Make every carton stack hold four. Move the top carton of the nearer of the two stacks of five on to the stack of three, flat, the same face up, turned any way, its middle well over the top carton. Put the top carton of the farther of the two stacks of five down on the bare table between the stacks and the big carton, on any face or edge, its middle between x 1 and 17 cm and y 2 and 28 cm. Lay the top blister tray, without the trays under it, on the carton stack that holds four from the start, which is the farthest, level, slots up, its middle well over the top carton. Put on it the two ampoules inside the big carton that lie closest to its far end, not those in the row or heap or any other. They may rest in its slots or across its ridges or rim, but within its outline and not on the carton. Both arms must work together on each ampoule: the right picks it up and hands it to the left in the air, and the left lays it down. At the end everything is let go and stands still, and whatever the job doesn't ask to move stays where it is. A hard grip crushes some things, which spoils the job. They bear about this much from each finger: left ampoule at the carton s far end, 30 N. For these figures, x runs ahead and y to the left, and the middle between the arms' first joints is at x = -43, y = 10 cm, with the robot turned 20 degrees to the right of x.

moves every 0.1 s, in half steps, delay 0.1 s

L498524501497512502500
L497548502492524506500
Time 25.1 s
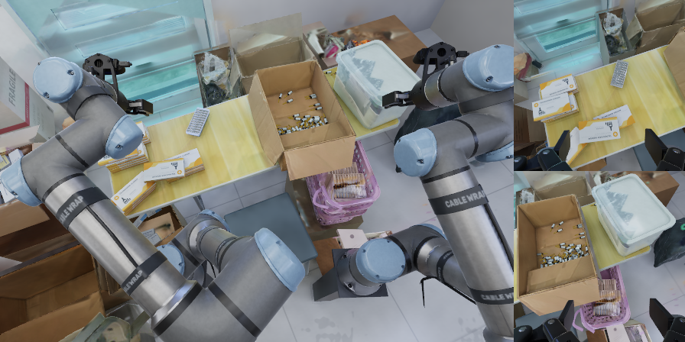C562 R595655384498587550600502500087 L409656382496587548600503503087

L493602504485552513500
L490648507476576518500
L486686507470596523500
L486710507466608525500
L484724506465616526500
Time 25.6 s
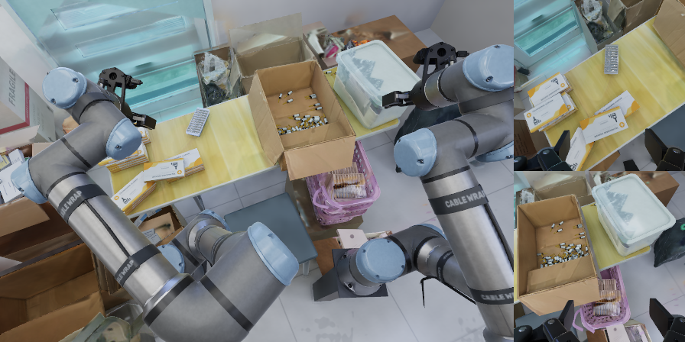C562 R595655384498587550600502500087 L408675383503592538595509469087

L484730506465618526500
L484730506465618526500
L484728506465618526500
L486712505466610525500
L488696503468602524500
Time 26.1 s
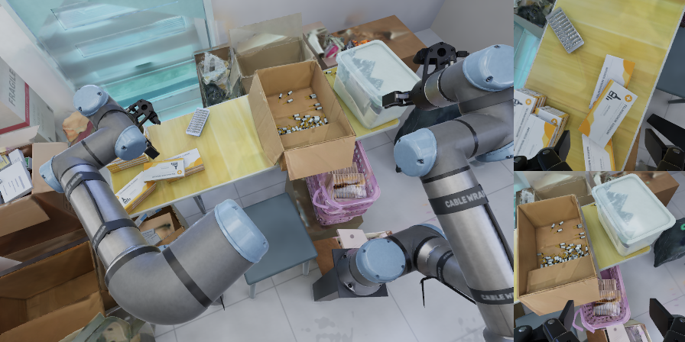C562 R595655384498587550600502500087 L405709384507598517557510419087

L489668502473588521500
L491642501475574517500
L494606502482556512500
L496578501487540509500
L497550502492526506500
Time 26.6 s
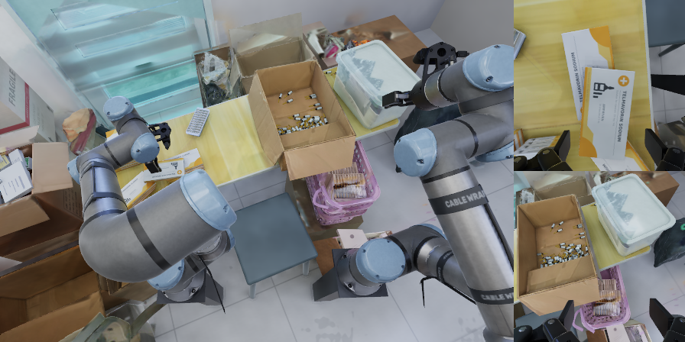C562 R595655384498587550600502500087 L403731385501600502520502402087

L498530501495516503500
L500516500498508501500
L500508500
L500504500
hold
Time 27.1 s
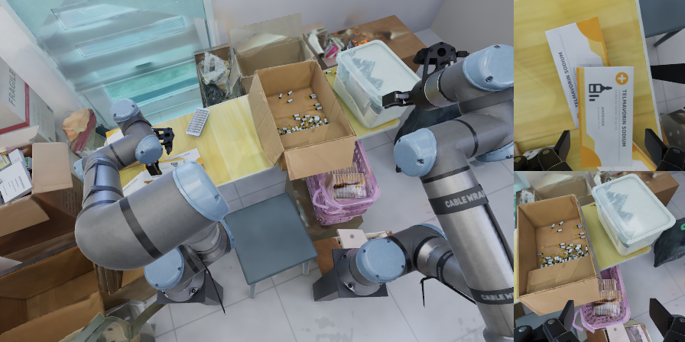C562 R595655384498587550600502500087 L403735385500600500514500401087

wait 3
L502522499
L504544499
L504562499
L503574501
L503568501
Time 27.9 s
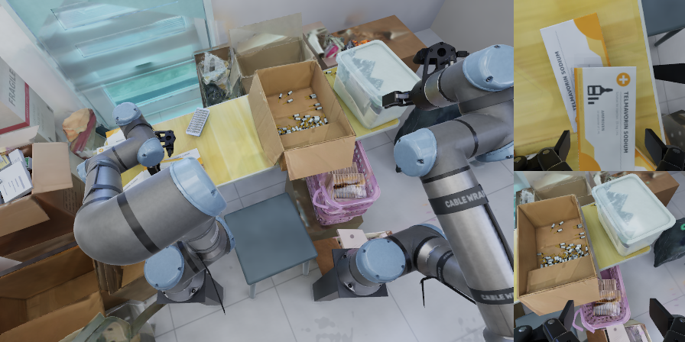C562 R595655384498587550600502500087 L403740385500600500513500401087

L503556501
L502538499
L502524499
L500512500498500501478
L500506500498500501478
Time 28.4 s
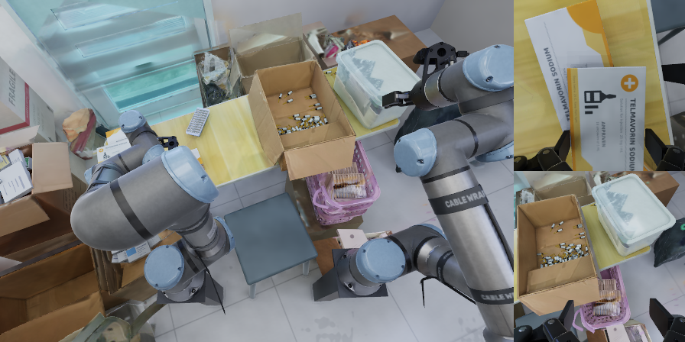C562 R595655384498587550600502500087 L403747385500600500513500401087

L500502500498500501478
hold
L501500502500500500486
L501498502500500500491
L501498502500500500491
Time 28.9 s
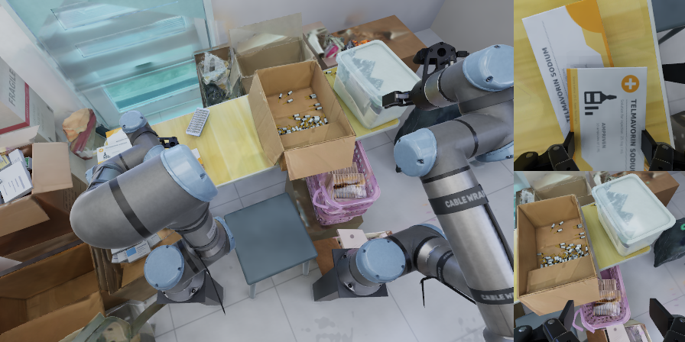C562 R595655384498587550600502500087 L404748385500600500513500401075

L500498500500500500491
L493478497500496500490
L488458493500492500490
L442454464500464500490
L398458438500436500490
L362472417501412502490
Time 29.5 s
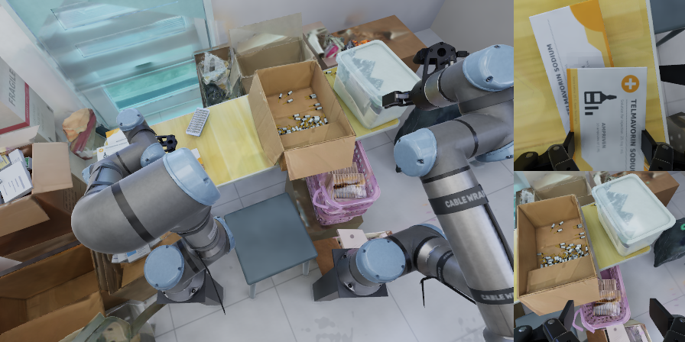C562 R595655384498587550600502500087 L400743383500600499521499402075

L340484403501398502490
L350506406500402500490
L363522411500412500490
L403540435500436500490
L438556458500458500490
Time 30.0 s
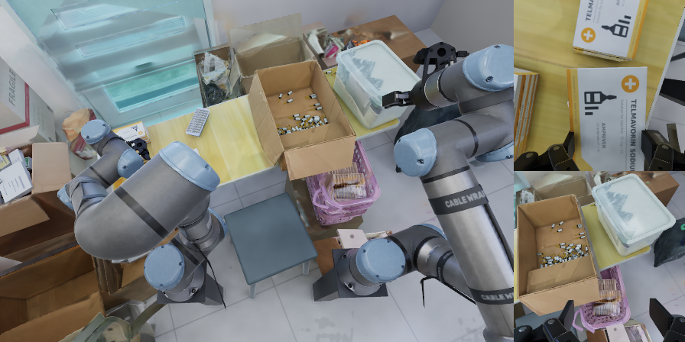C562 R595655384498587550600502500087 L378743370500600500565500424075

L466556475500476500490
L484550487500488500490
L493536493500494500514
L497522495500498500513
L498514497500500500513
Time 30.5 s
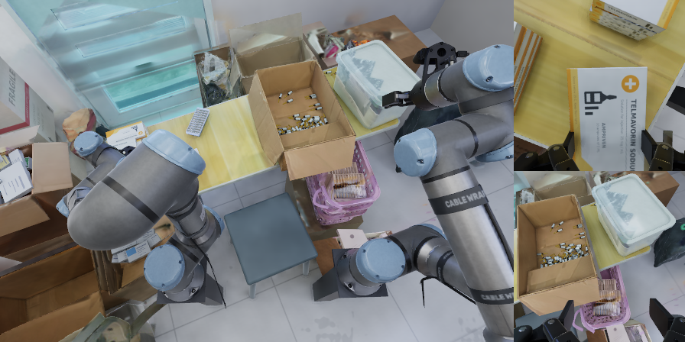C562 R595655384498587550600502500087 L374750367500600500572500431075

L501508497500500500513
L501504497500500500512
hold
hold
hold
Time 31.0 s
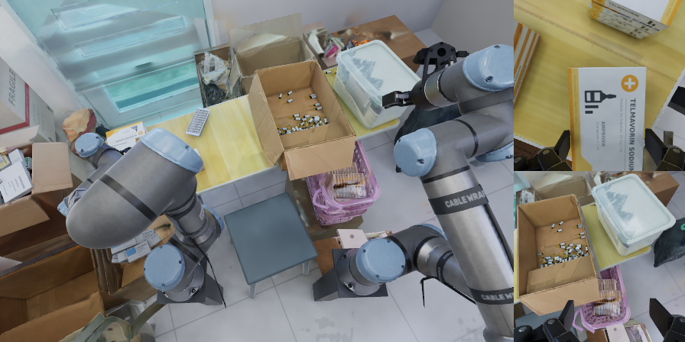C562 R595655384498587550600502500087 L374751367500600500572500431087

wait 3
L498480501
L498460501
L486430529500510500500
L470402556500518500500
L449414600500534500500
L434430634500546500500
L423454653500554500500
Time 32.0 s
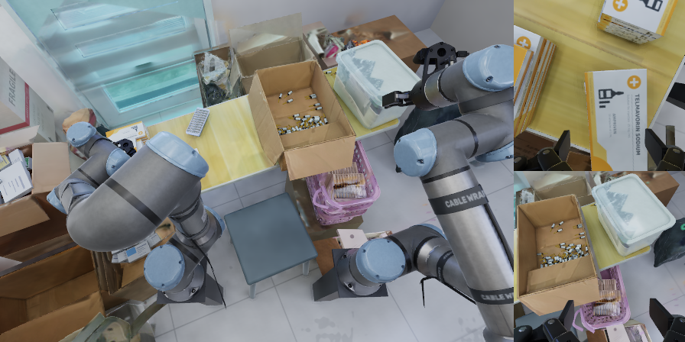C562 R595655384498587550600502500087 L369740374500600500565500424087

L418470664500556500500
L422480656502554499500
L430486646502550499500
L441490624500542500500
L451492606500536500500
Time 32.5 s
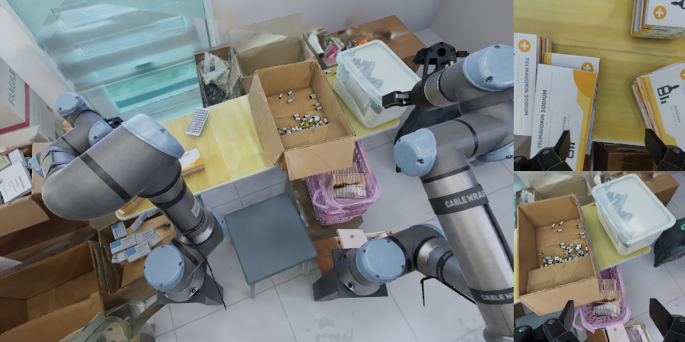C562 R595655384498587550600502500087 L358736397500600500542500409087

L463494581500528500500
L473496559500520500500
L482498538500514500500
L491498523500508500500
L495500513
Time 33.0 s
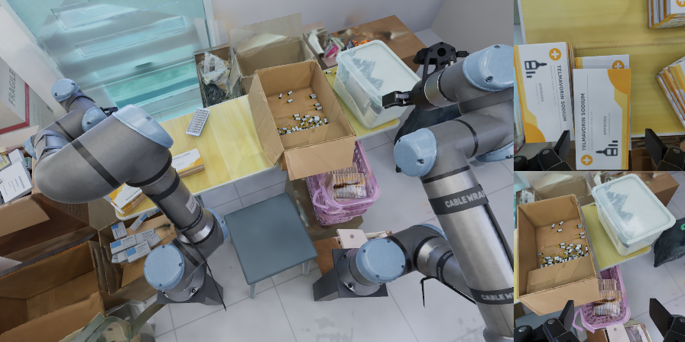C562 R595655384498587550600502500087 L353735407500600500531500405087

L498500508
L501500504
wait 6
L499522498
L498542497
L498562497
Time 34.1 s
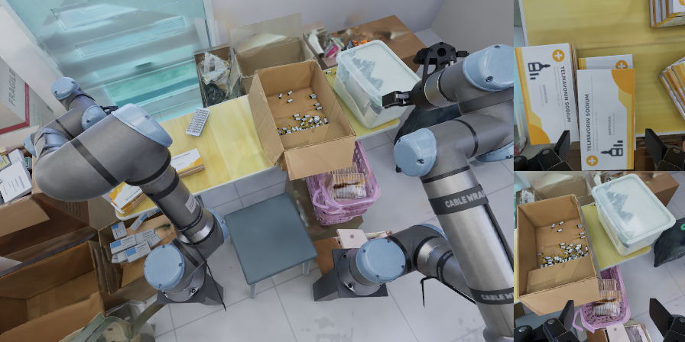C562 R595655384498587550600502500087 L353736408500600500530500405087

L498574497
L498568497
L498558497
L501540497
L501526497
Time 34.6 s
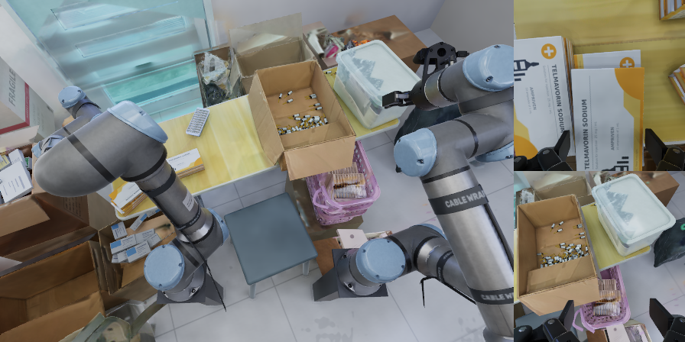C562 R595655384498587550600502500087 L352745408500600500530500405087

L501514497500500500478
L499508498500500500478
L499504498500500500478
hold
L499502498500500500486
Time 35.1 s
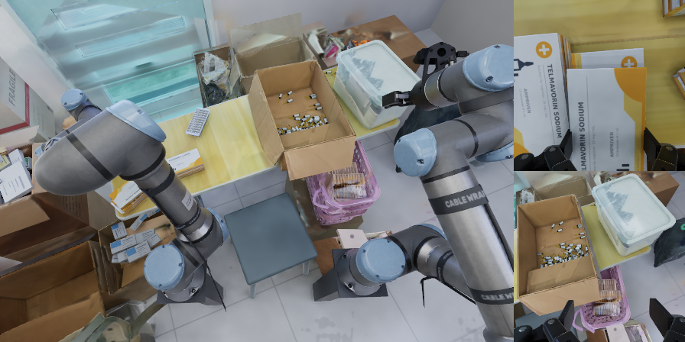C562 R595655384498587550600502500087 L352747408500600500530500405075

L501502497500498500491
L501500497500500500491
L502500499500500500491
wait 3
R490510517501504502460 L501476502
R479522533501508502460 L503456501
R455546573502518503460 L548444506
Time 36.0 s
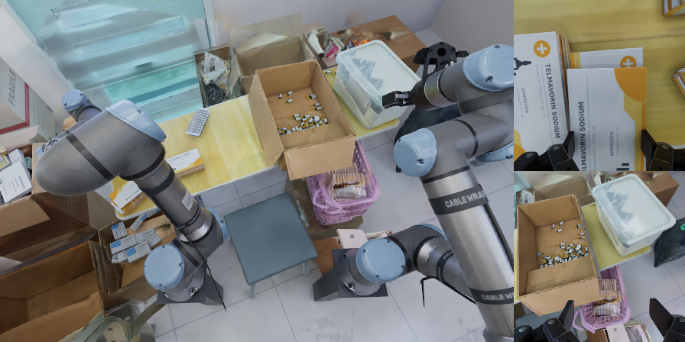C562 R595655385498587550600502499086 L353747407500600500530500405075

R434568607503528505490 L591438513500498500490
R418586632504534507460 L642452520
R408598649507540507462 L678468520500496500490
R401604658507542507473 L698480521
R398606663508542509474 L709488521
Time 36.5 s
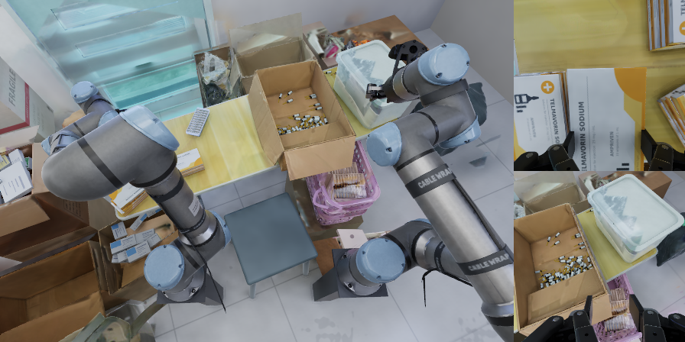C562 R584666403504586552598505483033 L370740409500600500531500405075

R396608664508542509487 L715492522500496500490
R396610664507542510500 L716494523
R396610664507542510500 L716496523
R395608667508544509500 L716496523501496502490
R395608667508544509500 L718496522
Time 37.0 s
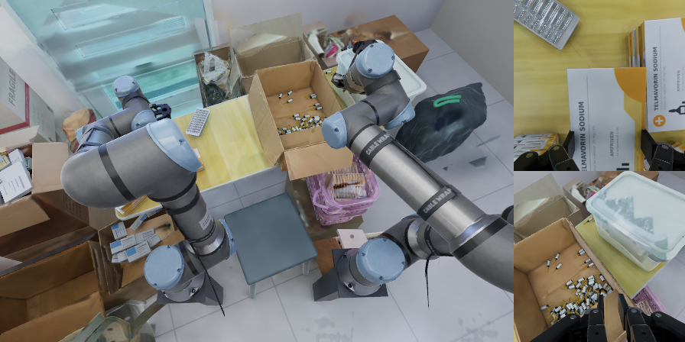C562 R569682428512584553592511462020 L402740413500600499533499406075

R395608667508544509500 L718496522
R398606663507542507500 L718496522503496501490
R399606662506542508500 L718496522
R406598650506538508500 L715500522502496499490
R414592637506536508500 L713502523
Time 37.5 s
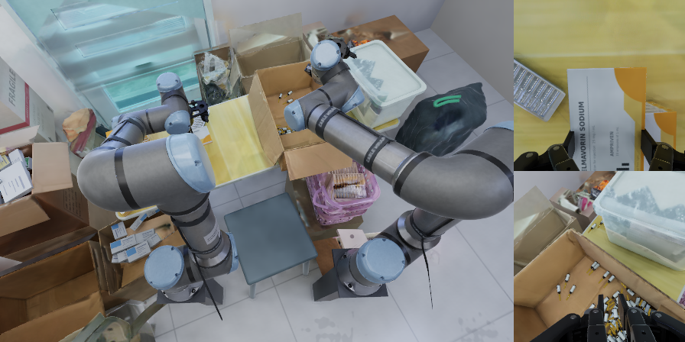C562 R554698452520583552581516443020 L435740416500600500535500406075

R428578616506530506500 L682536520
R439564596505526504500 L651568516
R453548573504520502500 L603596513
R463536556502514503500 L564612510
R476526536501508502500 L535606505
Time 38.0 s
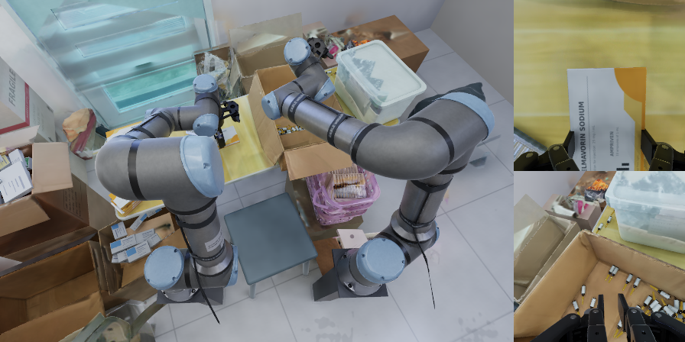C562 R544708468525582551571520433020 L458748419500600500536500407075

R486516522 L518596502
R491510511 L510574501
R494504506 L506556501
R497502502 L506536501500498500514
L504520502500498500513
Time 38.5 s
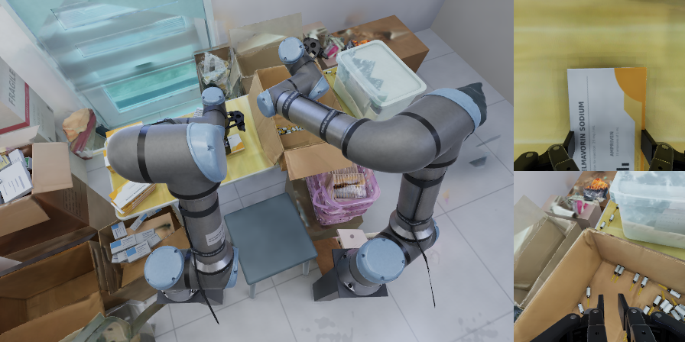C562 R542710470526582551570521432020 L460761419500600500536500407075

L504510502500498500513
L503504501500500500513
L503502501500500500512
hold
hold
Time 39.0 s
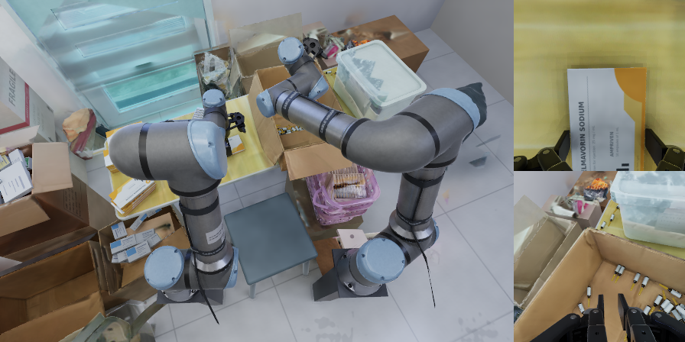C562 R542710470526582551570520432020 L460762419500600500536500407087

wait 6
R497516509 L499478503
R492534517 L499458503
R481576537 L478428525500482500489
R472614555 L456402546500464500489
R464640568 L422414581500436500489
R461656575 L394432608500416500490
R463652573 L379454625500402500495
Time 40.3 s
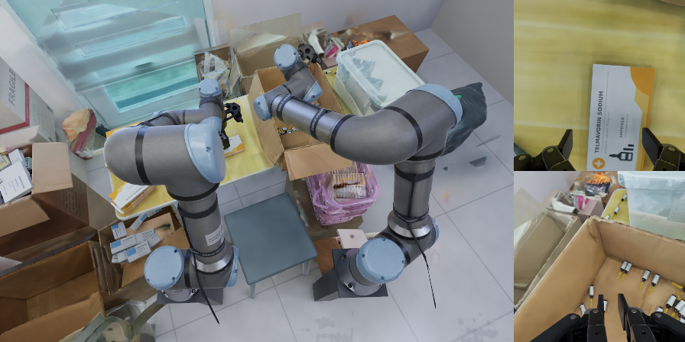C562 R538724477526582551570520432020 L454751426500600500552500415076

R466642568 L370474633500396500500
R471622558 L376484627500400500500
R477604549 L384488617500406500500
R481580537 L400492599500420500500
R487560528 L416494583500434500500
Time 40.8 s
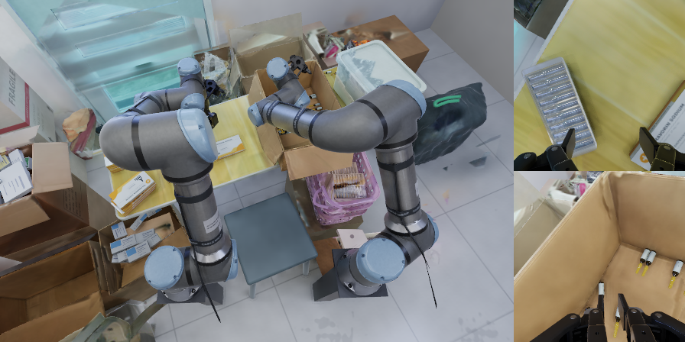C562 R534742486526582551570520432020 L436748445500600500587500451077

R492540517 L436496562500450500500
R496524512 L452498547500464500500
R500514507 L469500528498476501500
R501510504 L481500515498486501500
R499506503 L488500508498492501500
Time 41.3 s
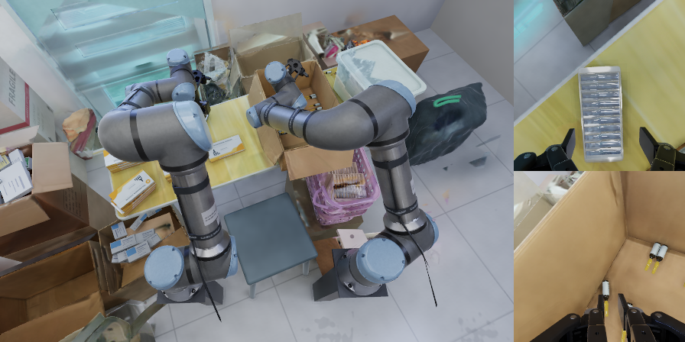C562 R533747488526582551570520432020 L429747453500600500596500471077

R501506502 L494500502
R501504502 L496500501
hold
hold
hold
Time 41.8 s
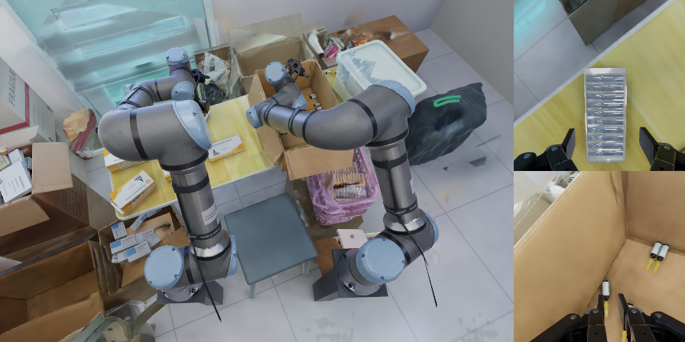C562 R533748488526582551570520432020 L428747453500600500596500473077

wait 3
R498514511 L502520503
R498530523500502500500 L504538507
R501548531 L504558507
R503560534 L504570507
R506556527 L504566502
R506548523 L503556501
R505534514 L504538499
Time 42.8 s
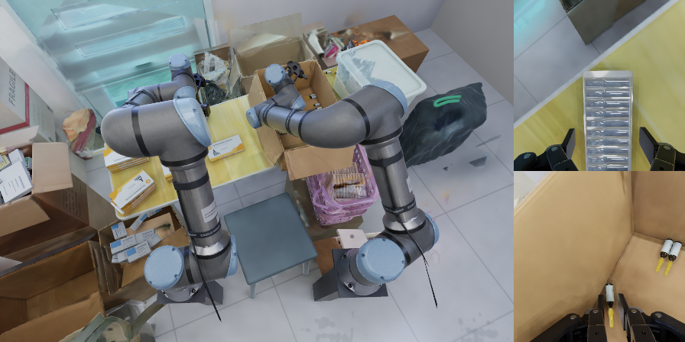C562 R533755493526582551569520431020 L428756454500600500596500473077

R503522508 L503524498
R502512503500500500488 L503514498500502500471
R501506502500500500488 L503508498500502500471
R500502500500500500488 L502504499500502500471
hold
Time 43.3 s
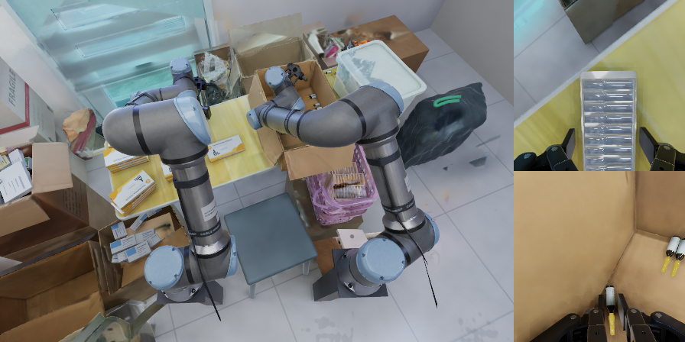C562 R534757494526582551569521431009 L428758454500600500596500473069

L503502501500500500479
L502502499500500500487
L502500499499500498487
L502500499499500498487
hold
R498486497 L502480499
R497470495 L500458500
R496446491 L479412495500506500490
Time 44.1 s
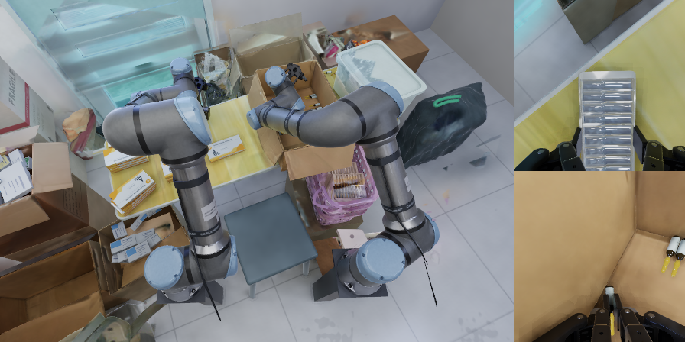C562 R534757493526582550569520431009 L428758454500600499596500472061

R492424488 L461368492503514501490
R492420488 L412372477503530501490
R494420487 L372388463502546499490
R495436489 L335424452502558499490
R496448493 L313452445500566500490
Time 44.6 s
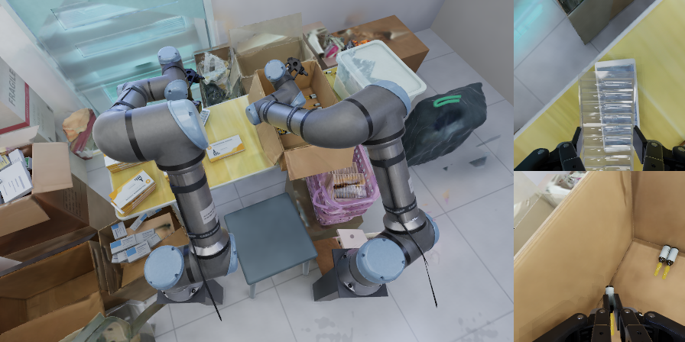C562 R533747492526582550569520431009 L417742451500600500591500459061

R497466495 L302474438500570500490
R498478497 L296486437500572500490
R497486499 L292490435500574500490
R497490499 L289492434500574500490
R497492499 L296494437500572500490
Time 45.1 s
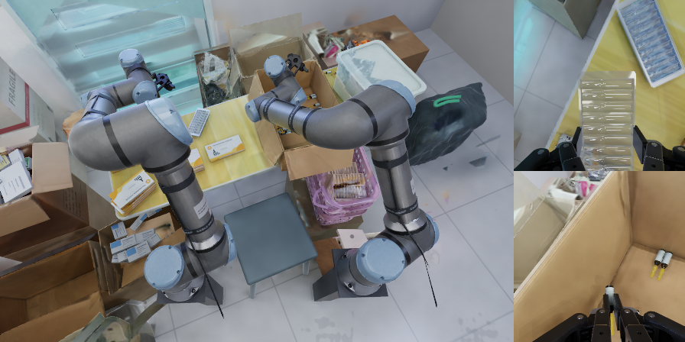C562 R533744491526582550569520431009 L387740442500600499569499428061

R498494501 L303494440500570500490
R498496501 L323502445500562500490
L342508452500556500490
L384526464500540500490
L421540476502526499490
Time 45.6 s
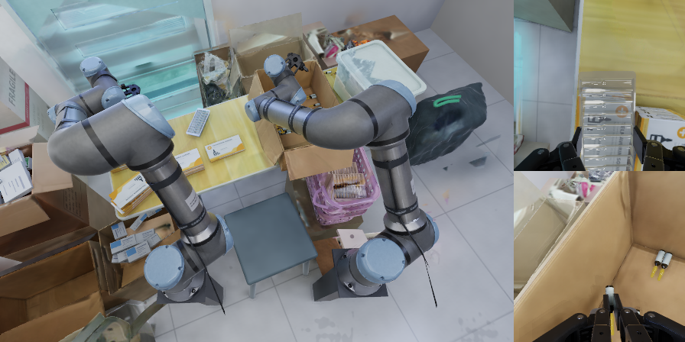C562 R532743491526582551569520431009 L361741433500600499542499409061

L453540488503516501490
L474538493503508501490
L488528496500504500514
L494518499500502500514
L497510499500500500514
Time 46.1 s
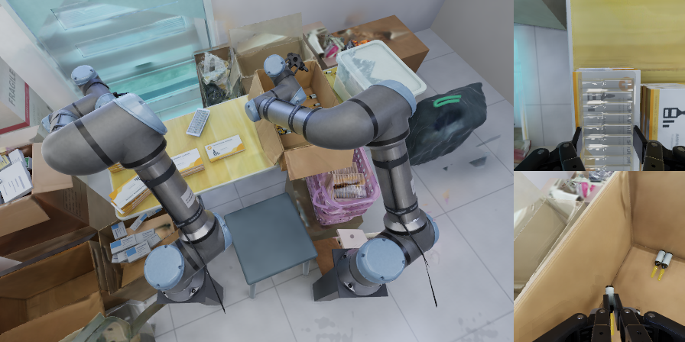C562 R532743491526582551569521431009 L355746432500600500535500406061

L497504499500500500514
L497502499500500500514
hold
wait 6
R500476500 L500478500
R500452500 L500460500
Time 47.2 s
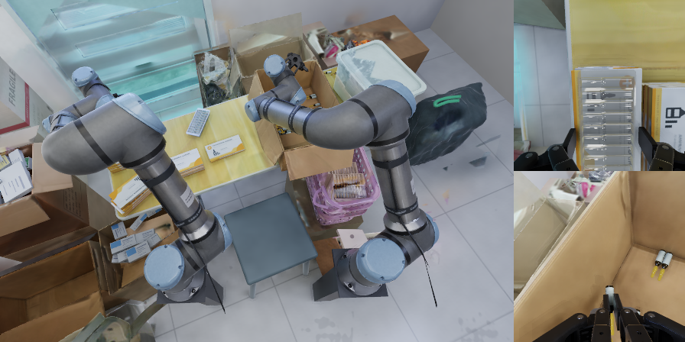C562 R532743491526582551569521431009 L355747432500600500535500406075

R500396500 L525422505497490495460
R500344500 L550390510492480491460
R483312490502494503500 L597390519482460481460
R467296479502488506500 L637398528477446472490
R420330453503472512500 L667412532470434467461
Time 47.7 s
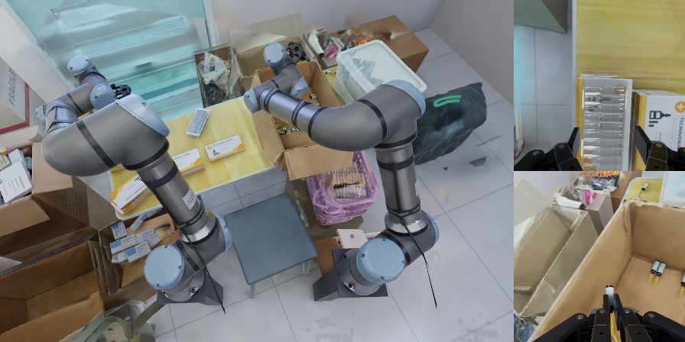C562 R532724491525582551570521432009 L362735433506600495545493411052

R375368430507458517500 L685424535468428464477
R340416410508446523500 L693432536466424460492
R319454395510438525500 L698436536464422461493
R306476387509434528500 L699438537463422460500
R299488384510432529500 L700438539463422460500
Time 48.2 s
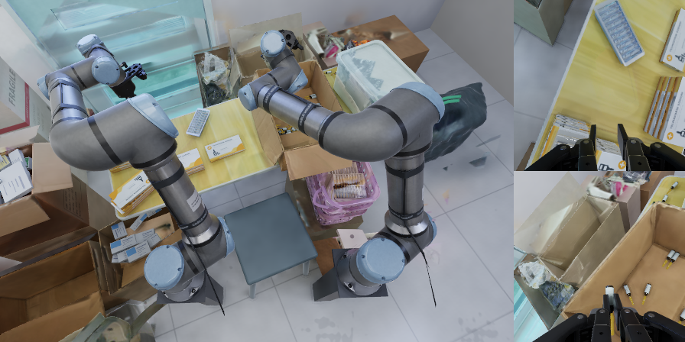C562 R511710479503582557582531451009 L390724439529595486571469437029

R297494381510432529500 L700438539463422460500
R296496379510430529500 L701438541463422460500
R298498378510430529500 L695440540463424460500
R299498380510432529500 L688440540466426460500
R313498387511436527500 L672446536468432464500
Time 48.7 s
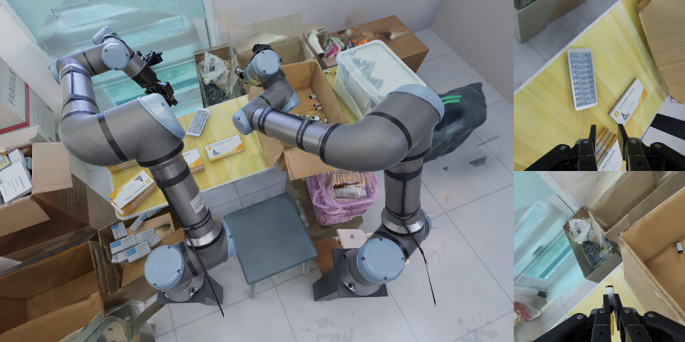C562 R480710462470577556588545484009 L419715445554583486580444477029

R326498395510440525500 L657450532472438469500
R353502411506450520500 L630456525477448472500
R374504423507456517500 L610464520480458477500
R405502441503468512500 L583472516486468483500
R429502456504476509500 L563478511489476488500
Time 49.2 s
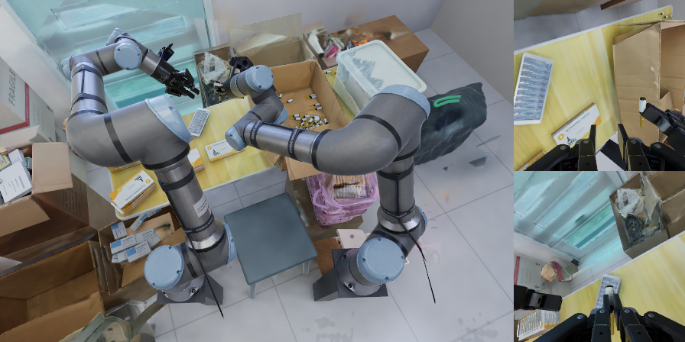C562 R456709448447570548583555510009 L440708449569572494572431507029

R457502471502484506500 L541486506493486493500
R474500483502490503500 L527490504497492495500
R486500490 L516494502
R494500494 L510496501
R495500496 L504498499
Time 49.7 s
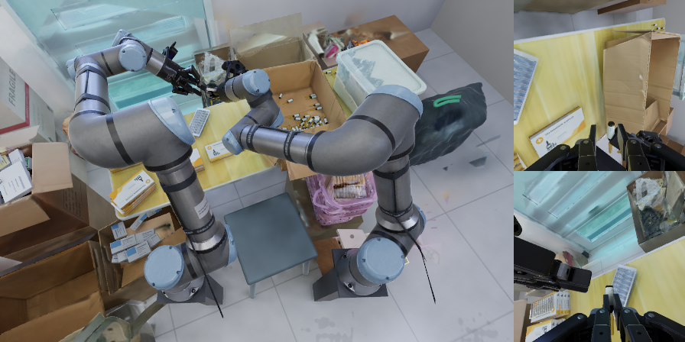C562 R451710445442568545580557516009 L444707450572570496570429513029

L504498499
hold
hold
hold
hold
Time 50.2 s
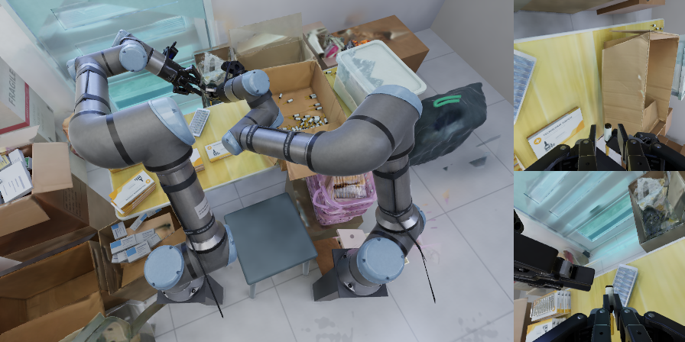C562 R451710445442568545580557516009 L445706450572570497569429513029

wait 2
L510508501
L519514499503500501500
L527522501
L532526500
L529524500
L524522500
L516514499
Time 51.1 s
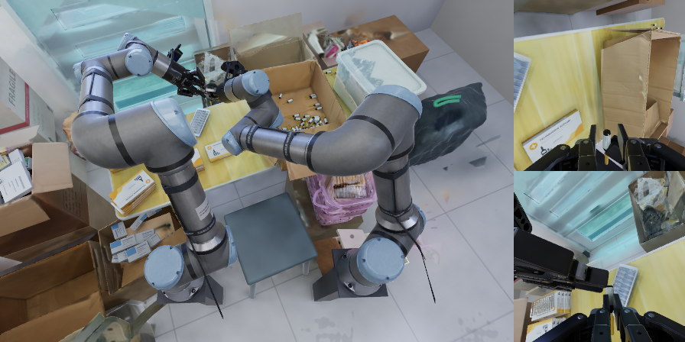C562 R451710445442568545580557516009 L449710450572570497570429513029

L511510498
L506504498500502500479
L503502501500502500479
L500500500500500500479
L500500500
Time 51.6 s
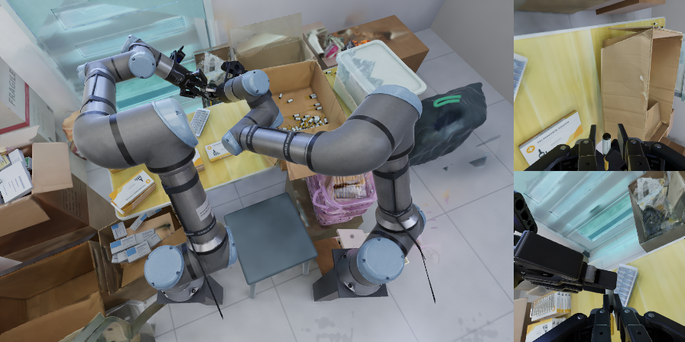C562 R451710445442568545580557516009 L450711450572570497570429512021

L500502500500500500487
hold
hold
hold
R501500502500500500514 L500500500
R501500502500500500514 L498500501
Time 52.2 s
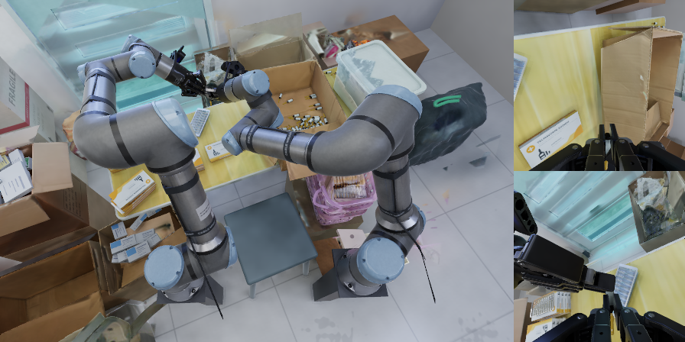C562 R451710445442568545580557516009 L450711450572570497570429512009

R501500502500500500514
R500500500500500500513 L500500500
R515484490
R527468479 L500500500
R575464500495508489500
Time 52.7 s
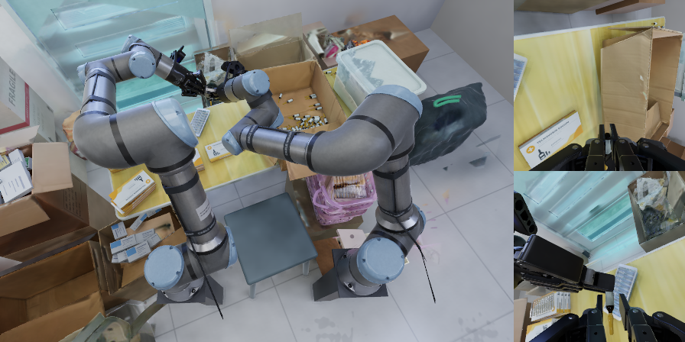C562 R452709444442568545580557516022 L450711450572570497570429512009

R618464524493516478500
R654478560489524466500 L480490499499500503500
R676490586486530458500 L458478499
R687498603486532454500 L405492492496496515500
R694502613485534452500 L360510486493494526500
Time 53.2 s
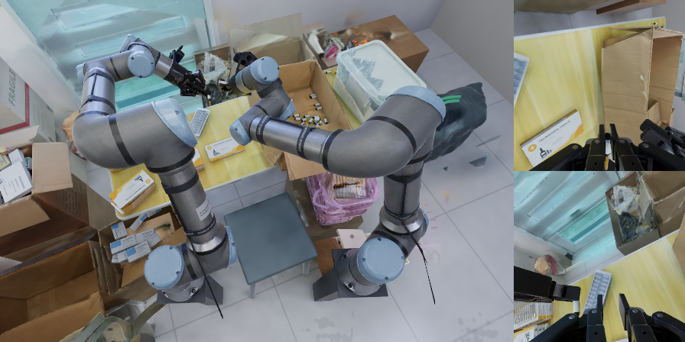C562 R471706452458578546589545504022 L447710450571570497570430512009

R696506616485534450500 L323530477490492536500
R699508619485536450500 L299542474487490542500
R697514621484536448500 L285550471485490546500
R697514621484536448500 L280556470486488548500
R682544613485532452500 L277558469485488549500
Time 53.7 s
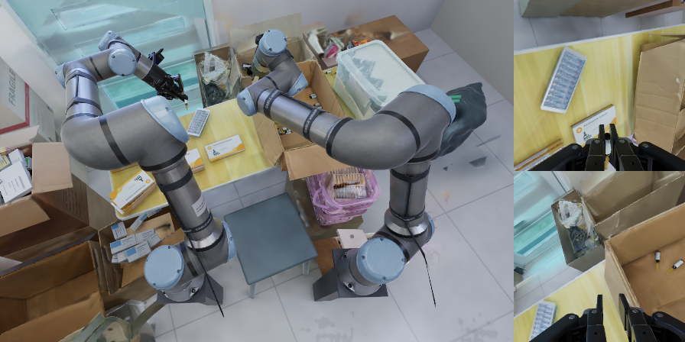C562 R501708470489589544597520484022 L419715446556583495582446520009

R668574606485530457500 L274560469485488549500
R622620582490522468500 L274560469485488549500
R581658559493514478500 L274558469485488549500
R545672538497508488500 L277558469485488549500
R520674525498504494500 L279556468485488549500
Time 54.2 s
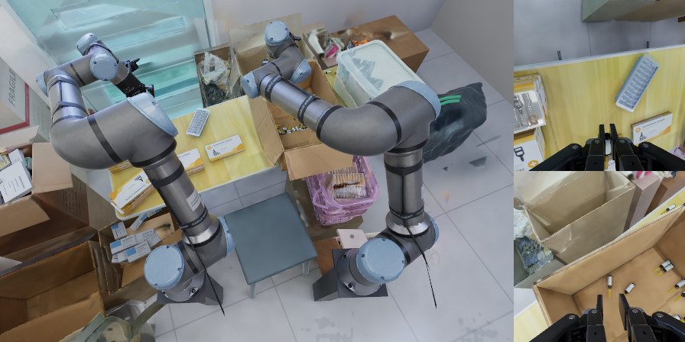C562 R520723483510591539596501472022 L386724442534594491591470528009

R509656513 L294552470487490545500
R504636509 L308548473487490542500
R502604506 L337540477490492536500
R501578504 L362534482491492530500
R501550502 L396526486494494523500
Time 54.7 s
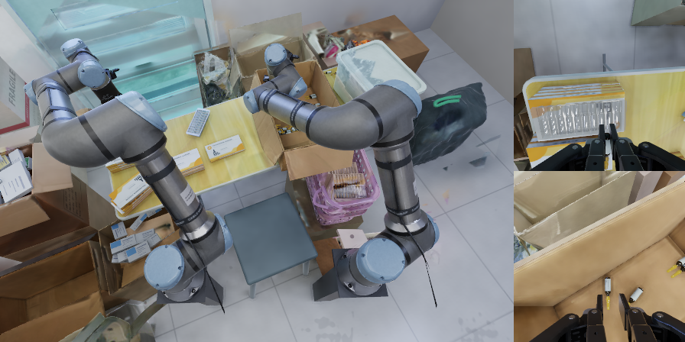C562 R521744485512592539596500471022 L357732438513598485594492534009

R500530500 L423520489495496518500
R500516500 L449512493498498511500
R500508500 L469506497497498507500
R500504500 L483502500
L490500499
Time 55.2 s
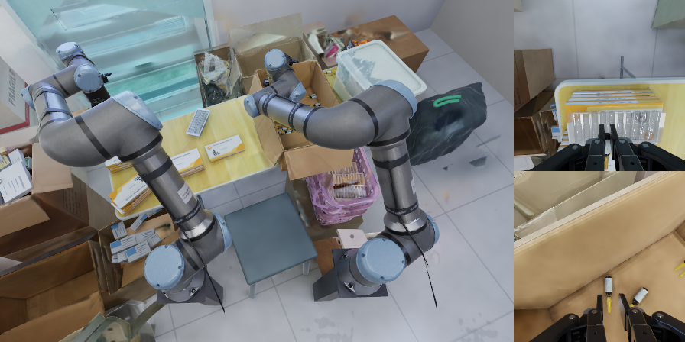C562 R521747485512592539596500471022 L348734436507598483594500535009

L496500501
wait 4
R503518508 L500516500
R506536516500502500500 L503530501
R507554522 L503544501
R510564525 L503554501
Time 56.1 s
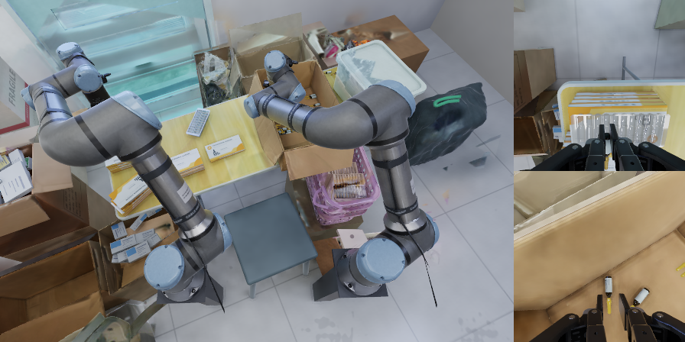C562 R522750486512592538596500471022 L347736436506598483593500536009

R508558523 L503550501
R507550517 L503542501
R503534512 L503530501
R503520508 L503520501
R502510506500502500486 L503512501
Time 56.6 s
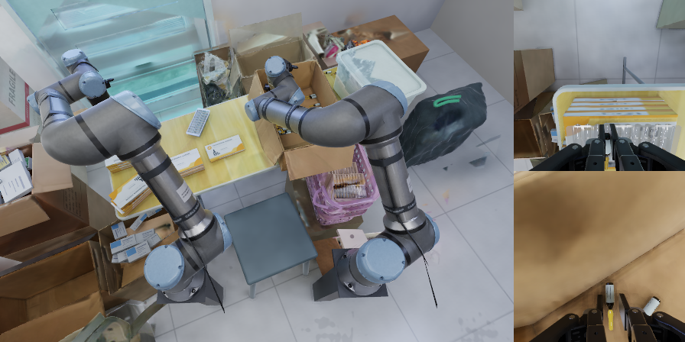C562 R522758488512592538595500470022 L347742436506598483593500536009

R501504504500502500486 L504506499
R501502502500502500486 L503504501
hold
hold
hold
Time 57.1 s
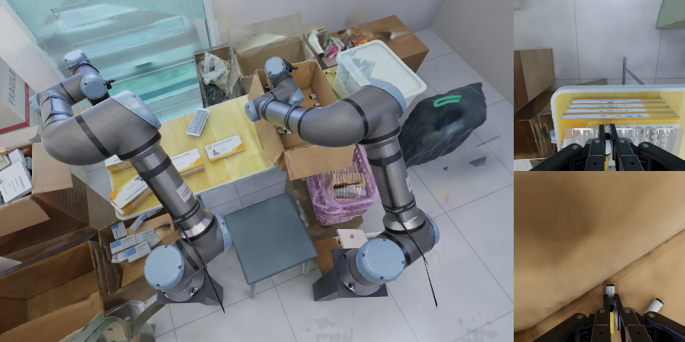C562 R522758489513591538595500469009 L348743437506598483593500536009

hold
hold
R499484498 L500498500500502500520
R498468497 L500498500500502500520
R498444494 L500498500500502500520
R496418493 L500498500500500500520
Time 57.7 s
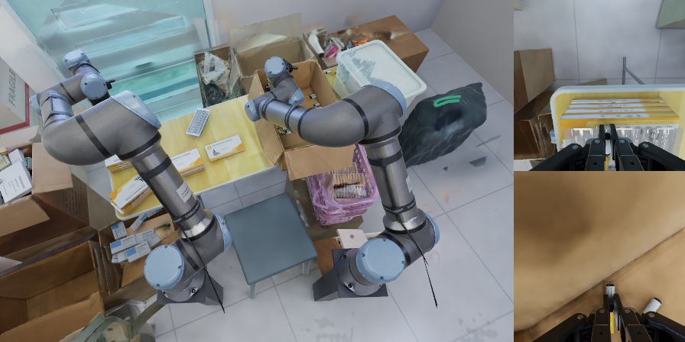C562 R523757488513592538595499469009 L348743437506598483594500535016

R496412493 L499478498500500500513
R493414493 L499458498
R493430493 L498436501
R494444494 L498418501
R493462497 L498426501
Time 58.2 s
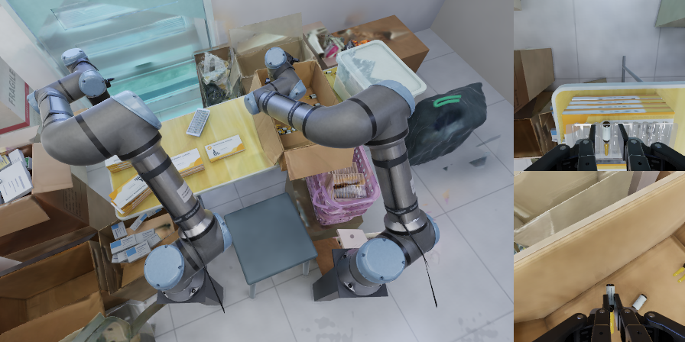C562 R523746487513592538595499469009 L348739436507598483594500535029

R494474499 L497436499
R494484499 L497456499
R496488501 L497472499
R496490501 L498484501
R496492501 L498490501
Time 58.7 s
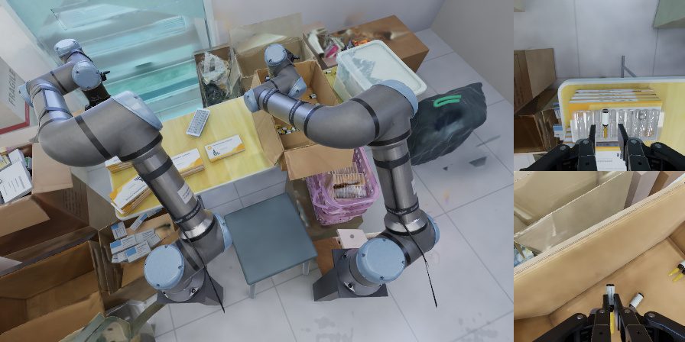C562 R523744487513592538595499469009 L348731436507598483594500535029

R496494501 L498494501
hold
hold
hold
hold
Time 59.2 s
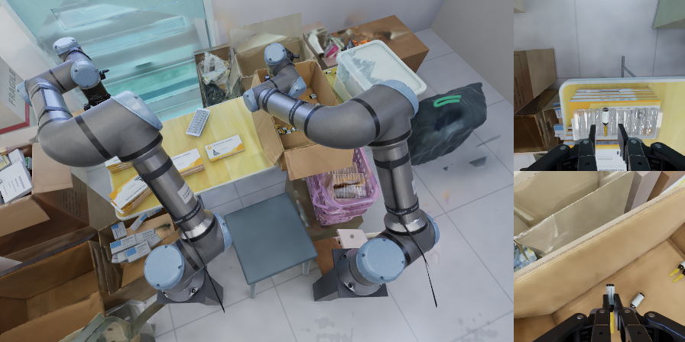C562 R522742487513591538595500469009 L348730437506598483594500535029

hold
R502482499 L518498502502500496500
R502460499 L537494504502502492500
R502410499 L579484510505504482500
R500366500 L618474514507506474500
R491332494501498504500 L653466520508508466500
R481312489502496506500 L674460522510508462500
R439334464501488516500 L687456524513510458500
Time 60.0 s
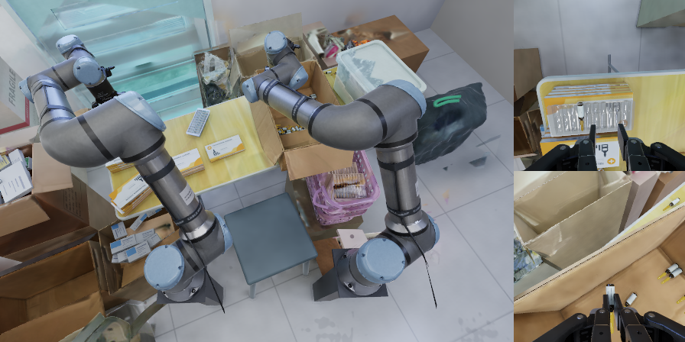C562 R522725487512592538595500470009 L362727439517598486594488533029

R401362439502480525500 L693454525513510458500
R365410417503472534500 L695454525511510456500
R340450403502468539500 L698454526511510456500
R326478393503466544500 L698454526511510456500
R319494388501464545500 L698452526513508455500
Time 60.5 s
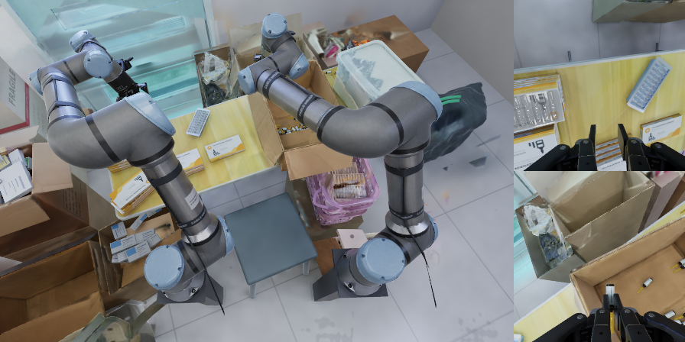C562 R504709477493591540597516481009 L391720443538592491590465527029

R315502386502464547500 L697452524513508455500
R314506384502462547500 L697452524513508455500
R316506385504464545500 L690454524513510458500
R320506387503464544500 L683456521511510459500
R335506394504466541500 L665460519510508464500
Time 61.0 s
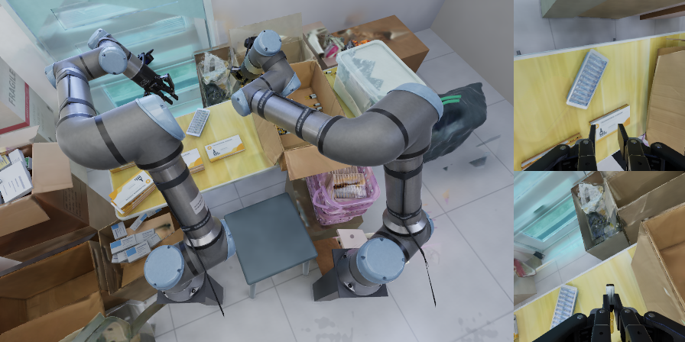C562 R476710460464585538592539500009 L420713447558582495581444520029

R349506404501470538500 L649464518509508467500
R373506419502474532500 L623470514508506473500
R393510430501478526500 L602474511506504477500
R419510448501484519500 L578480508505504482500
R440510461500488514500 L561486505503504486500
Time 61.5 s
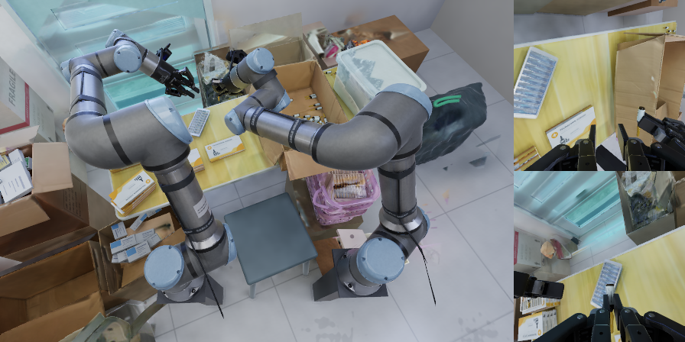C562 R455709447445577532583554514009 L439708450569572497572432515029

R462508475499492510500 L541490504502502492500
R478508486499496506500 L527496501
R489508491 L514498500
R495508496 L509500499
R498508497 L506500498
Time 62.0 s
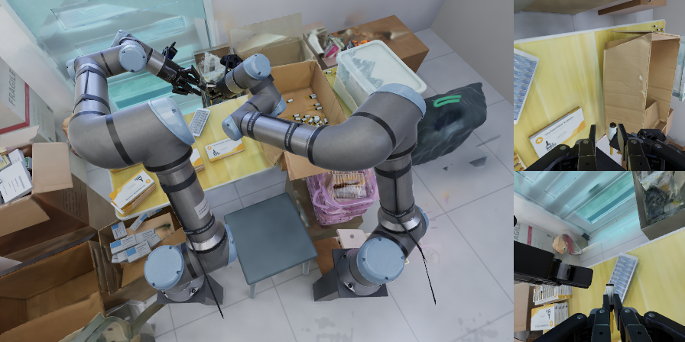C562 R451710445441574531580557516009 L444707450571570497570430514029

R499508498 L504500499
R499506498
R500504500
R500502500
hold
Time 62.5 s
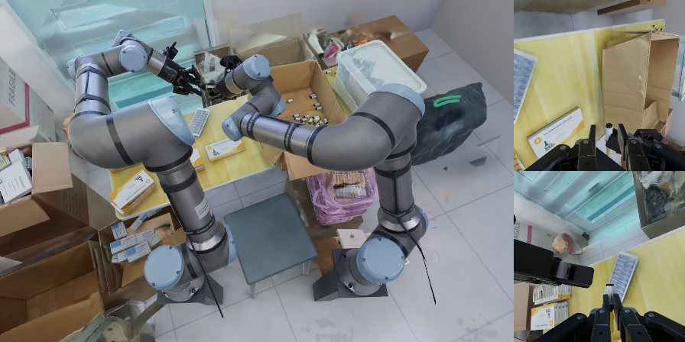C562 R451710444441574530580558516009 L445706450572570497569429514029

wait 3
L510508501
L522514500502502499500
L531522499
L536526500
L531526499
L526522499
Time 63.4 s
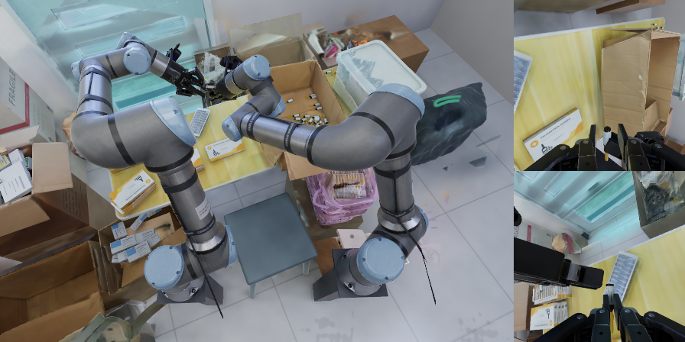C562 R451711444441575530580557516009 L448709450572569496569429513029

L517516500
L510510501
L506506501501500502481
L503504501501500502481
L503502501501500502481
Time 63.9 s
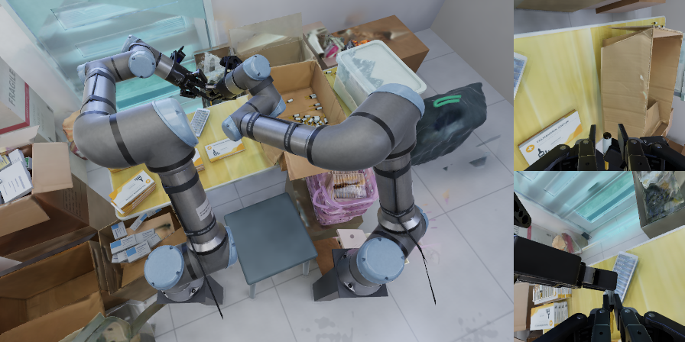C562 R451711444441575530580557516009 L450711450572570497569429513029

hold
L500498500500500500489
hold
hold
hold
hold
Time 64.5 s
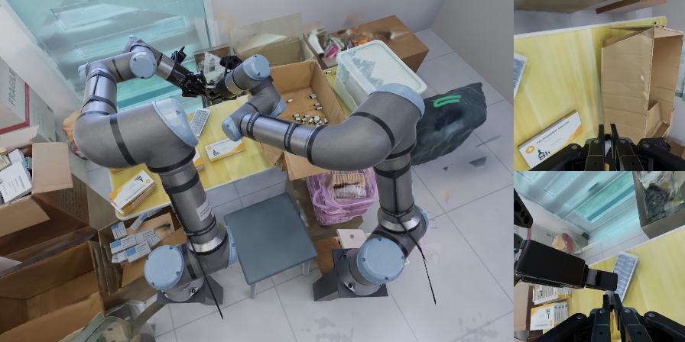C562 R451710444441575530580557516009 L451711450572570497570429513010

hold
hold
hold
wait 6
L500502500500500500509
L500502500500500500509
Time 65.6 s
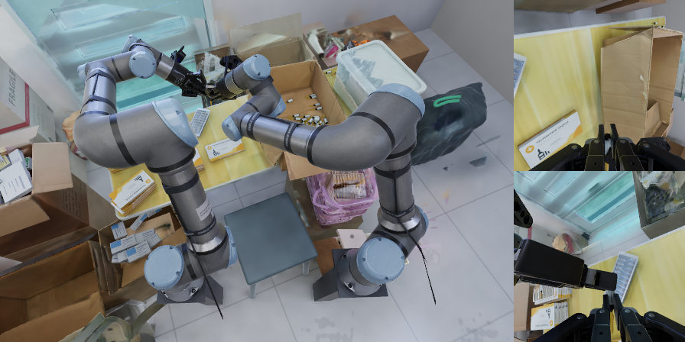C562 R451710444441574530580558516009 L451711450572570497569429513010

L499502498500500500509
L499502498500500500509
L499502498500500500495
L501502497500500500490
L501500497500500500490
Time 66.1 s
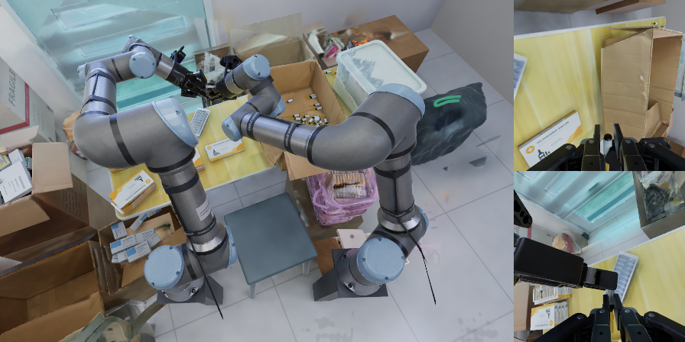C562 R451710444441575530580557516009 L450711450572570497569429513019

L502500499500500500490
L500498500500500500495
hold
hold
hold
R500500500500500500513
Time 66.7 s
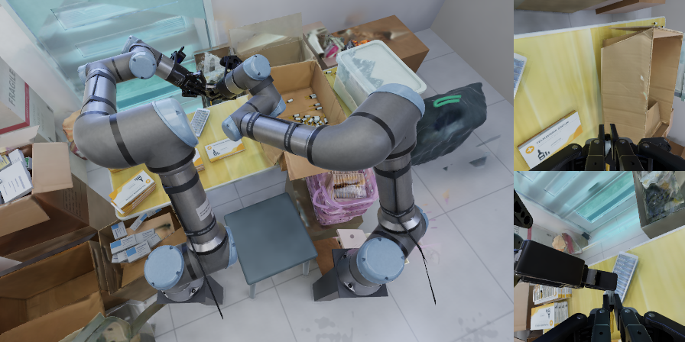C562 R451710444441575530580557516009 L451711450572570497569429513010

R500500500500500500513
R500500500500500500513
R500502500500500500513
R513486494
R525472488
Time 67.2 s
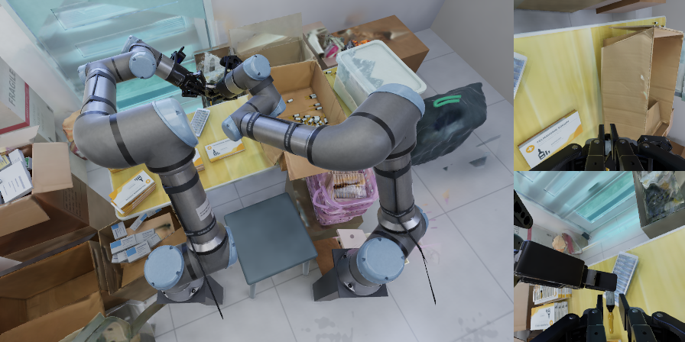C562 R451710444441575530580558516022 L450711450572570497569429513010

R560448479500500500540
R592424472500500500540
R611420471500500500540 L483490500
R620422474500500500540 L466480499499500503500
R611434478500500500540 L419492494496498515500
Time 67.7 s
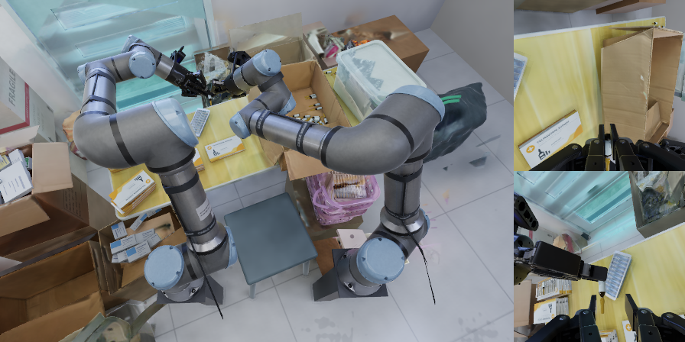C562 R462702441441575530580557516051 L449710450572570497569429513010

R600444481500500500536 L375510490492494524500
R576458485500500500525 L339530483489492537500
R557468488500500500524 L315544480487490542500
R538480492500500500511 L302554479485490546500
R523488494 L296560476485488549500
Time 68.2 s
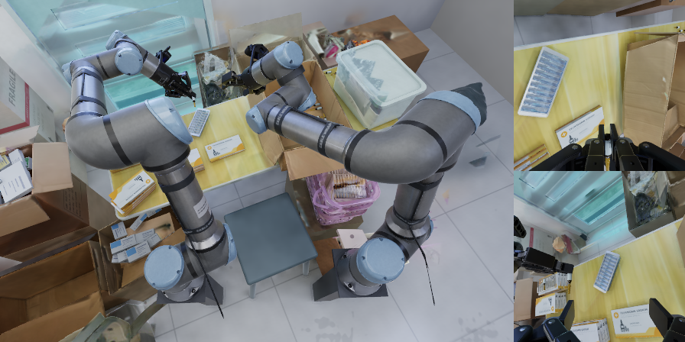C562 R474695439441575530580557516087 L428713448560580496579442518010

R512492497 L293564475485488549500
R506494498 L291564477486488551500
R503496498 L290564475486488551500
L290564475486488551500
L294564477485488549500
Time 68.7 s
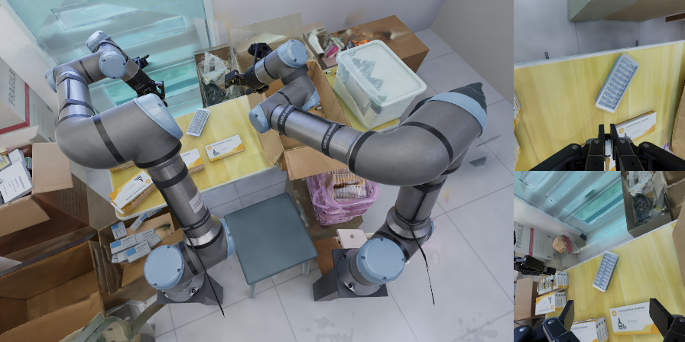C562 R476694439441575530580557516087 L397722445538592492590466526010

L299562477485490549500
L317556479486490543500
L332552480486490541500
L359544484489492534500
L382538486490494528500
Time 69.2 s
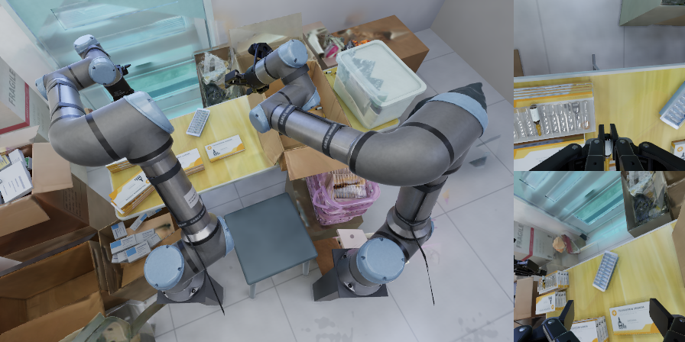C562 R476694439441575530580557516087 L369731441516598487594490533010

L410528488493496522500
L432522493496496515500
L458516495497498509500
L473510496499498506500
L486508497
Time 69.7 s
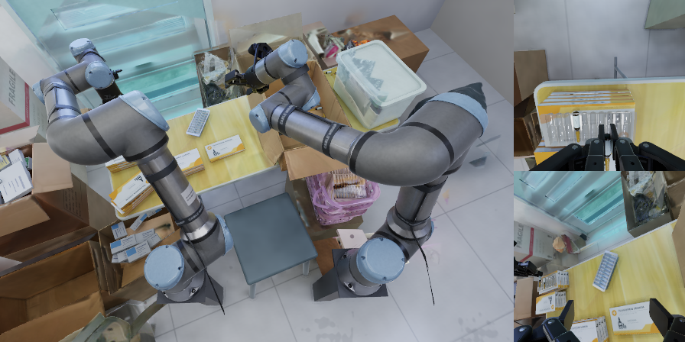C562 R476694439441575530580557516087 L358734440507598484594499535010

L492506498
L497504499
L499506498
L501506497
L501504497
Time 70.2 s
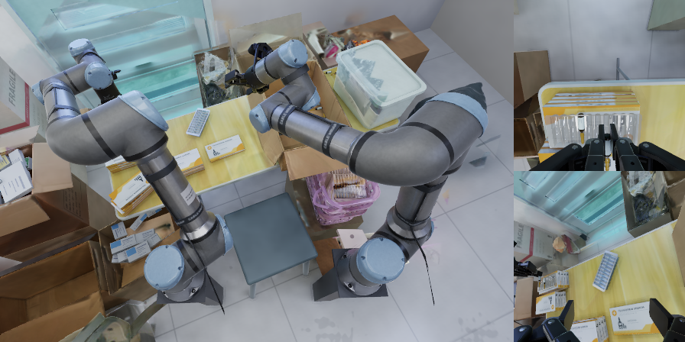C562 R476694439441575530580557516087 L357734440506599484594500535010

hold
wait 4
L501514502
L503530501
L503542501
L503552501
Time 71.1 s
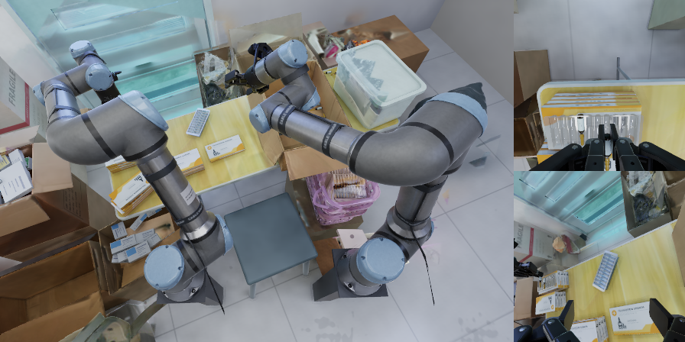C562 R476694439441575530580557516087 L357737440506599484594500535010

L503546501
L503540501
L503528501
L501518502
L501510502500502500519
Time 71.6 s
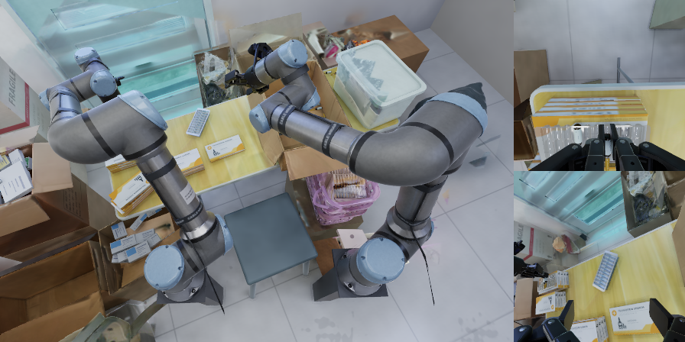C562 R476694439441575530580557516087 L357743440506599484594500535010

L501504502500502500519
L501502502500502500519
L503500501500500500519
L501500502500500500512
hold
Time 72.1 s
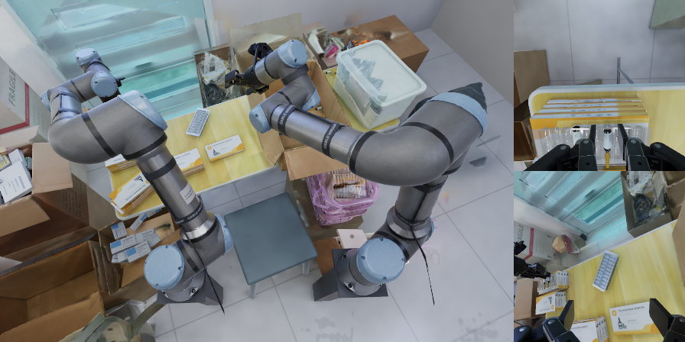C562 R476694439441575530580557516087 L357743440506599484594500535029

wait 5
L500476500
L502454499
L503418493500500500540
L503386491501500502540
L504378488501500502540
L504382485501500502540
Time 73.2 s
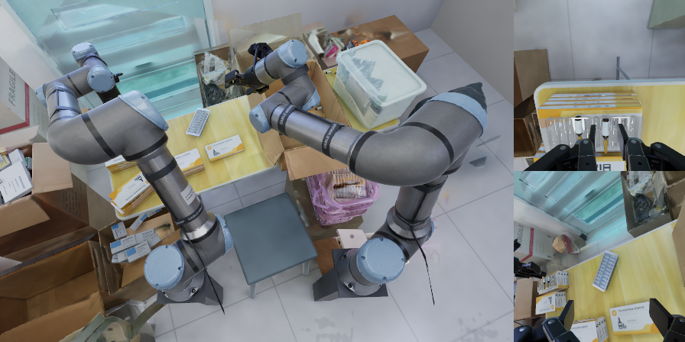C562 R476694439441575530580557516087 L358734439506598484594500535037

L504404488500500500540
L504426488500500500535
L502450492500500500520
L501470494500500500518
L499482496500500500515
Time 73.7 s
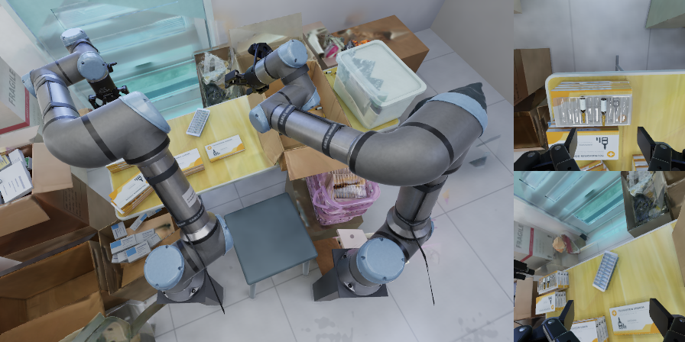C562 R476694439441575530580557516087 L359722438506598484594500535082

L499490498501500502505
L499492498
L497494499
L499496498
hold
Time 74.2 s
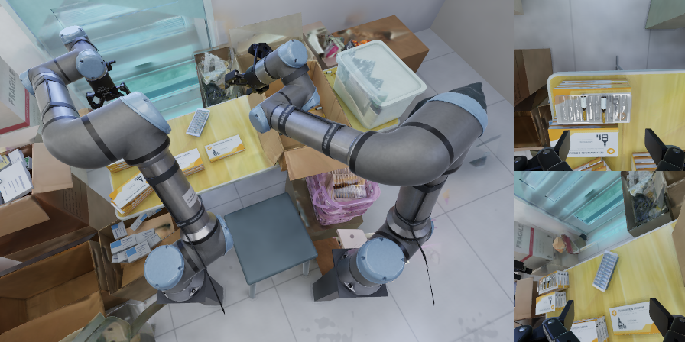C562 R476694439441575530580557516087 L358721438506599484594500535087

hold
hold
hold
hold
hold
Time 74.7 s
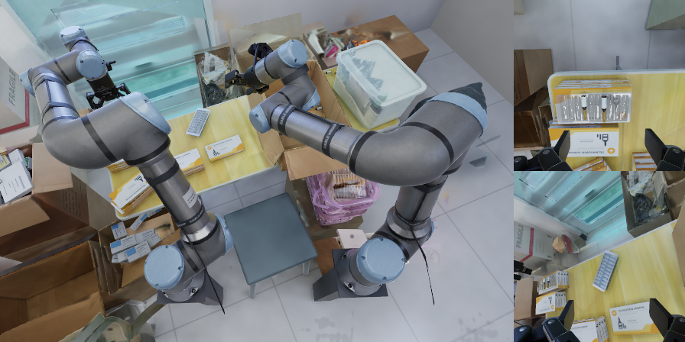C562 R476694439441575530580557516087 L358721437505599484594500535087

hold
hold
hold
hold
hold
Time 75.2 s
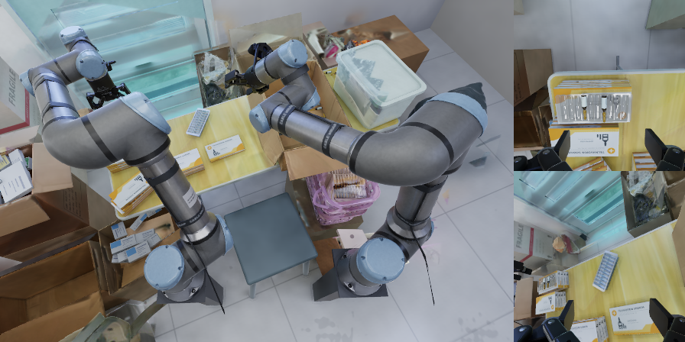C562 R476694439441575530580557516087 L358721437505599484594500535087

hold
hold
hold
hold
hold
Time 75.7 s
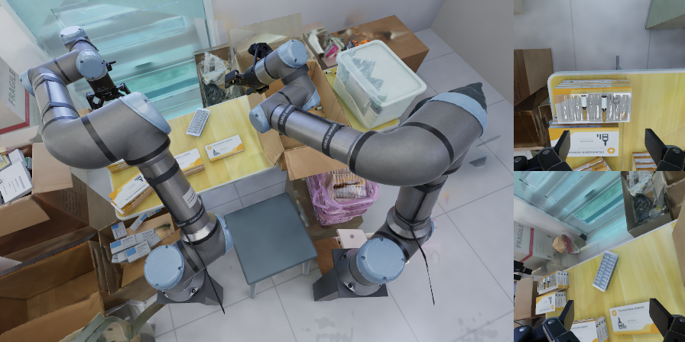C562 R476694439441575530580557516087 L358721437506599484594500535087

done
